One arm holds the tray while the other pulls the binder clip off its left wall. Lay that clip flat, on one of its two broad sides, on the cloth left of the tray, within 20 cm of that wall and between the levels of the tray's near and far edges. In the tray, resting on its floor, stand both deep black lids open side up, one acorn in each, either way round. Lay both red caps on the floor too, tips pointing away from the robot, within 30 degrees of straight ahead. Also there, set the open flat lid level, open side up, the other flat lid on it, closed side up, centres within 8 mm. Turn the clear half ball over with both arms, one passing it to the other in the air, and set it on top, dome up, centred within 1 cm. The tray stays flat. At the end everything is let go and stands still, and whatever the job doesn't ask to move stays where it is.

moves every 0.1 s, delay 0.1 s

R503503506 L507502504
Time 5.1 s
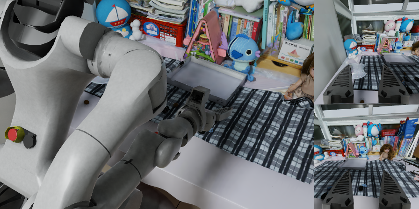C542 R542679455545538581587502451119e447627325 L431678518545538581587501451119e350624377

R505506511499500501500 L513504507499502501500
R512513525497500501500 L529509517498504502500
R518517537497500501500 L544510525498505502500
R524519549497500501500 L555510533499506501500
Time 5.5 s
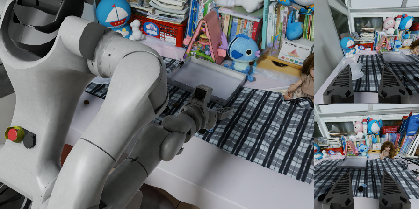C542 R544683459544541580587502451119e450635328 L437681521546540579586500449119e351633382

R528521555496500501500 L559511537499507502500
R530520558495500501500 L561511539499507503500
R530520559496500501500 L561510540499507502500
R530521558496500501500 L560510541499506502500
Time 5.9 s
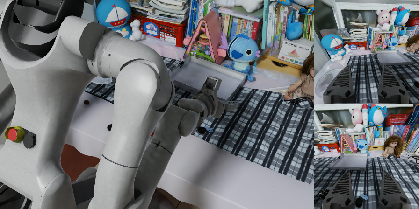C542 R555696481543549576587501451119e467663352 L463689534553545571580500440119e363663412

R530524556495500501500 L560511540498507502500
R529523552494503503460 L559512540498506502500
R528523548493505504460 L560514539498506502500
R522518541494505504460 L560516538495500504476
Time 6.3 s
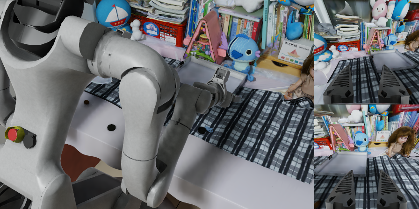C542 R565708501542557570586500449087e481673378 L487696548558550565574500433119e381673440

R518514533495504503468 L559517537493494506476
R512508522496502502467 L558515537492492506468
R508504515498501501486 L556515535492492506480
R504501507 L548512528493494505478
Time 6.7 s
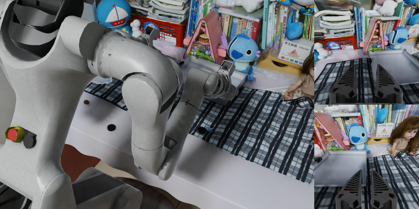C542 R572714512542564564583500445033e487673396 L509706563548562562579500439076e407671459

R502500502 L541508523495495503488
R502499501 L527503518497496502490
L519499511e514486519
L508498507e502493513
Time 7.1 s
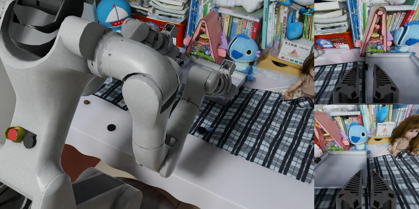C542 R572714513542564564583501445031e487673397 L522711569541568560583500444056e425663468

L501498505
L500499502
hold
hold
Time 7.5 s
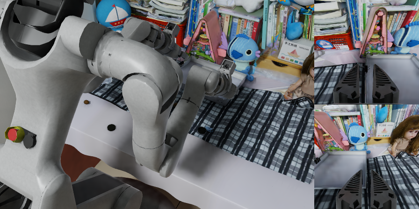C542 R572714513543564564583500444031e487673398 L524711571540568561583500444055e426661471

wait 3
R500505501 L501504502
R501510503 L502509503
R501516503 L503514505
R501519504 L504517506500499500500
R500518503 L503514505e495496512
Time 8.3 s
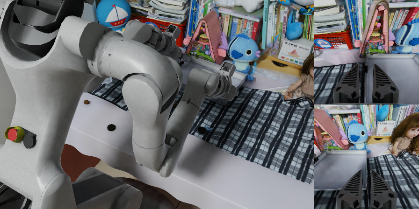C542 R573718515543564564583500444031e487673398 L525715573540568561583501444055e425661472

R500514502 L502510504e494496513
R500508500499500501469 L496505507
R500504499499500501469 L498501503
R500501499500500500488
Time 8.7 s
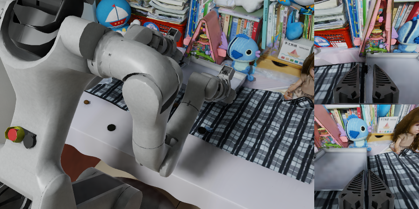C542 R573722516542564564583500444009e487673398 L525718574540568561584501445055e424660475

hold
hold
hold
L500500500500500500470
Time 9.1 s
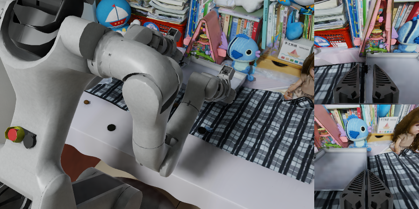C542 R573722516543564564583500444005e487673398 L525718574540568561584501445055e424660475

L500500500500500500470
L500500500500500500488
L501500500499500500492
L501500500500500500492
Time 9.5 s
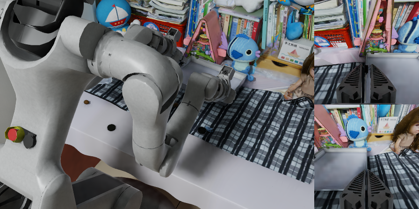C542 R573722516543564564583500444005e487673398 L525718574540568561584501445033e424660475

L500500500500500500492
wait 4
L500493500
L500485500
L500482500
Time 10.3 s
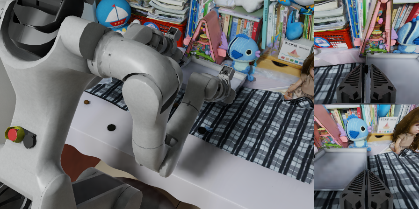C542 R573722516543564564583500444005e487673398 L525717574540568561584500445033e424660475

L500483500
L500490500e498497507
L499497500e496498507
L496500502
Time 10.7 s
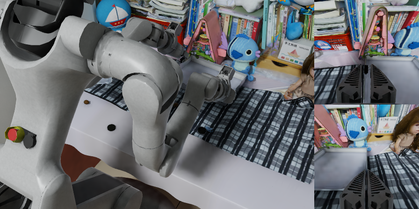C542 R573722516543564564583500444005e487673398 L526711574540568561584500445033e424659476

L498500501
hold
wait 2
R500500500500500500526 L493501503497501498490
R500500500500500500526 L487500506495501495490
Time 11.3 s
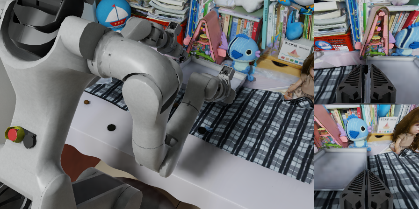C542 R573722515542564564583500444008e487673398 L525711574541569560583499445033e422659477

R499491500500498500519 L469499518491502489490
R499482500500496500500 L457501522486503483490
R489474496501488499500 L443502529483503481490
R480471491501481499500 L442503529482504480490
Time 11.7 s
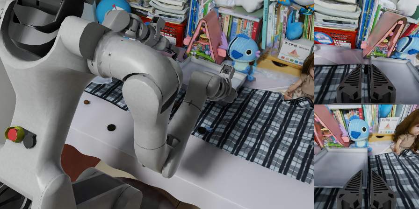C542 R571719515539565566586500449029e491673394 L514711580557568547578473444033e410659483

R465483477500474498500 L450504527486502484490
R453493468500469498500 L461505523489501488490
R446500463500466498500 L478511515494501493490e477482517
R445500463501466497500 L483518514e486489509
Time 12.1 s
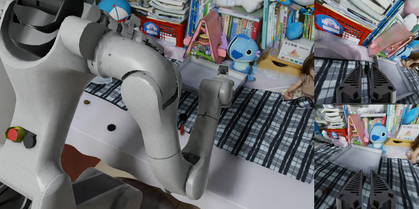C542 R554713506511563577599501486029e505673374 L498714587573562530567447448033e394653492

R444501463501466497500 L491517507
R442502463500465498500 L496514504
R445502464498465498500 L498511503
R448501466498466497500 L498510502
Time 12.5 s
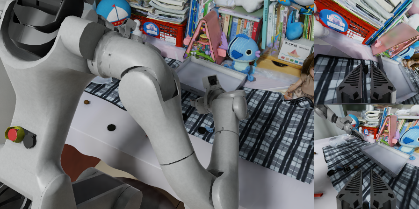C542 R534712494478562575596499528029e518665354 L495719589573561530566445449033e391651495

R448501468497466497505 L499505503
R449501469497466497505 L499502503
R454498472498466496505 L499499502501499500514
R455498473498466496500 L499499502501499501510
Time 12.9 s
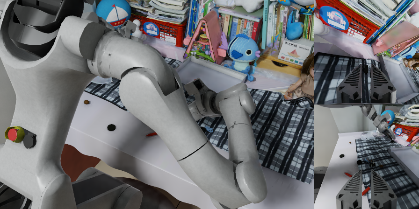C542 R508714477444567549566500575033e533656354 L495721589573561530567445449034e391651495

R463499478499469496500e535484529 L499501501501500500519
R472500485500473496500e530486532 L499501500500500500512
R486508492501483496500 L499500501500500501507
R492516500502491497500
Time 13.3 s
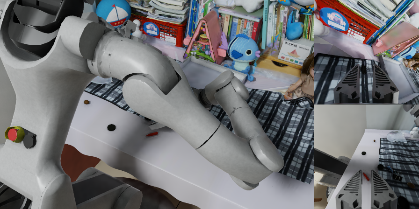C542 R491716466432570522533503594034e543652363 L495721590573561531567445449052e391651494

R493517499501496500500
R497512502e509492504
R499507502e511490502
R506499505
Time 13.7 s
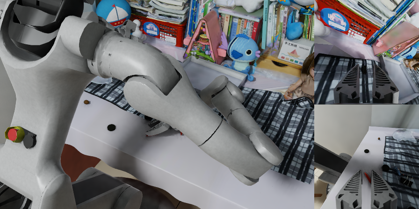C542 R488723464431570517526502597034e544652366 L495721590573561531567446449053e391651495

R502497504
R500498503
R499498503
R499498502
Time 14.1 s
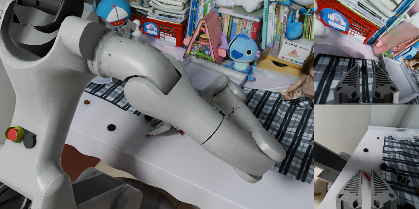C542 R490723465432571518526501597034e545651366 L495721590573561531567446449053e391651495

hold
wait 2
R499502499
R500504499
R500506498
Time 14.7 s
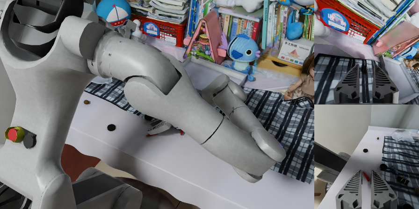C542 R490723465431571518526500597034e546651366 L495721590573561531567446449053e391651495

R500507498e508491500
R501506498e510489501
R508502503
R504504502
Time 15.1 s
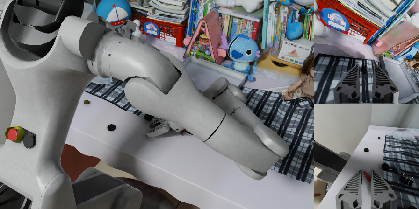C542 R489725465431570518525501597034e547649366 L495721590573561531567446449053e391651495

R501505500
R501505500e505495501
R502506500e506494502
R505503503
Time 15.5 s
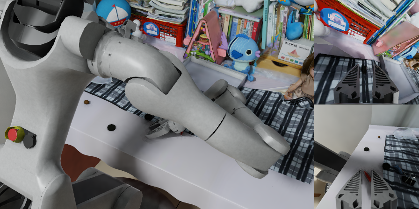C542 R489727464431570517525501597034e548649367 L495721590573561531567446449053e391651495

R503502502
R502503500
R501503500
R501503500
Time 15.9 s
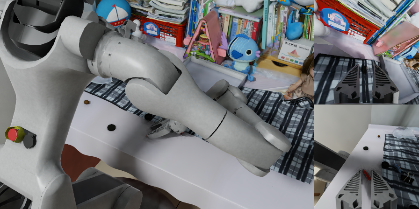C542 R490728465431570518526501597034e549648367 L495721590573561531567446449053e391651495

R501503500e505495501
R501503500e505494502
R505501503
R503502501
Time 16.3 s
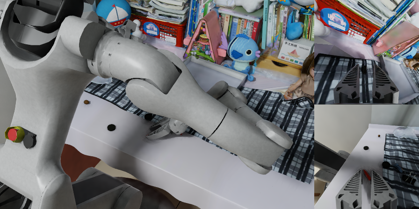C542 R489729465431570518525501597034e550647368 L495721590573561531567446449053e391651495

R501502500
R500503500
R500503500
R501503500
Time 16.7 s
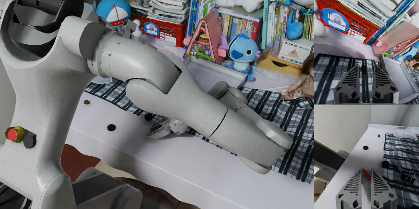C542 R489729465431570518526500597034e550647368 L495721590573561531567446449053e391651495

R501504499
R500500500
hold
hold
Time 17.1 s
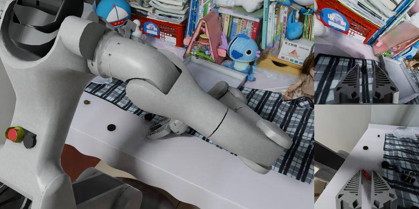C542 R489729465431570518526500597035e550647368 L495721590573561531567446449053e391651495

hold
R501501500500500500471
R501501500500500500471
R501501500500500500489
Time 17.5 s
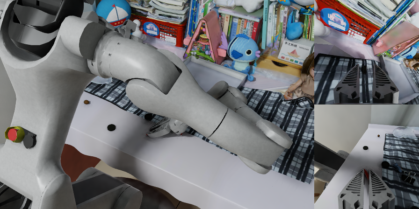C542 R489729465431570518526500597013e550647368 L495721590573561531567446449053e391651495

hold
hold
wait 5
R500492499 L495498495
R500484500500502500500 L491495489
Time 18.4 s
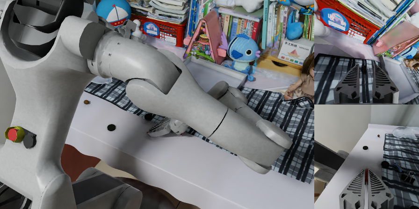C542 R489729465431570518526500597009e550647368 L495721590573561531567446449053e391651495

R504469503500505500500 L484492480500501499500
R507459505500507500500 L481489473501503499500
R522470517500515501500 L485488464503508500500
R536485529500522502500 L491488457504514499500
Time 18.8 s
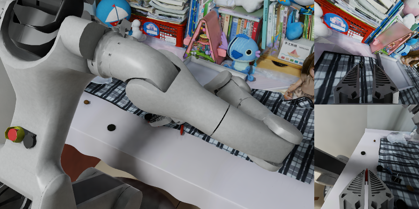C542 R491717467432570522531499595009e553641365 L490716584574560530566447447053e385655489

R547496536500526502500 L504493444507522498500
R553501541500528501500e492507492 L512498437510527498500
R554503543500528502500e488517496 L514500437512528497500
R546507539499528505500 L514500439513528497500
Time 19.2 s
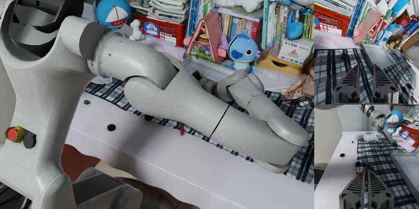C542 R510711484444568547562497579009e554637361 L493713561582556512545451425053e373654486

R549504542500528503500 L516500437513528497500
R552501545501527502500 L517498438512528497500
R552501545499528502500e483530522 L518497438512529497500
R553498548498530501500e480534533 L519495441512529497500
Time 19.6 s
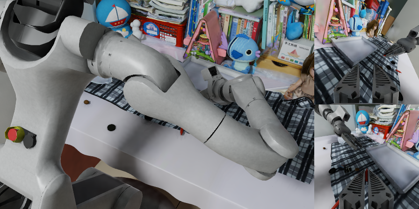C542 R534713504467566567590500544009e549646365 L501714529583553483503466406053e370649489

R548499548498530502500 L520494442513529498500
R548497549498529502500 L520494444513530499500
R549496550498529501500 L521493444513531499493
R548495551499529501500 L522492445513530499493
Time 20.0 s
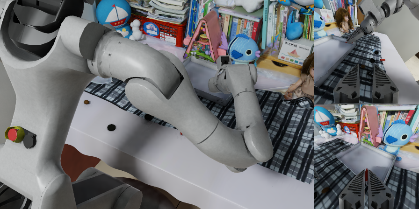C542 R557715522499569572600500501009e540658382 L508715503570558458462482410051e378646495

R538497544499525502500 L523492444512530499493e541481525
R530500538499522502500 L524492443512531498500e548477525
R520508528500514501500 L522491457512527498500
R511515519500508501500 L520494463511524498500
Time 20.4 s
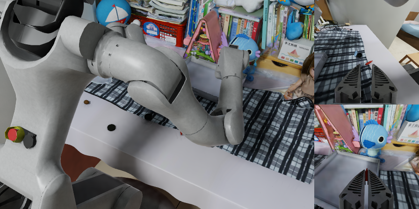C542 R573716536522571567595500469009e530662405 L515716480551565443430493429043e392641503

R507516509500504500500 L514504472506517499500
R502513504 L511511480503510499500e526488505
R500507501 L505514490502504499500e515487506
R499503500 L505507501
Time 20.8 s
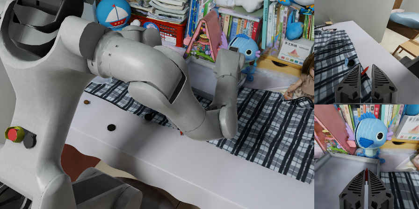C542 R576721541526571566593500462009e526662410 L519719467536571440414499448043e407637505

L502503503
hold
L501499498
L501499498
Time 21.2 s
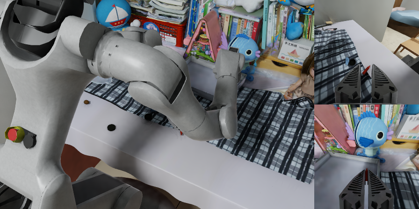C542 R576722541526571566593501462009e526662410 L520721468536572441414501448043e408635506

L501499498
L500499498
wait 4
R500502500 L500502500
R500504500 L500505500
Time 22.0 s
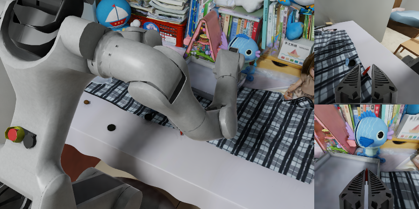C542 R576722541526571566593501463009e526662410 L521721468537571440414501449043e409635506

R501505499 L500506500
R501505499 L500506500e507490505
R501504499 L500505500e507486507
R501504499 L502501509
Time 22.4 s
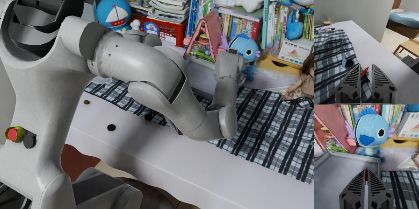C542 R576724541526571566593501463009e526663410 L520724465536571439414500449043e410634507

R501505500 L501502507
R501505500 L500504504
R501505500 L500505502e507494502
R500504500 L500505501e507492503
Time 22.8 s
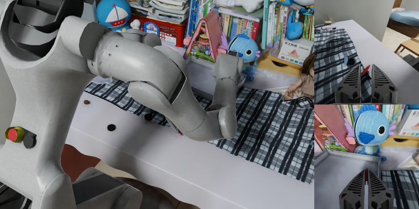C542 R576726541526571566593501463009e526663410 L520725467536571440414501449043e410632508

R500504500 L502501506
R500503500 L502501506
R500502500 L501502503
R500502500 L501501501
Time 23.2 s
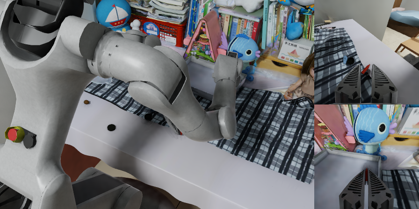C542 R576727541526571566593501463008e526663410 L520726467537571440414501449043e412630509

L501501501e506493502
L500502501e507492503
L500500500500500500500
hold
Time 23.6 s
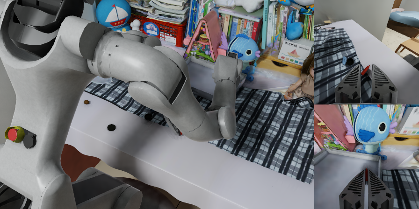C542 R576728541526571566593501463008e525663410 L520727466537571439414501449043e413629509

hold
hold
R500500500500500500514 L500501501500500500463
R500500500500500500514 L500501501500500500463
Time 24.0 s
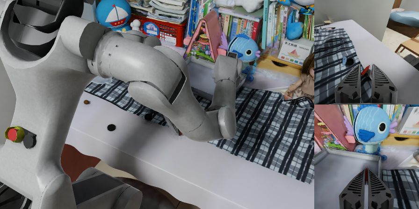C542 R576728541526571566593501463010e525663410 L521726466537570439414501449033e413629509

R500500500500500500510 L500500500500500500483
hold
hold
hold
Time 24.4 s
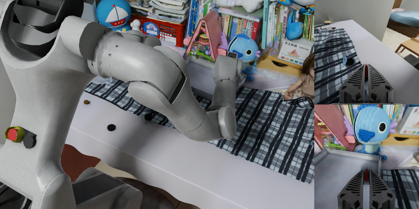C542 R576728541526571566593501463020e525663410 L521726466537570439414501449009e413629509

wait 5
R500493500 L499493500500499500500
R500485500 L500485500500498500500
R498472495500499500500 L503473510500492500500
R494462491501497500500 L505465518501488500500
R482472474502495499500 L505475537500480499500
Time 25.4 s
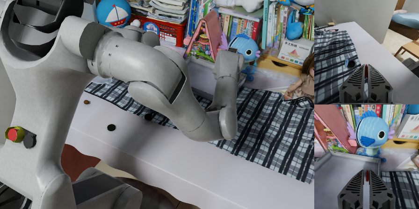C542 R575720541525570566593501464020e526663408 L521719467540570441417500444009e407627511

R472486460502493499500 L508487552500472498500
R462500447501491499500 L506499562499468499500
R459503443502490499500 L506502563498468499500
R451506445502490499500 L506505565498467499500
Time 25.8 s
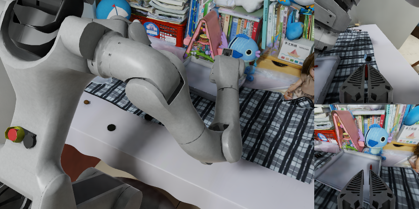C542 R564712526519567572597500474020e527666390 L526712488562568461445502416009e393626511

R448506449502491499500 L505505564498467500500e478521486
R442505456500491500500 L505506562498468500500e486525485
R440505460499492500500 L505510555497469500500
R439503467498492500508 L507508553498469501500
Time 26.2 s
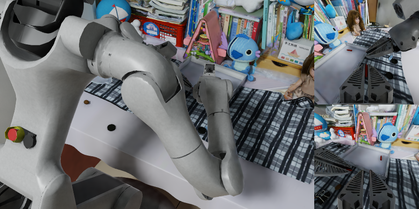C542 R545713509512565575599499485020e523667367 L530711514575566490484502401009e385632508

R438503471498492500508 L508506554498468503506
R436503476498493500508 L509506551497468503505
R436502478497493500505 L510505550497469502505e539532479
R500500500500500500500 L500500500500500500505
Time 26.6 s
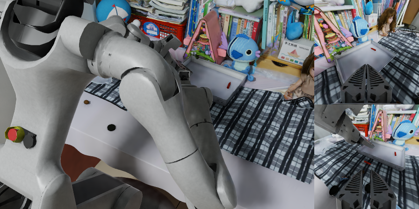C542 R519714498503566575600499496029e517666355 L532712539570567524531501405001e391642502

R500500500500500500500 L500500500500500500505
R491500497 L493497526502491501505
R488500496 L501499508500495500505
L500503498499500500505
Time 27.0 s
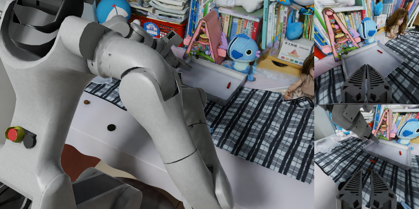C542 R512714496501567574600500499030e515666354 L533712546567567532542501409001e395645500

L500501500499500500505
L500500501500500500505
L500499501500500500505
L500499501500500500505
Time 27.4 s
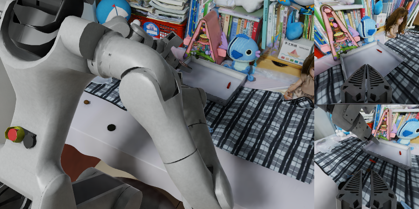C542 R512714496501567574600500499030e515666354 L533712545567568531542500409001e395646500

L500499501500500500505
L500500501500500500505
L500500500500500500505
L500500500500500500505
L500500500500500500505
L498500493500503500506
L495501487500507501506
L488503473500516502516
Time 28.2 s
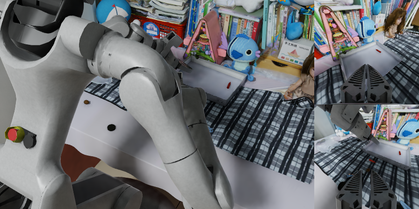C542 R512714496501567574600500499030e515666354 L533712543568568529539500408002e394644500

L483503463500522502515
L480502464501525502522
L480503463501527502516
L485508477502519502513
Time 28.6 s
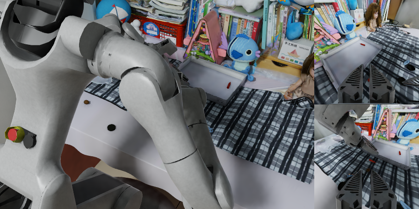C542 R512714496501567574600500499030e515666354 L528715527571570507512498401023e387638504

L491514489502510501506
L496516495501504500500e499506496
L498514500e500508495
L500509498
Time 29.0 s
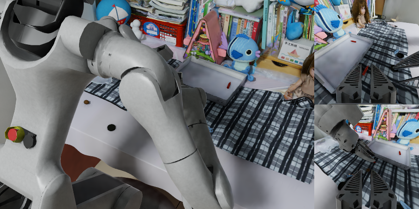C542 R512714496501567574600500499030e515666354 L523720520570571494493499400034e385634506

L501503499
hold
hold
L501503501
L502505501
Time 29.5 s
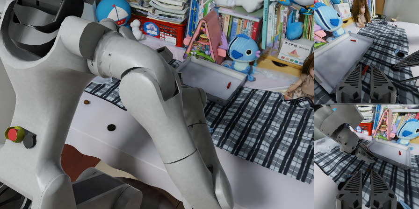C542 R512714496501567574600500499030e515666354 L523722519570571494493499400034e385635505

L502506501
L502505501
L501505501
L501505500
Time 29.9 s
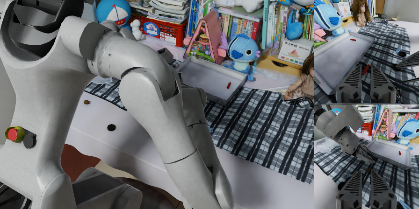C542 R512714496501567574600500499030e515666354 L523724520570571494493499400034e386636505

L501505500
L500505499
L500505499
L500505499
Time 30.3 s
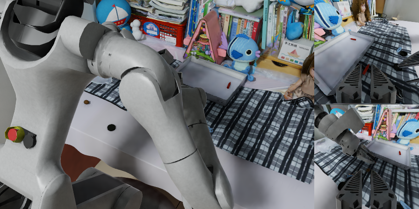C542 R512714496501567574600500499030e515666354 L524725520570571494493499400034e386636505

L500504499
L500503499
L500503499
L501504499
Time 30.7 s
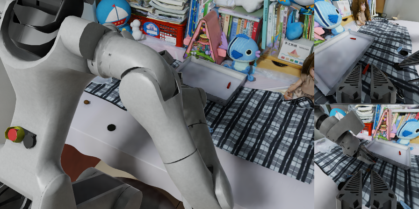C542 R512714496501567574600500499030e515666354 L524726520570571494493499400034e386637505

L501504499
L500503499
L500500500
hold
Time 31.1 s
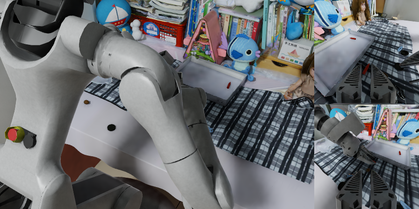C542 R512714496501567574600500499030e515666354 L524727520570571494493499400034e387637505

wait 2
L500500500500500500472
L500500500500500500472
L500500501500500500489
hold
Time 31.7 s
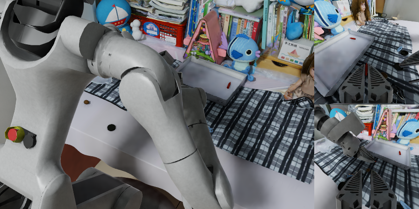C542 R512714496501567574600500499030e515666354 L524727520570571494492499400008e387637505

hold
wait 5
R492502498 L500493500
R484504496500498500500 L500486500500499500500
R466509491499496499500 L501473506500496500500
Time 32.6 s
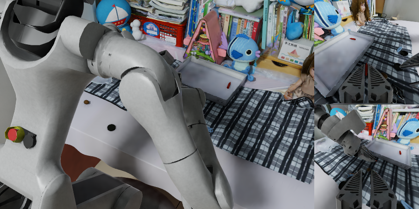C542 R510715495501567574600500500030e515666354 L524725520570571494492499400008e387637505

R454512487499495499500 L502465511500493500500
R453511487499495499506 L506473526500483498500
R460509489499496499506 L509487538500475497500
R473506493500497499505 L511501539499471497500
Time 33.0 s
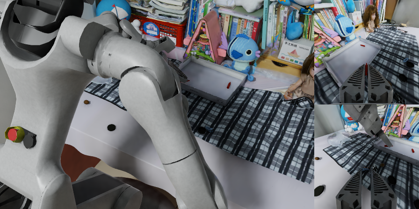C542 R493720490496569572600499507034e511666350 L527712531572569509511502401008e386638504

R484504496 L514505542499470496500e527542471
R494501499 L515508541497470499500e545537472
L516511538495470503500
R500499502 L518508534495471503500
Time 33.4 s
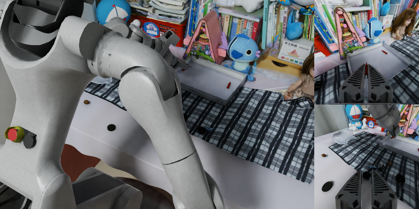C542 R486721488495569572600498509036e510666349 L530713554562567541554501416008e398650495

R500499502e505500503 L520506531496472502500
Re505500503 L517512522497482501500
L515516513498491500500
L505516510500495500500
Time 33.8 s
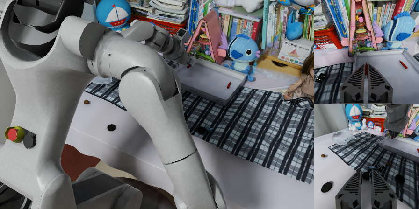C542 R487721488496569572600498508036e510666349 L535717565545571554577500436009e419651490

L504512502
L502507500
L501503500
hold
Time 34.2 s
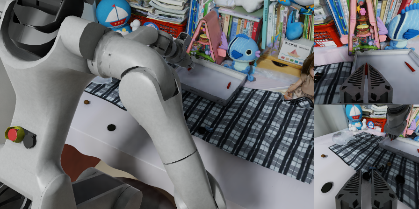C542 R486721488496569572600498508036e511666349 L536722567542571556580500440009e422650490

hold
hold
R500502500498500500500 L501500499
R500504500497499500500 L501502499
R501505501497500499500 L501503500
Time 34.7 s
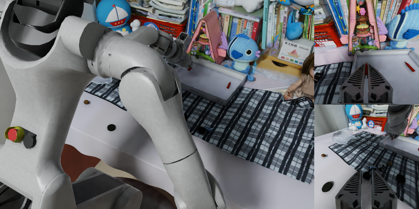C542 R486722488495570572600498509036e510666350 L536722567542571556580500440009e423650490

R502504501497500499500 L500504499
R499504501 L500504500
R501505501 L500506500
R500505500e508498500 L500506500
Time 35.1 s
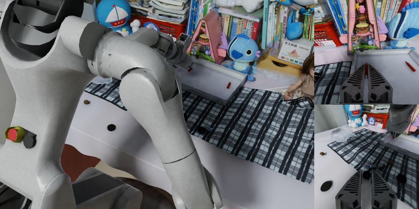C542 R486724488495572569600498509036e510668353 L537724567542571556580500440009e423650490

R501504501e509497500 L500505500
R503504501 L500504500
R501503500 L500504500
R500503500 L500503499
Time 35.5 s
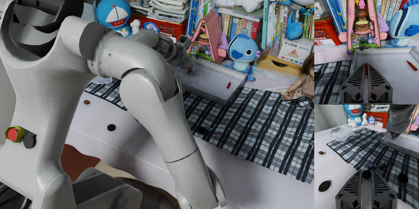C542 R486725488495572569600498509036e512667354 L536726567542571556580500440009e423650490

R501502500 L500503499
R502502501 L500503500
R501502501 L500502500
hold
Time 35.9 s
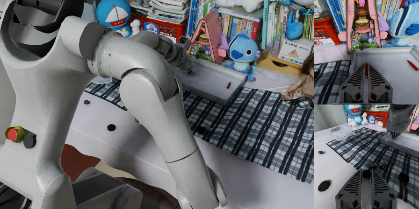C542 R486727488495573569600498509036e512667353 L536727567542571556580500440009e423650490

R500500500 L500500500
hold
R500499500
hold
R500499500500500500484 L500500500500500500514
R501499500500500500484 L500500500500500500514
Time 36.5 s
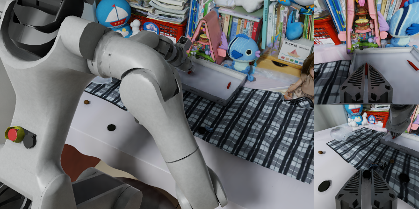C542 R486727488495572569600498509037e512667353 L537727567542571556580500440009e423650490

R501500500500500500492 L500500500500500500510
R501500500500500500492
R500500500500500500492
hold
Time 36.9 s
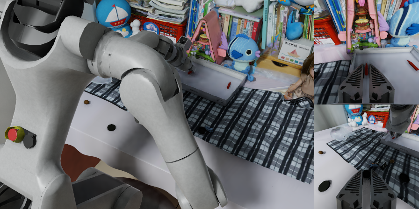C542 R486726488495572569600498509029e512667354 L537727567542571556580500440021e423650490

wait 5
R500492500 L500492500
R500485500 L500485500
R505474503 L494474495
R511466506501501501490 L489465489
R529474517 L475476472500501500500
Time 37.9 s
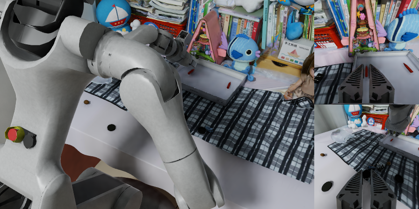C542 R488719489496573569600498509029e512668356 L536718567542570557580500440021e421652488

R542486525503501501490e536494516 L462491458501501499500
R554494531504501500490e547487513 L452505447
R561497534504502500490 L449509444500501500500e455537448
R558498540504502500490 L449509443e454531444
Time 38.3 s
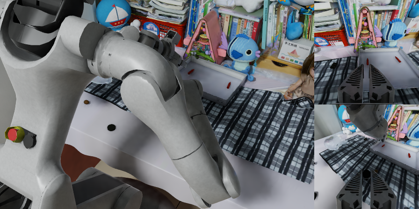C542 R506714499495570572600499507029e522666362 L522711552544568558580500439021e407663477

R554497546504502500490 L448509442500501500500
R545496555502503499490 L447507444
R537497561499503500490 L446508445501500500500
R524494568498502500490 L447508445
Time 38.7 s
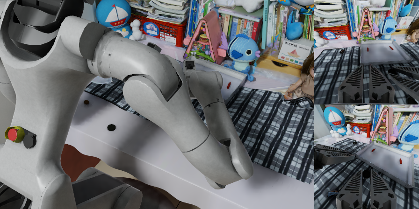C542 R525715517497568573600500504029e530665376 L503711530547566559579499438021e388671457

R519492571499502500490 L447507444499501502500e449495444
R511493564500502500490 L448506445498501503507e453490444
R509495556500502500490 L449508442496501503507
R504504540 L448508443497500503508
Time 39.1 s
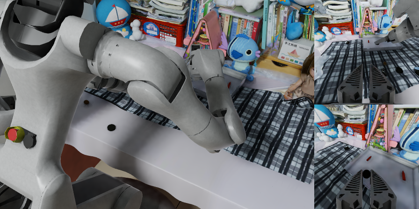C542 R531716541499571571600500501029e530663401 L484711509546567558578500438025e367669437

R504510529 L448506445498500502505
R502513515 L451506444497501502507
R501510507 L452506445497502503505e447447465
R500505502 L460508455498501503505e459452471
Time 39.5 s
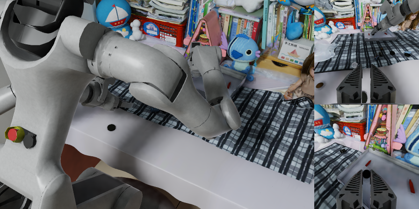C542 R533720550499571571600500500029e529661410 L467712491545569557578500438032e347656426

R499502501 L468512459496501502500
L478519473
L484525483
L491523492
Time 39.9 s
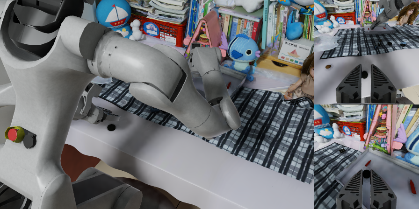C542 R533721550500570571600500500029e529661410 L454717477545571554578499437036e333640418

L496518496
L499509499
L500502501
hold
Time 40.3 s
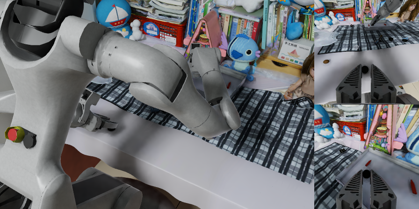C542 R532722550499570571600500500029e529661410 L452723475544571554578500437036e333639419

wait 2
R500502501499500500490 L499501502
R500504501 L498502503
R501503501 L497503504
R501503500 L498505503
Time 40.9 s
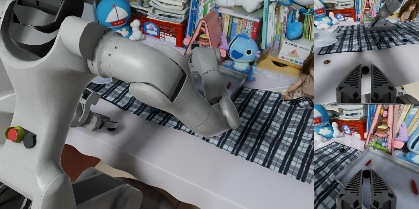C542 R532723550499571570600500500029e528661410 L452723476544571554577500437036e332639419

R501503501 L498506501
R500504501 L498506501
R500503500 L499504500
R500502500 L500505500
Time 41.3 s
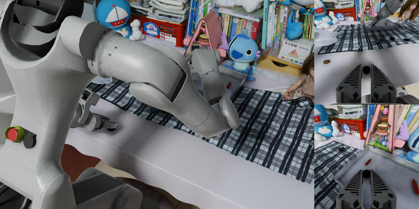C542 R533724550500571570600500500029e528661410 L451725477544571554577500437036e332639419

R500503500 L500506500
R500504499 L500506500
R500504499 L500505499
R500504499 L501505499
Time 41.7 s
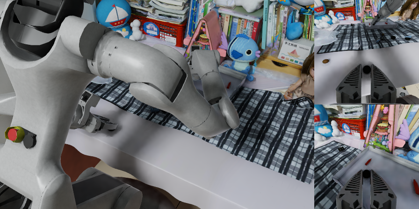C542 R533725551500571571600500500029e528662410 L451727477544571555577500437036e333639420

R500503499 L501504499
R499503499 L500503499
R499502499 L500503499
L500503499
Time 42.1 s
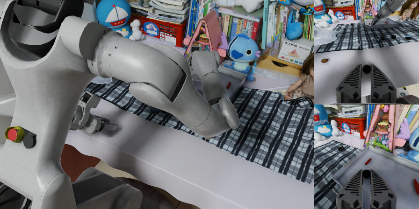C542 R533726551500571571600500500029e528662410 L451728477544571554577500437036e333640420

L501503499
L501502499
L500502500
L500502500
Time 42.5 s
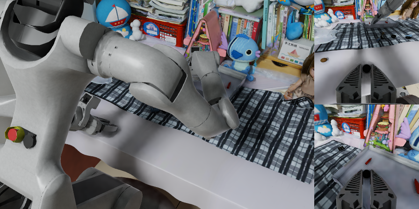C542 R533726550500571570600500500029e528662410 L451729477544571554577500437036e333640420

L500503500
L500500500
L500500500
hold
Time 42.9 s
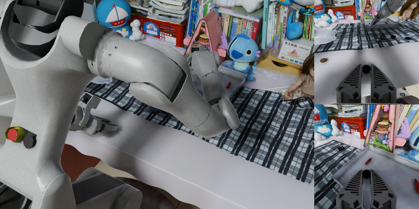C542 R533726550500571570600500500029e528662410 L452728477545571554577500437036e333640420

hold
R500500500500500500514 L499501500500500500484
R500500500500500500513 L499501500500500500484
R500500500500500500510 L499501499500500500492
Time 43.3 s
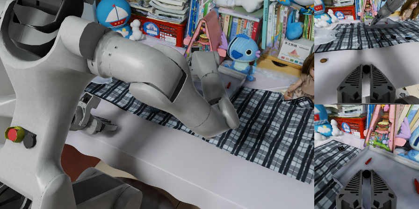C542 R532726550500571570600500500035e528662410 L452729477545571554577500437029e333640420

L499501500500500500492
L499501500500500500492
hold
hold
hold
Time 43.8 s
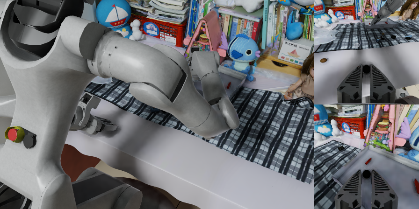C542 R532726550499571570600500500040e528662410 L452729477545571554577500437029e333640420

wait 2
R500492500 L500493499
R500484500 L500485499
R500471492 L503470503
R499462484501499500500 L506461505500502500490
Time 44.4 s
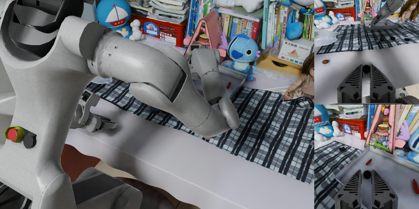C542 R532722550499571570600500501040e528662408 L452724477545571555577500437029e333640420

R494476460503498499500 L521469518500504499490
R491491441504498499500 L534481528501505499490
R486505426502497499500 L547486544503505498490
R486506424502497499500 L554490550503505497490
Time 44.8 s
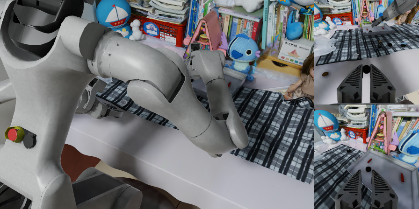C542 R530711534498567574600499503040e532663392 L460715485548571552574500432029e338647424

R485509423499497499500 L557492552503505497490
R484510422496497499500 L557492551503505497490
R486510430495497499500 L557491551503506496490
R486512437495497499500e494483447 L557492550503506496490
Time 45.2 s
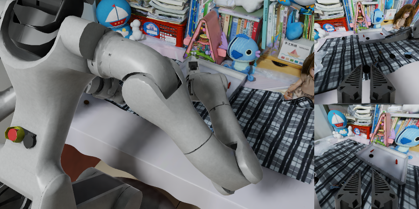C542 R526711509497566575600497506040e533661366 L478715501552569550569500428028e355663436

R488519453496498500500e491487459 L556493549502506499490
R489527465496499501500 L556494548500506501490
R496522482 L557492549500507501490
R500516493 L557492549500507500490
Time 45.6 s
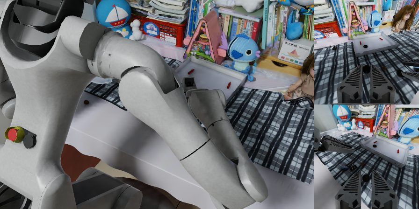C542 R521718489495570571600497509040e531655349 L502715522557568546562500422028e377668460

R500509498 L555492550500506501490
R500503500 L555491549499506501490
L550490544500506500490e538466555
L543490541501505500490e532465547
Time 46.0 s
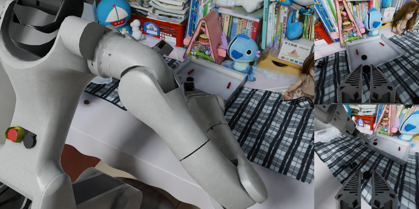C542 R521721488495571571600498509040e530655347 L522717539559571538555500416028e395661482

L530498533
L523503525501501500490
L514507511
L508506506
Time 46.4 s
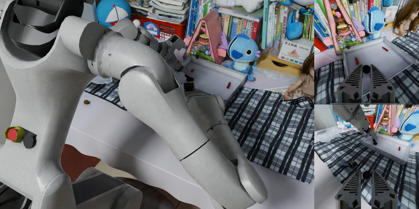C542 R521722488495571571600498509040e530655347 L533719550560572536552500414028e404652493

L505503501
L504499500
L504496500
L503496500
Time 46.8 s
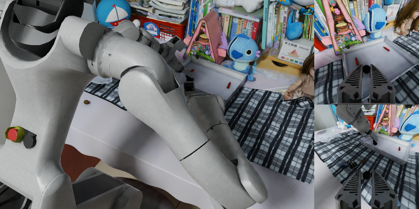C542 R521721488495571571600498509040e530655347 L533721551560572536552500414028e405652494

L503497500
L503497500
L503497500
L502498500
L501498500
L501499500
hold
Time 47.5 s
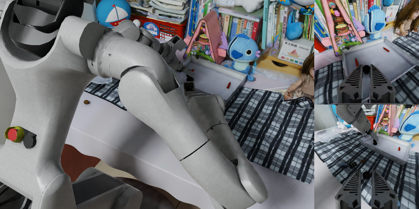C542 R521721488495571571600497509040e530655347 L534720551560571536551500414028e405652494

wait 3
R500502500501500500500 L500502500
R500504500 L501503500
R498507498501500501500 L502504500
R498507498502500502500 L502504501
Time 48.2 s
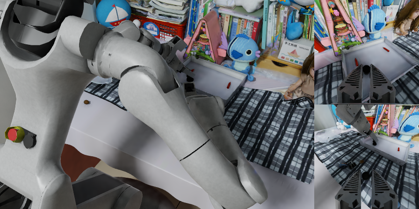C542 R522722489496569572600497509040e530655346 L534721551560571536551500414028e405652494

R497506497 L501502501
R497506497 L500502500
R497506498 L500504500
R498506498 L500506500
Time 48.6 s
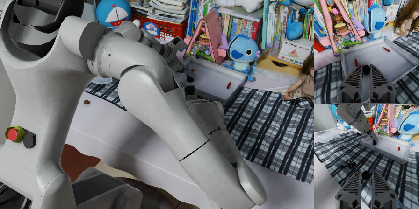C542 R522724489495568573600498508040e529654345 L535721551560571536551500414028e406652494

R498505499 L499506500
R498505499 L499506500
R498504499 L499506499
R498503500 L499506499
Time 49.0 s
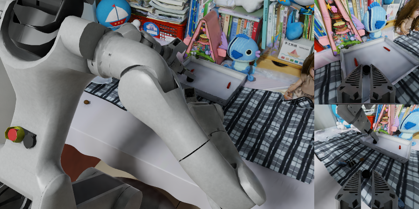C542 R522726488495568573600498508040e529654345 L535723551560571536551500414028e406652494

R498502500 L499505499
R498502500 L499504499
R498502500 L499503499
R498502500 L499503499
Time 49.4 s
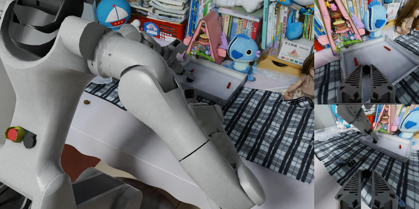C542 R522727488495568573600498508040e529654345 L535724551560571536551500414028e406652494

L499502499
R499502500 L499502499
R499502500 L499502499
R498503499
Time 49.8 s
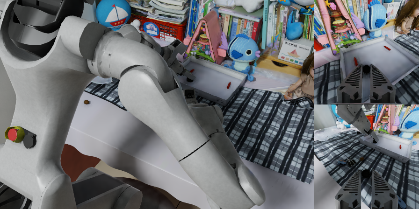C542 R522727489495568573600498508040e529654345 L535725551560571536551500414028e406652493

R498504499
R500500500 L500500500
R500500500500500500500
hold
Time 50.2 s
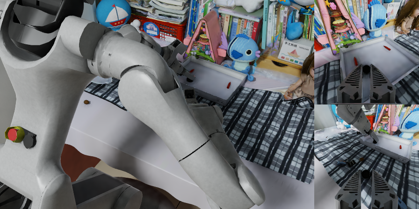C542 R522727489495568573600498509040e529655345 L535725551560571536551500414028e406652493

hold
R499501499500500500481 L500500500500500500514
R499501499500500500481 L500500500500500500514
R499501499500500500491 L500500500500500500511
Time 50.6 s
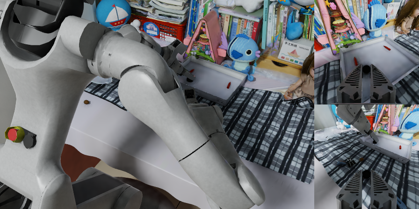C542 R522727489495568573600498509030e529655345 L535725551560571536551500414030e406652493

R499501499500500500492
R499501499500500500492
hold
hold
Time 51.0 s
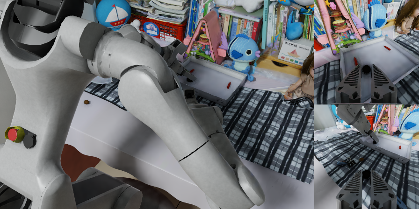C542 R522727489496567574600497508030e529654345 L535725551560571536551500414040e406652493

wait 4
R499493499 L500492500
R499485499 L500484500
R504471507 L489473497500497499500
R506463512 L478466493500495499500
R515469534502502500490 L457482481500494499500
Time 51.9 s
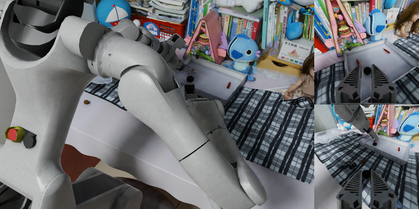C542 R522720489495568573600498508030e530655347 L532716551560570539554501416040e403654491

R521481551504502501490 L441497475501493499500
R528486564505503501490 L430508470500493500500
R532487569505503501490e503519561 L429508469500493499500
R533488572501503500490 L428508469500492499500e436508455
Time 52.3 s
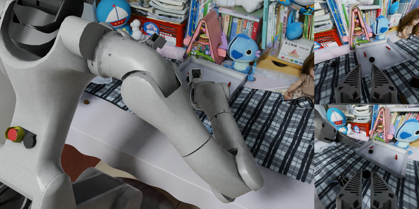C542 R529716508496566575600499506030e532660364 L510711544557568546562501422040e385662478

R531490571498503500490 L429508468500492499500e435498455
R530488567498503500490 L429506472500492500500
R528489560498503500490 L430506469499492500500
R519499544498502500490 L431506468498492501500
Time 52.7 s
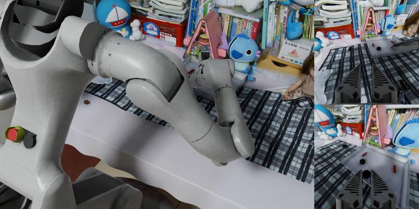C542 R540717532499570572600500502030e534663390 L481711535552566554572501430040e361662459

R513508532 L431507468497492502500
R507510518 L432507468497492502500
R505507509 L432507467497492501500
R502502504 L433507467496492502500
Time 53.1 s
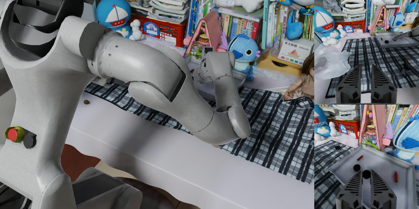C542 R544721541500571570600500500030e534661402 L457712526545567559579501438040e343654441

R501498503 L433507468496492502500
R501497503 L444507473497493501500
R501497503 L453510475497493501500
R501497503 L468516483498495501500
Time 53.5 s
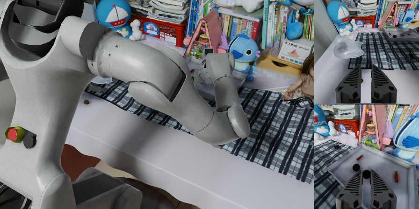C542 R545723542500571571600500500030e533661402 L429714515537570561586500449040e329634420

R501496503 L478522490
R501497502 L489521495
R500498501 L496516498
L500507501
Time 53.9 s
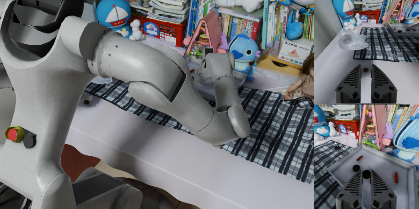C542 R545722542500571571600500500030e533661403 L421722511534572561587500451040e327628414

L501500502
L501498502
L501498502
L501498502
L501498502
L501499501
L500499501
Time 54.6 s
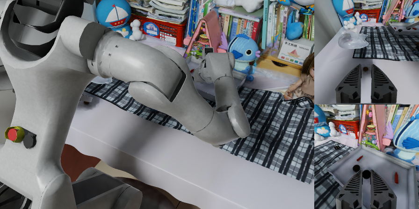C542 R545722542499570571600500500030e533661403 L421723512534571561587500451040e328629414

hold
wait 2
R501503500 L499504501
R501506500 L498508502
R500507500 L500506502
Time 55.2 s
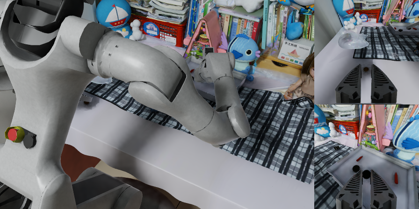C542 R545722543500570571600500500030e533661403 L421724512534571561587500451040e328629414

R498508499 L501505501
R498509499 L501506500
R498509498 L501505500
R498509498 L501504500
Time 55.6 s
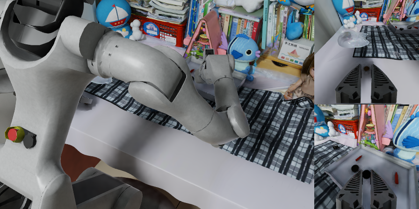C542 R546723543500570571600500500030e533661403 L421726512534571561587500451040e328630415

R498509498 L501503500
R497508498 L501502500
R497506498 L501501500
R498506498 L501501500
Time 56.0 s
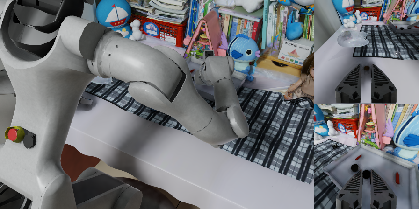C542 R546725543500570571600500500030e533662402 L421727512534571561587500451040e328630415

R498505498 L501502500
R498504498 L502502500
R498504498499500500514 L502501500500500500470
R498504498499500500512 L501500500500500500470
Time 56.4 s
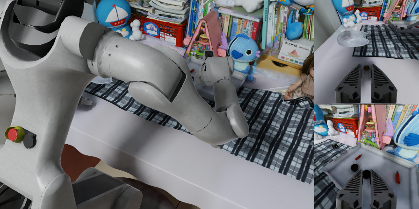C542 R545726543500570571600500500031e533662402 L421728512534571561587500451032e328630415

R499503498499500500509 L500500500500500500486
R500502498 L500501500500500500491
R500502499 L500501500500500500491
L500500500500500500491
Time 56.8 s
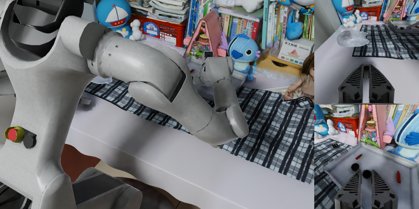C542 R545726543500570571600500500040e532662403 L421728512534571561587500451020e328631415

hold
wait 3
R500492500 L500493499
R500484500500501500500 L500485499
R500470494502504500500 L505473500499502500490
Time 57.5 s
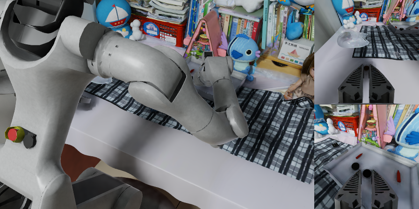C542 R545725542500571570600500500040e532662402 L421726513534571562587501451020e328630415

R498462486502506500500 L510464500
R492477463504511499500 L530473504500504500490
R490490445506516499500 L547485510501506499490
R482506429506517500500 L561491517502508498490
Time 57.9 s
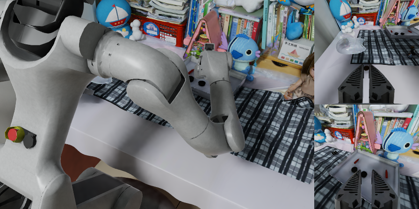C542 R547711534513566574599497485040e527666393 L429715514537571560585500448020e329633419

R482508426507517500500 L567493521503508498490
R485508426505519500500 L567494524504508499490
R488507426503520501500 L567492525504507499490
R489505427503520501500 L567492525503507498490
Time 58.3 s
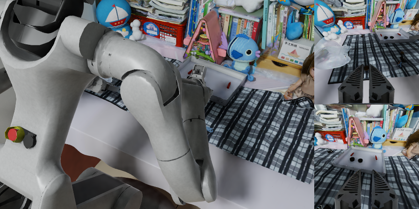C542 R543712506534559573591497460040e506671364 L455715519544569557579500438020e341651437

R491505427502521502500 L569492525503507497490
R489508436501519503500e438479458 L568494524502507498490
R491508446501517502500e440477469 L567494525502507500490
R491517461500511502500 L567493526501507500490
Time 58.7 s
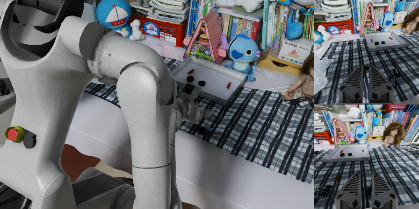C542 R541713480553557563577499436040e485665344 L483715525552568552571500430020e361663455

R495523474500507501500 L568492526500507500490
R499520486500503500500e481491495 L569493523500507501490
R500516494e483495500 L569493522500507501490
R500509498 L569493522500508501490e554479550
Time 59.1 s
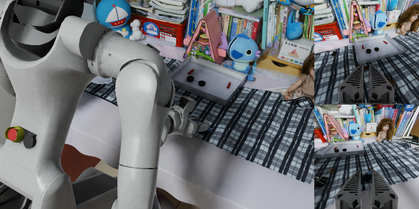C542 R539720471558557558571499430040e474660339 L506715532555569547565500424020e381666471

R501502500 L569493522500508501490e554471549
R502499501 L563490523500506500490
R502499501 L557490519499506499490
R502498501e491498503 L544496514500505499490
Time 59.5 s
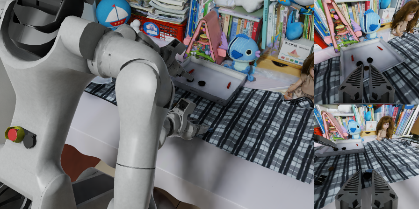C542 R539722471557558558571500430040e472659339 L532716539558571540556501417020e402657488

R502498501e490498503 L534500513500503500490
L520505506
L511505504
L505504500
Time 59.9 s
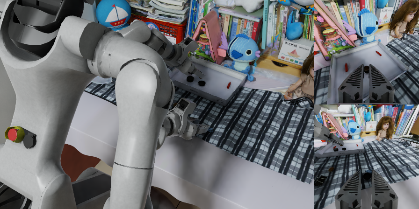C542 R539722471558557558571500430040e470659340 L545718543560572536551500414020e414649495

L503500499
L503498499
L503498499
L502498499
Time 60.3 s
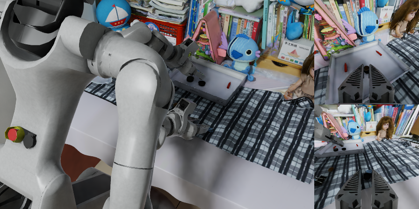C542 R539722471558557558571500430040e470659340 L546719543560572536552500414020e414649495

L502499499
L502499499
hold
hold
hold
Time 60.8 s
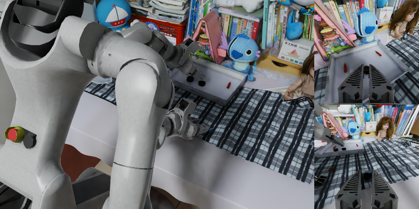C542 R539722471558557558571500430040e469659340 L546718543560571536551500414020e415649494

hold
R500502500 L500501500
R500504500499500501500 L500503500
R500506500 L501504500
R500506501499500501500 L501504500
R499505501 L501503500
R499505502e495501505 L500503501
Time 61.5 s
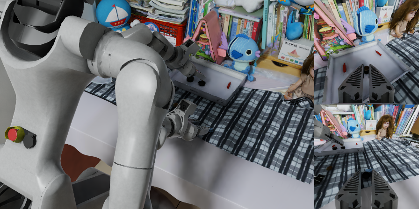C542 R539724470557559557571499430040e469659341 L547720543560572536551500414020e415649494

R499506502e495501504 L500504501
R500505500 L500505501
R501504500 L499505500
R501504500 L499505500
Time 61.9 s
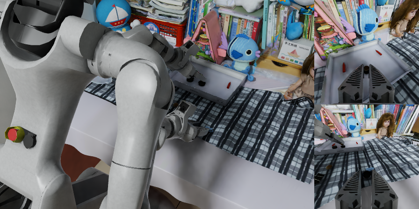C542 R539726471557559557571499430040e468659342 L547721543560572536551500414020e415649494

R500503500 L499505500
R500502501 L499506500
R500502501 L499505500
R500502501 L499503499
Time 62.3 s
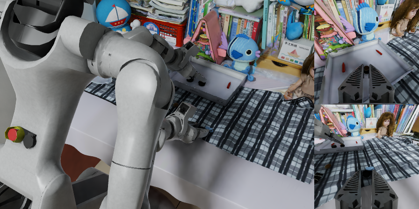C542 R539727470557559557571499430040e468659342 L547723543560571536551500414020e415649494

R500502502 L499502499
R500502501 L499502499
R500500500 L500500500
hold
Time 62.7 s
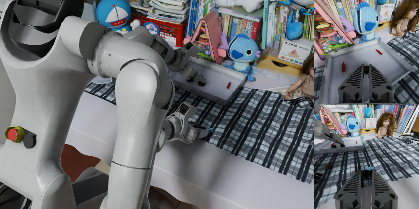C542 R539727471557559557571499430040e468660342 L547723543560571536551500414020e415649494

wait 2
R500500500500500500481 L500500500500500500514
R500500500500500500481 L500500500500500500510
R500500500500500500491 L500500500500500500507
R500500500500500500492
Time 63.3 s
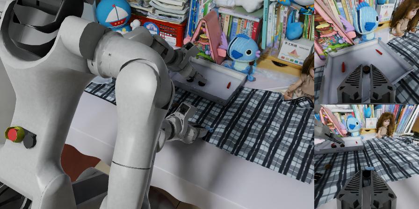C542 R539727471557559557571499430030e468660342 L547723543560571536551500414028e415649494

R500500500500500500492
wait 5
R500492500 L499493500
R500483500500499500490 L499486499
R502471507500496500490 L491478490500498499500
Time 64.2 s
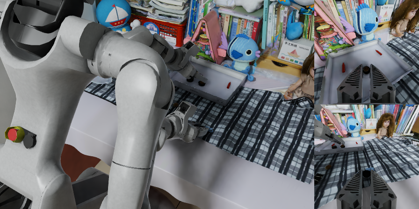C542 R539725471557559558571499430030e469660342 L547721543560571536551500414028e415650493

R504462515500493500490 L484473481501497499500
R510471540501486499490 L470486462501496498500
R515484559502480499490 L461498450501495497500
R521491570503478498490 L455508441499495499500
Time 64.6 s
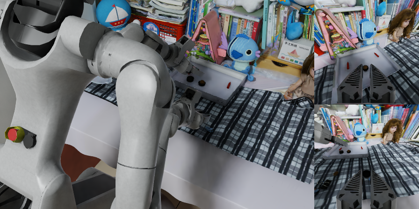C542 R542715481548559565581500441030e477664346 L540710535561567542556501417028e408657486

R522493573503478497490 L454510441498494501500
R524495574499477499490 L458510445497494503507
R526495574496476500490 L463510448495495504507
R528493571496478499490 L474516462496497503506
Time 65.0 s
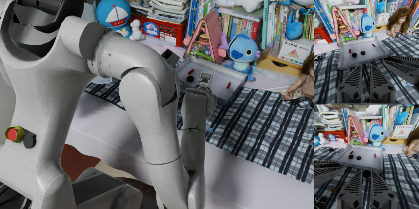C542 R548715508523559577596501471030e504671365 L523712515556569547563501423032e396669468

R526494566496479499490e569481567 L482522472497498502500
R523500550497484500490 L488520487e489505481
R524504538499490499490 L494516496e493503486
R514510521499495499490 L499509496
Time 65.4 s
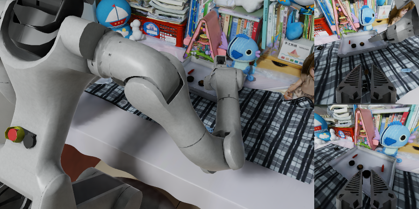C542 R554718530501564577600502498030e528667387 L517719506553571546565501424036e392672459

R510509510 L499503498
R503506503
R500502502
R499500502
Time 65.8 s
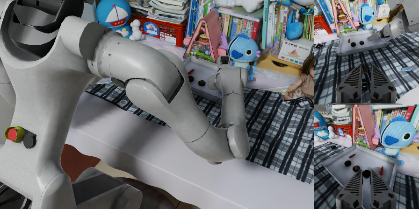C542 R558721534499565576600501500030e531665392 L516720506553572546565501424036e392672457

R499500501
R498500501
R498500501
hold
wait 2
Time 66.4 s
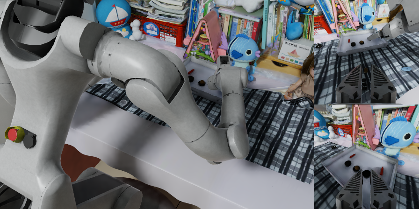C542 R557721534499565576600501500030e531665392 L516720506553572546565501424036e392672457

R500502501 L499504501
R500504501 L499508502
R501505500501501499490 L498511502
R501506500 L498510501
R500509498 L499509500
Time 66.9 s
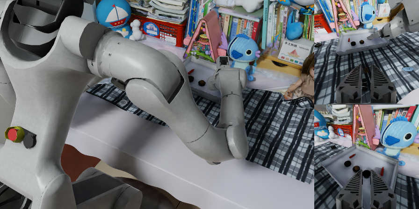C542 R557722535500564577600500500030e530665391 L516722506553571546566500425036e391672458

R501509498 L499507500
R501508499 L499506500e497501495
R501506499 L499505500e498501494
R501505499 L499505498
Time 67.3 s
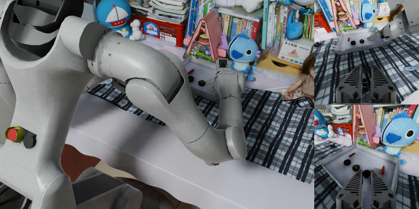C542 R557724535500564577600500500030e529666391 L516724507553571546566500424036e390672457

R501504499 L498505499
R500504499 L499504500
R501503499 L499504501
R501502498 L499503501
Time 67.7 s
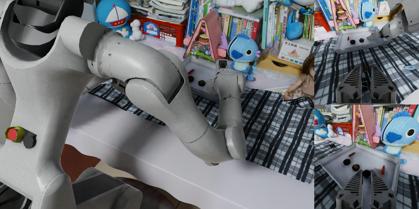C542 R557725535500564577600500500030e529666391 L516725506553571546566500424036e390672457

R501502498499500500514 L499503501500500500474
R501502499499500500512 L499502500500500500474
R500501499499500500509 L499502500500500500489
L499502500
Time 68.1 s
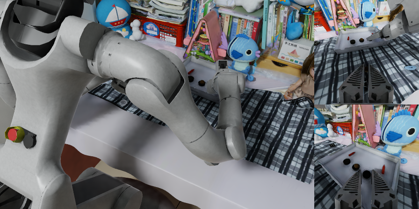C542 R557726534500564577600500500039e529666391 L516726506553571546566500425014e390672457

L499502500
hold
L499502500500501500507
hold
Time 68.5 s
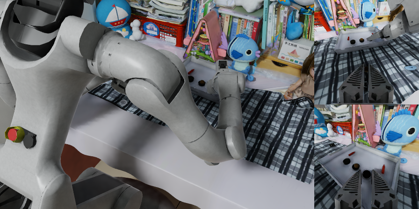C542 R557726534500564577600500500040e529666391 L516726506553571546566500425014e390672457

hold
hold
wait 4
R500492500 L499493500
R500484500 L499486500
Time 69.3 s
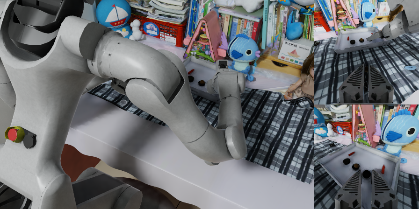C542 R557725534500565576600500500040e530665391 L516725506554571546565500424014e390672457

R497472493501500500500 L504473505
R491465485 L508464511500502499500
R477480464501499501500 L516471524502504497500
R466494448502498501500 L521483533503505497500
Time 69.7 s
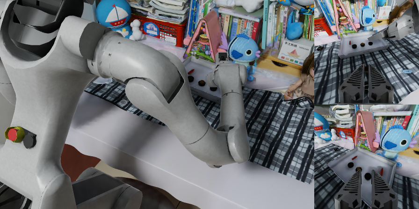C542 R556715532500564577600499500040e531665389 L516718509553571545565500424014e393672457

R458507437501498501500 L524492538503504497500
R455508436501498501500 L528493538503503496500
R448508442501498501500 L533495532502504498500
R441508448501498501500 L536495529501504500500
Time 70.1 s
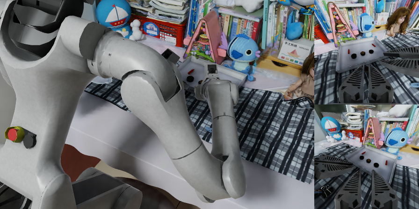C542 R542711511499560580600499502040e524666365 L526714521559567544560500420014e396668470

R436506462e462495455 L541494524500503501500
R432505474500498501500e463498471 L544493519499503501500
R428503490499498502500 L546492515499503501500e541473527
R430502500497499501500 L547492515500503501500e541470525
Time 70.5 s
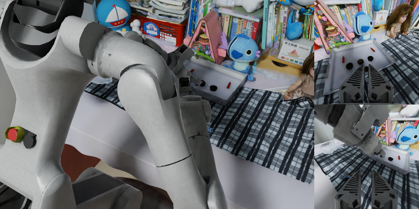C542 R512713496495560580600500506040e509665347 L542716530560570539555500416014e411659482

R435498512 L543496513499503500500
R438495521499500499500 L539500511499503500500
R440495524 L524503508
R442495525500500500500 L513503504
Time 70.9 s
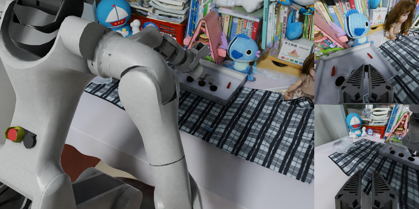C542 R483715499494563577600500508040e497669354 L557718534560572536552500414014e424650489

R450498521499499500500 L506502501
R459500518 L504499500
R473508514 L503497500
R481515510 L503497499
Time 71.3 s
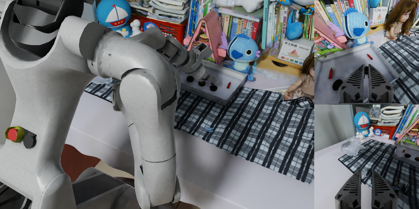C542 R463715506493564577600500510040e486672363 L559719535560571536551500414014e426648490

R492516506 L503497500
R498514503 L503497500
R501507501 L502498500
R500503500
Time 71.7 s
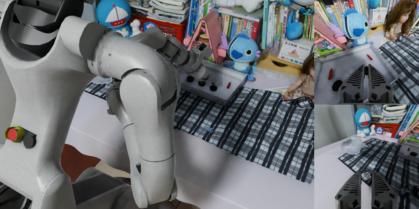C542 R459721508493564577600500509040e484672364 L559719535560571536551500414014e426648490

hold
hold
R500501500499493500500 L500502500
R499501500499486500500 L500506500
R505500501500479499500 L500508500
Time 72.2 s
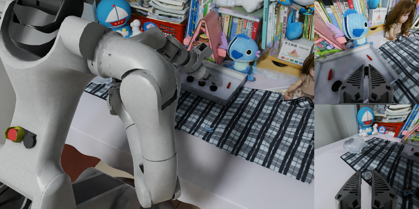C542 R458722508487564576599501516040e489673366 L560719535561571536551500414014e426648490

R505502501500474499500 L499509500
R510503503501478498500 L499507499
R511503504501484498500 L499507499
R505505502501492499500 L499506499
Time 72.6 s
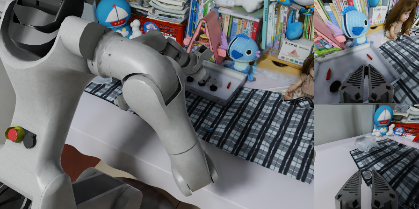C542 R458723507466564569590501544040e510672372 L560721535561571536551500414014e427648490

R503506503 L499505499
R500506500 L499504499
R501504501 L499504499
R500503500 L499504499
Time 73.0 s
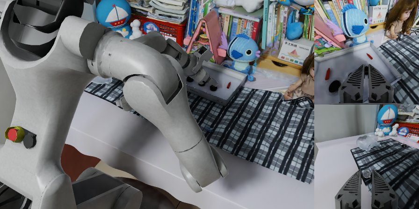C542 R459725507462564566587500550040e516671373 L560722535561571536551500414014e427648490

R500502500 L499503499
R500502500 L499502499
R500503500 L499502499
R500503500 L499502499
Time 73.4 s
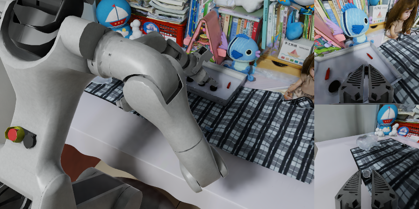C542 R459726508462564567587500550040e516671373 L560723535560571536551500414014e427648489

R500502500
R500501500500499500479 L500501499500500500514
R500501500500499500479 L500501500500500500510
R501500501500500500492 L500500500500500500505
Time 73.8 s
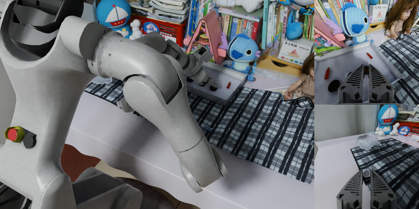C542 R459726507461564566586500550026e516671373 L559723535560571536551500414021e427648489

R500500500500500500495
R500500500500500500495
R500500500500500500495
R500500500500500500505
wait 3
R500493500499501502500 L499493500
R500485500499501503500 L499485500500501499500
R503470498498502510500 L494475498499503495500
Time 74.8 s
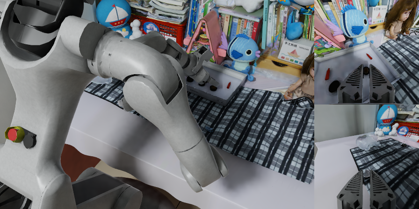C542 R460725508462564566587501550025e516671373 L560721535561570536551500414023e425648490

R508460497497504515500 L489468495498505492500
R516464495496506522500 L482469493498506490500
R520471493495508528500 L479472491497507488500
R527478494494509531500 L476476490497508487505
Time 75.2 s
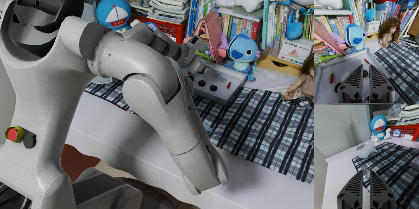C542 R464710508453557567587520545025e516671372 L558708533571564531545494411023e416651492

R528480493493509532500 L475475491498508487505
R531479495493509531500 L474475491498507487506
R531479494494509531500 L475475490497507487500
R532478495494509531500 L475475489497508487505
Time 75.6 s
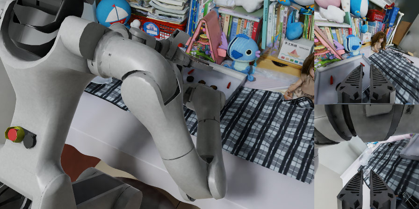C542 R480698507440536571572563529025e514671369 L548694528586547519530482406029e393654492

R532478495494509531500 L476474490498508487500
R532477497494509531500 L476474490498507487500e466501488
R532477497494509531500 L476474489497507487500e470501486
R533477497494509531500 L476476488497508488505
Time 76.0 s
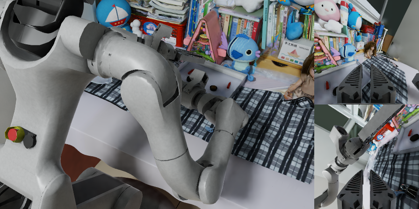C542 R494688505438515577540590515025e511672371 L540682523595530507515475404032e378653489

R534476498494509531500e500500502 L477475489497508487505
R534475498495509531500e504499496 L477474491497507487505
R538480497494510530500 L477474491497507487500
R538481497493510530500 L477472491498507487505
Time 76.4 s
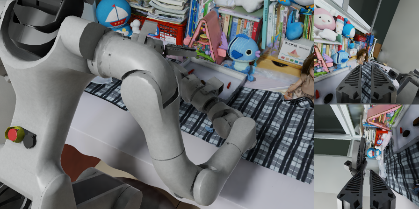C542 R508677504447494585497600505025e510672372 L531670518599511495498470405037e370652485

R535481496493509530500e502496477 L477472492498507487500
R535483497494509528500e504493470 L478473491497507486505
R534488496493508527500 L479473491497507486500e501507492
R527488496494506522500 L489480491497507487500
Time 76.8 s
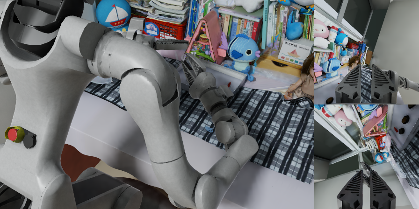C542 R524667504465481592455590502025e509671364 L522659513598492483482469407042e367653483

R520491497495505518500 L498487489497506488500
R513494498497504512500 L510496488498504490500
R507498498498502507500 L517502487499503492500
R503499499499501504500 L516504491499503495500
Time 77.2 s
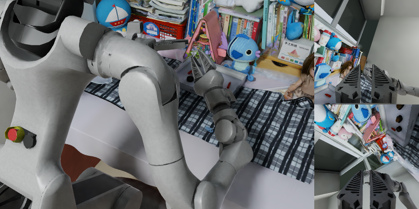C542 R532663503476479595437578501025e508670358 L523656508594477476470470410043e373657481

L512502496500502496500
L507500499
L503498500
hold
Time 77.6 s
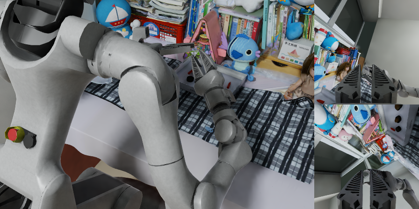C542 R532663503477479595436576501025e507669357 L527657506593473474466471411043e379659481

hold
hold
L503502499
L506504497
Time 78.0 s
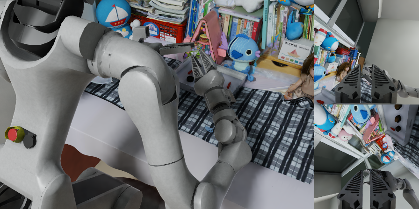C542 R532663502477479595435576501025e507669357 L527657506593473474466471410043e380660481

L509506495
L510506495
L509505497
L508504498
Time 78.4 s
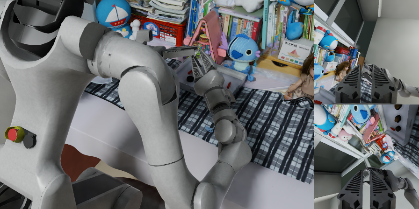C542 R532663502477479595435576501025e507669357 L530659503593473473466471411043e382660481

L505503499
L502501501
L501500502500499500476
L501500501500499500476
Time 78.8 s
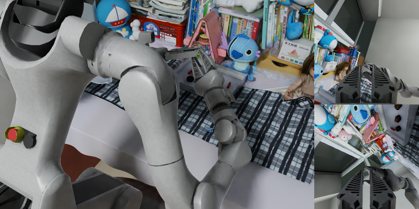C542 R532662502477479595435576501025e507669357 L532661503592473473466471411043e384661481

L500500500500500500490
L500500500500500500494
L500500500500500500494
L500500500500500500494
L500500500500500500504
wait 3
R500500500500500500520
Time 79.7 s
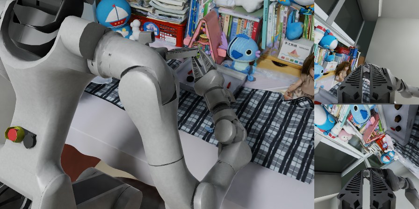C542 R532662502477479595435576501025e507669357 L532661503593473474466471410026e384661481

R500500500500500500520
R500500500500500500513
hold
hold
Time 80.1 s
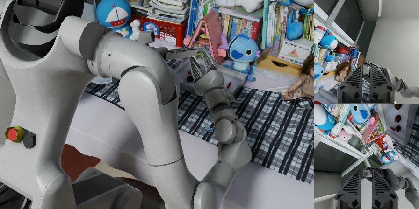C542 R532662502477479595435576501043e507669357 L532661503593473474466471410026e384661481

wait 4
R507504496 L494497503
R514507492 L489494507
R521506482 L485497515500498503500
R525504473 L483501520500496507500
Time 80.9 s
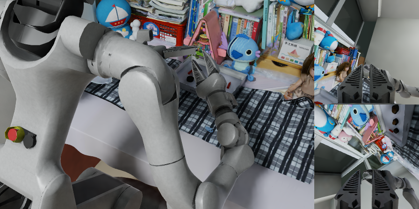C542 R535665500476479595434576500043e509669356 L530659505593473474467472410026e381660481

R518503476 L491518527501491515500
R511501482 L500533531502488523500
R506499490 L504542532503486527500
R503499496 L504544534504485528500
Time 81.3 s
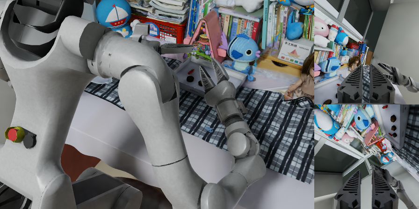C542 R540666492476479595435576500043e512667354 L528665515598491485483468407026e373656482

R503498499e507496497 L504544534505485528500
R503497499e508496496 L505541535505485528500
L506540534505485527500
L508537534505486527500e546504516
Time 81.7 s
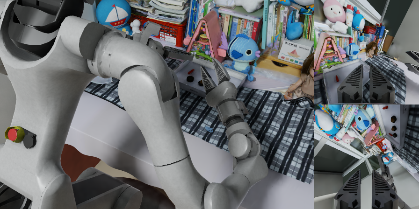C542 R541666491477479595435576501043e513666352 L530686531593536511521476405026e374652488

L509535533504486526500
L510533531504485525500
L509531525503489520500
Re507496497 L510528518502493515500e547490510
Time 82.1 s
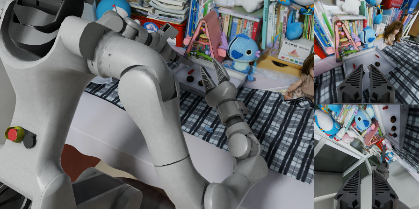C542 R541666491476479595435576501043e513666352 L532703545569565532546494412025e394653493

Re508496497 L507530515501496508500
R498502500 L505530511
L502522509
L499515507
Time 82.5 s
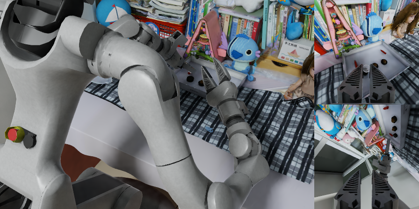C542 R542665491477479595435576501043e515665351 L535715549560571535551500414025e405651495

L500506504
L499502503
L499500502
L499500502
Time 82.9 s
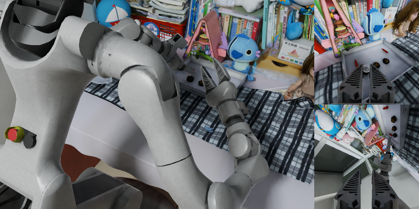C542 R541665491477479595435576501043e515665351 L535718550560571536551500414025e405650495

L499500502
L499500502
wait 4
L499502501
L499504501
L499506502
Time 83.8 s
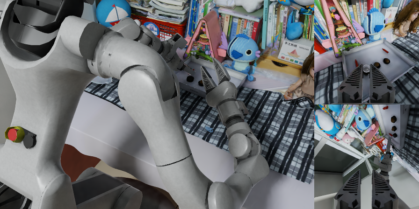C542 R541665491477479595435576501043e515665351 L535718551560571536551500414025e405650495

L499505501
L499505501
L500506500
L500506500
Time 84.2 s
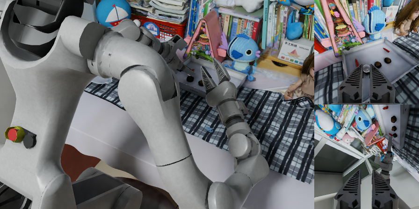C542 R541666491477479595435576501043e515665351 L535720551560571536551500414025e405650495

L500504499
L499504499
L499505499
L499506499500500500508
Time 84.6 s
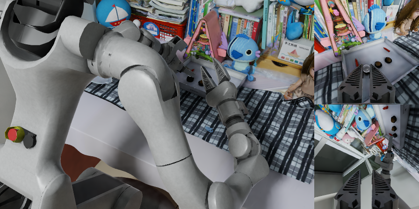C542 R541666491477479595435576501043e515665351 L535721552560571536551500414025e405650495

L500504499
L499503498500500500514
L499503498
L500502498500500500496
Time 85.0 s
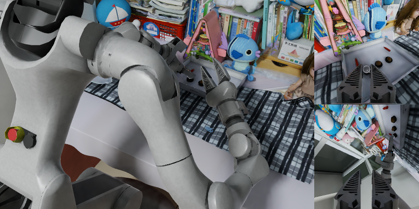C542 R541666491477479595435576501043e515665351 L535722552560571536551501414030e405651495

L500501499500500500491
hold
L500500499499500500506
L500499499500500500511
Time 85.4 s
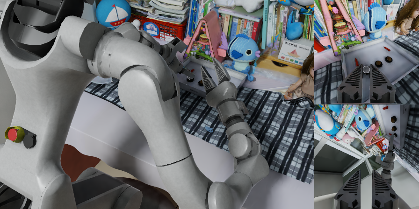C542 R541666491477479595435576501043e515665351 L535723552560571536551501414028e405651495

L500498499500500500509
L500498499500500500505
hold
hold
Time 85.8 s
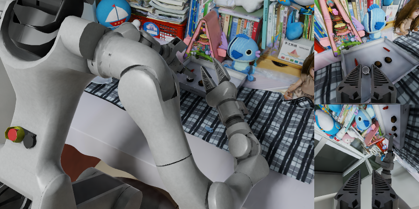C542 R541666491477479595435576501043e515665351 L535722551561570536551501414037e405651495

L498501500
L498501500
hold
hold
hold
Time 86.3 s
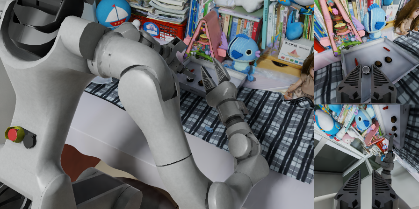C542 R541666491477479595435576501043e515665351 L535722551561571536551501414037e404651494

hold
L499492499
L499484499
L487477489501497498500
L475472481502495496500
L469485470502496496500
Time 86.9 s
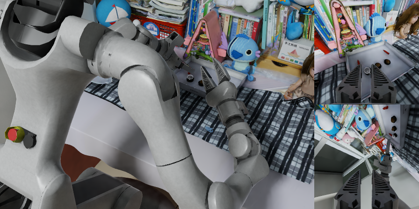C542 R541666491477479595435576501043e515665351 L531713550561569540554501416037e401653492

L468495470502496497500
L476502476500497498500
L485503483500499499500
L493502492e490500498
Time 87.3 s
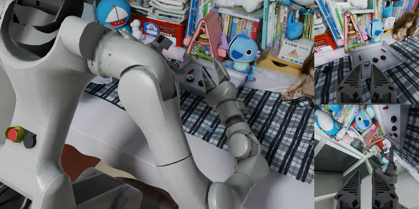C542 R541666491477479595435576501043e515665351 L521710541562565545558501419037e390661482

L498501498e495498502
L502498500
L503497501
L503497500
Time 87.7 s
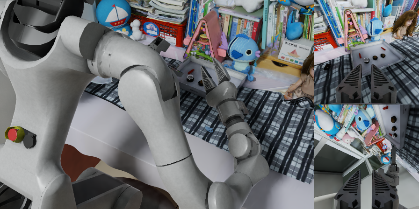C542 R541666491477479595435576501043e515665351 L519710540561565545558501419037e387661481

L503498500
L502498500
hold
hold
hold
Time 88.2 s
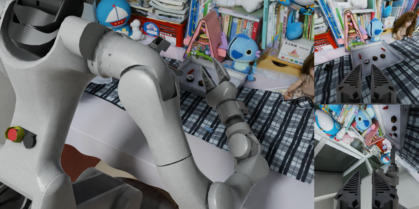C542 R541666491477479595435576501043e515665351 L519710540561565545558501419037e388661481

hold
hold
hold
hold
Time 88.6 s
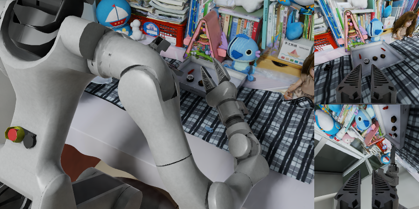C542 R541666491477479595435576501043e515665351 L519710540561565545558501419037e388661482

hold
hold
hold
hold
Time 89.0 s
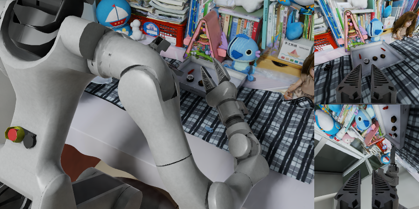C542 R541666491477479595435576501043e515665351 L519710540561565545558501419037e388661482

hold
hold
hold
hold
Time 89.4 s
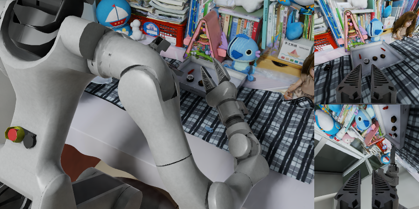C542 R541666491477479595435576501043e515665351 L519710540561565545558501419037e388661482

done
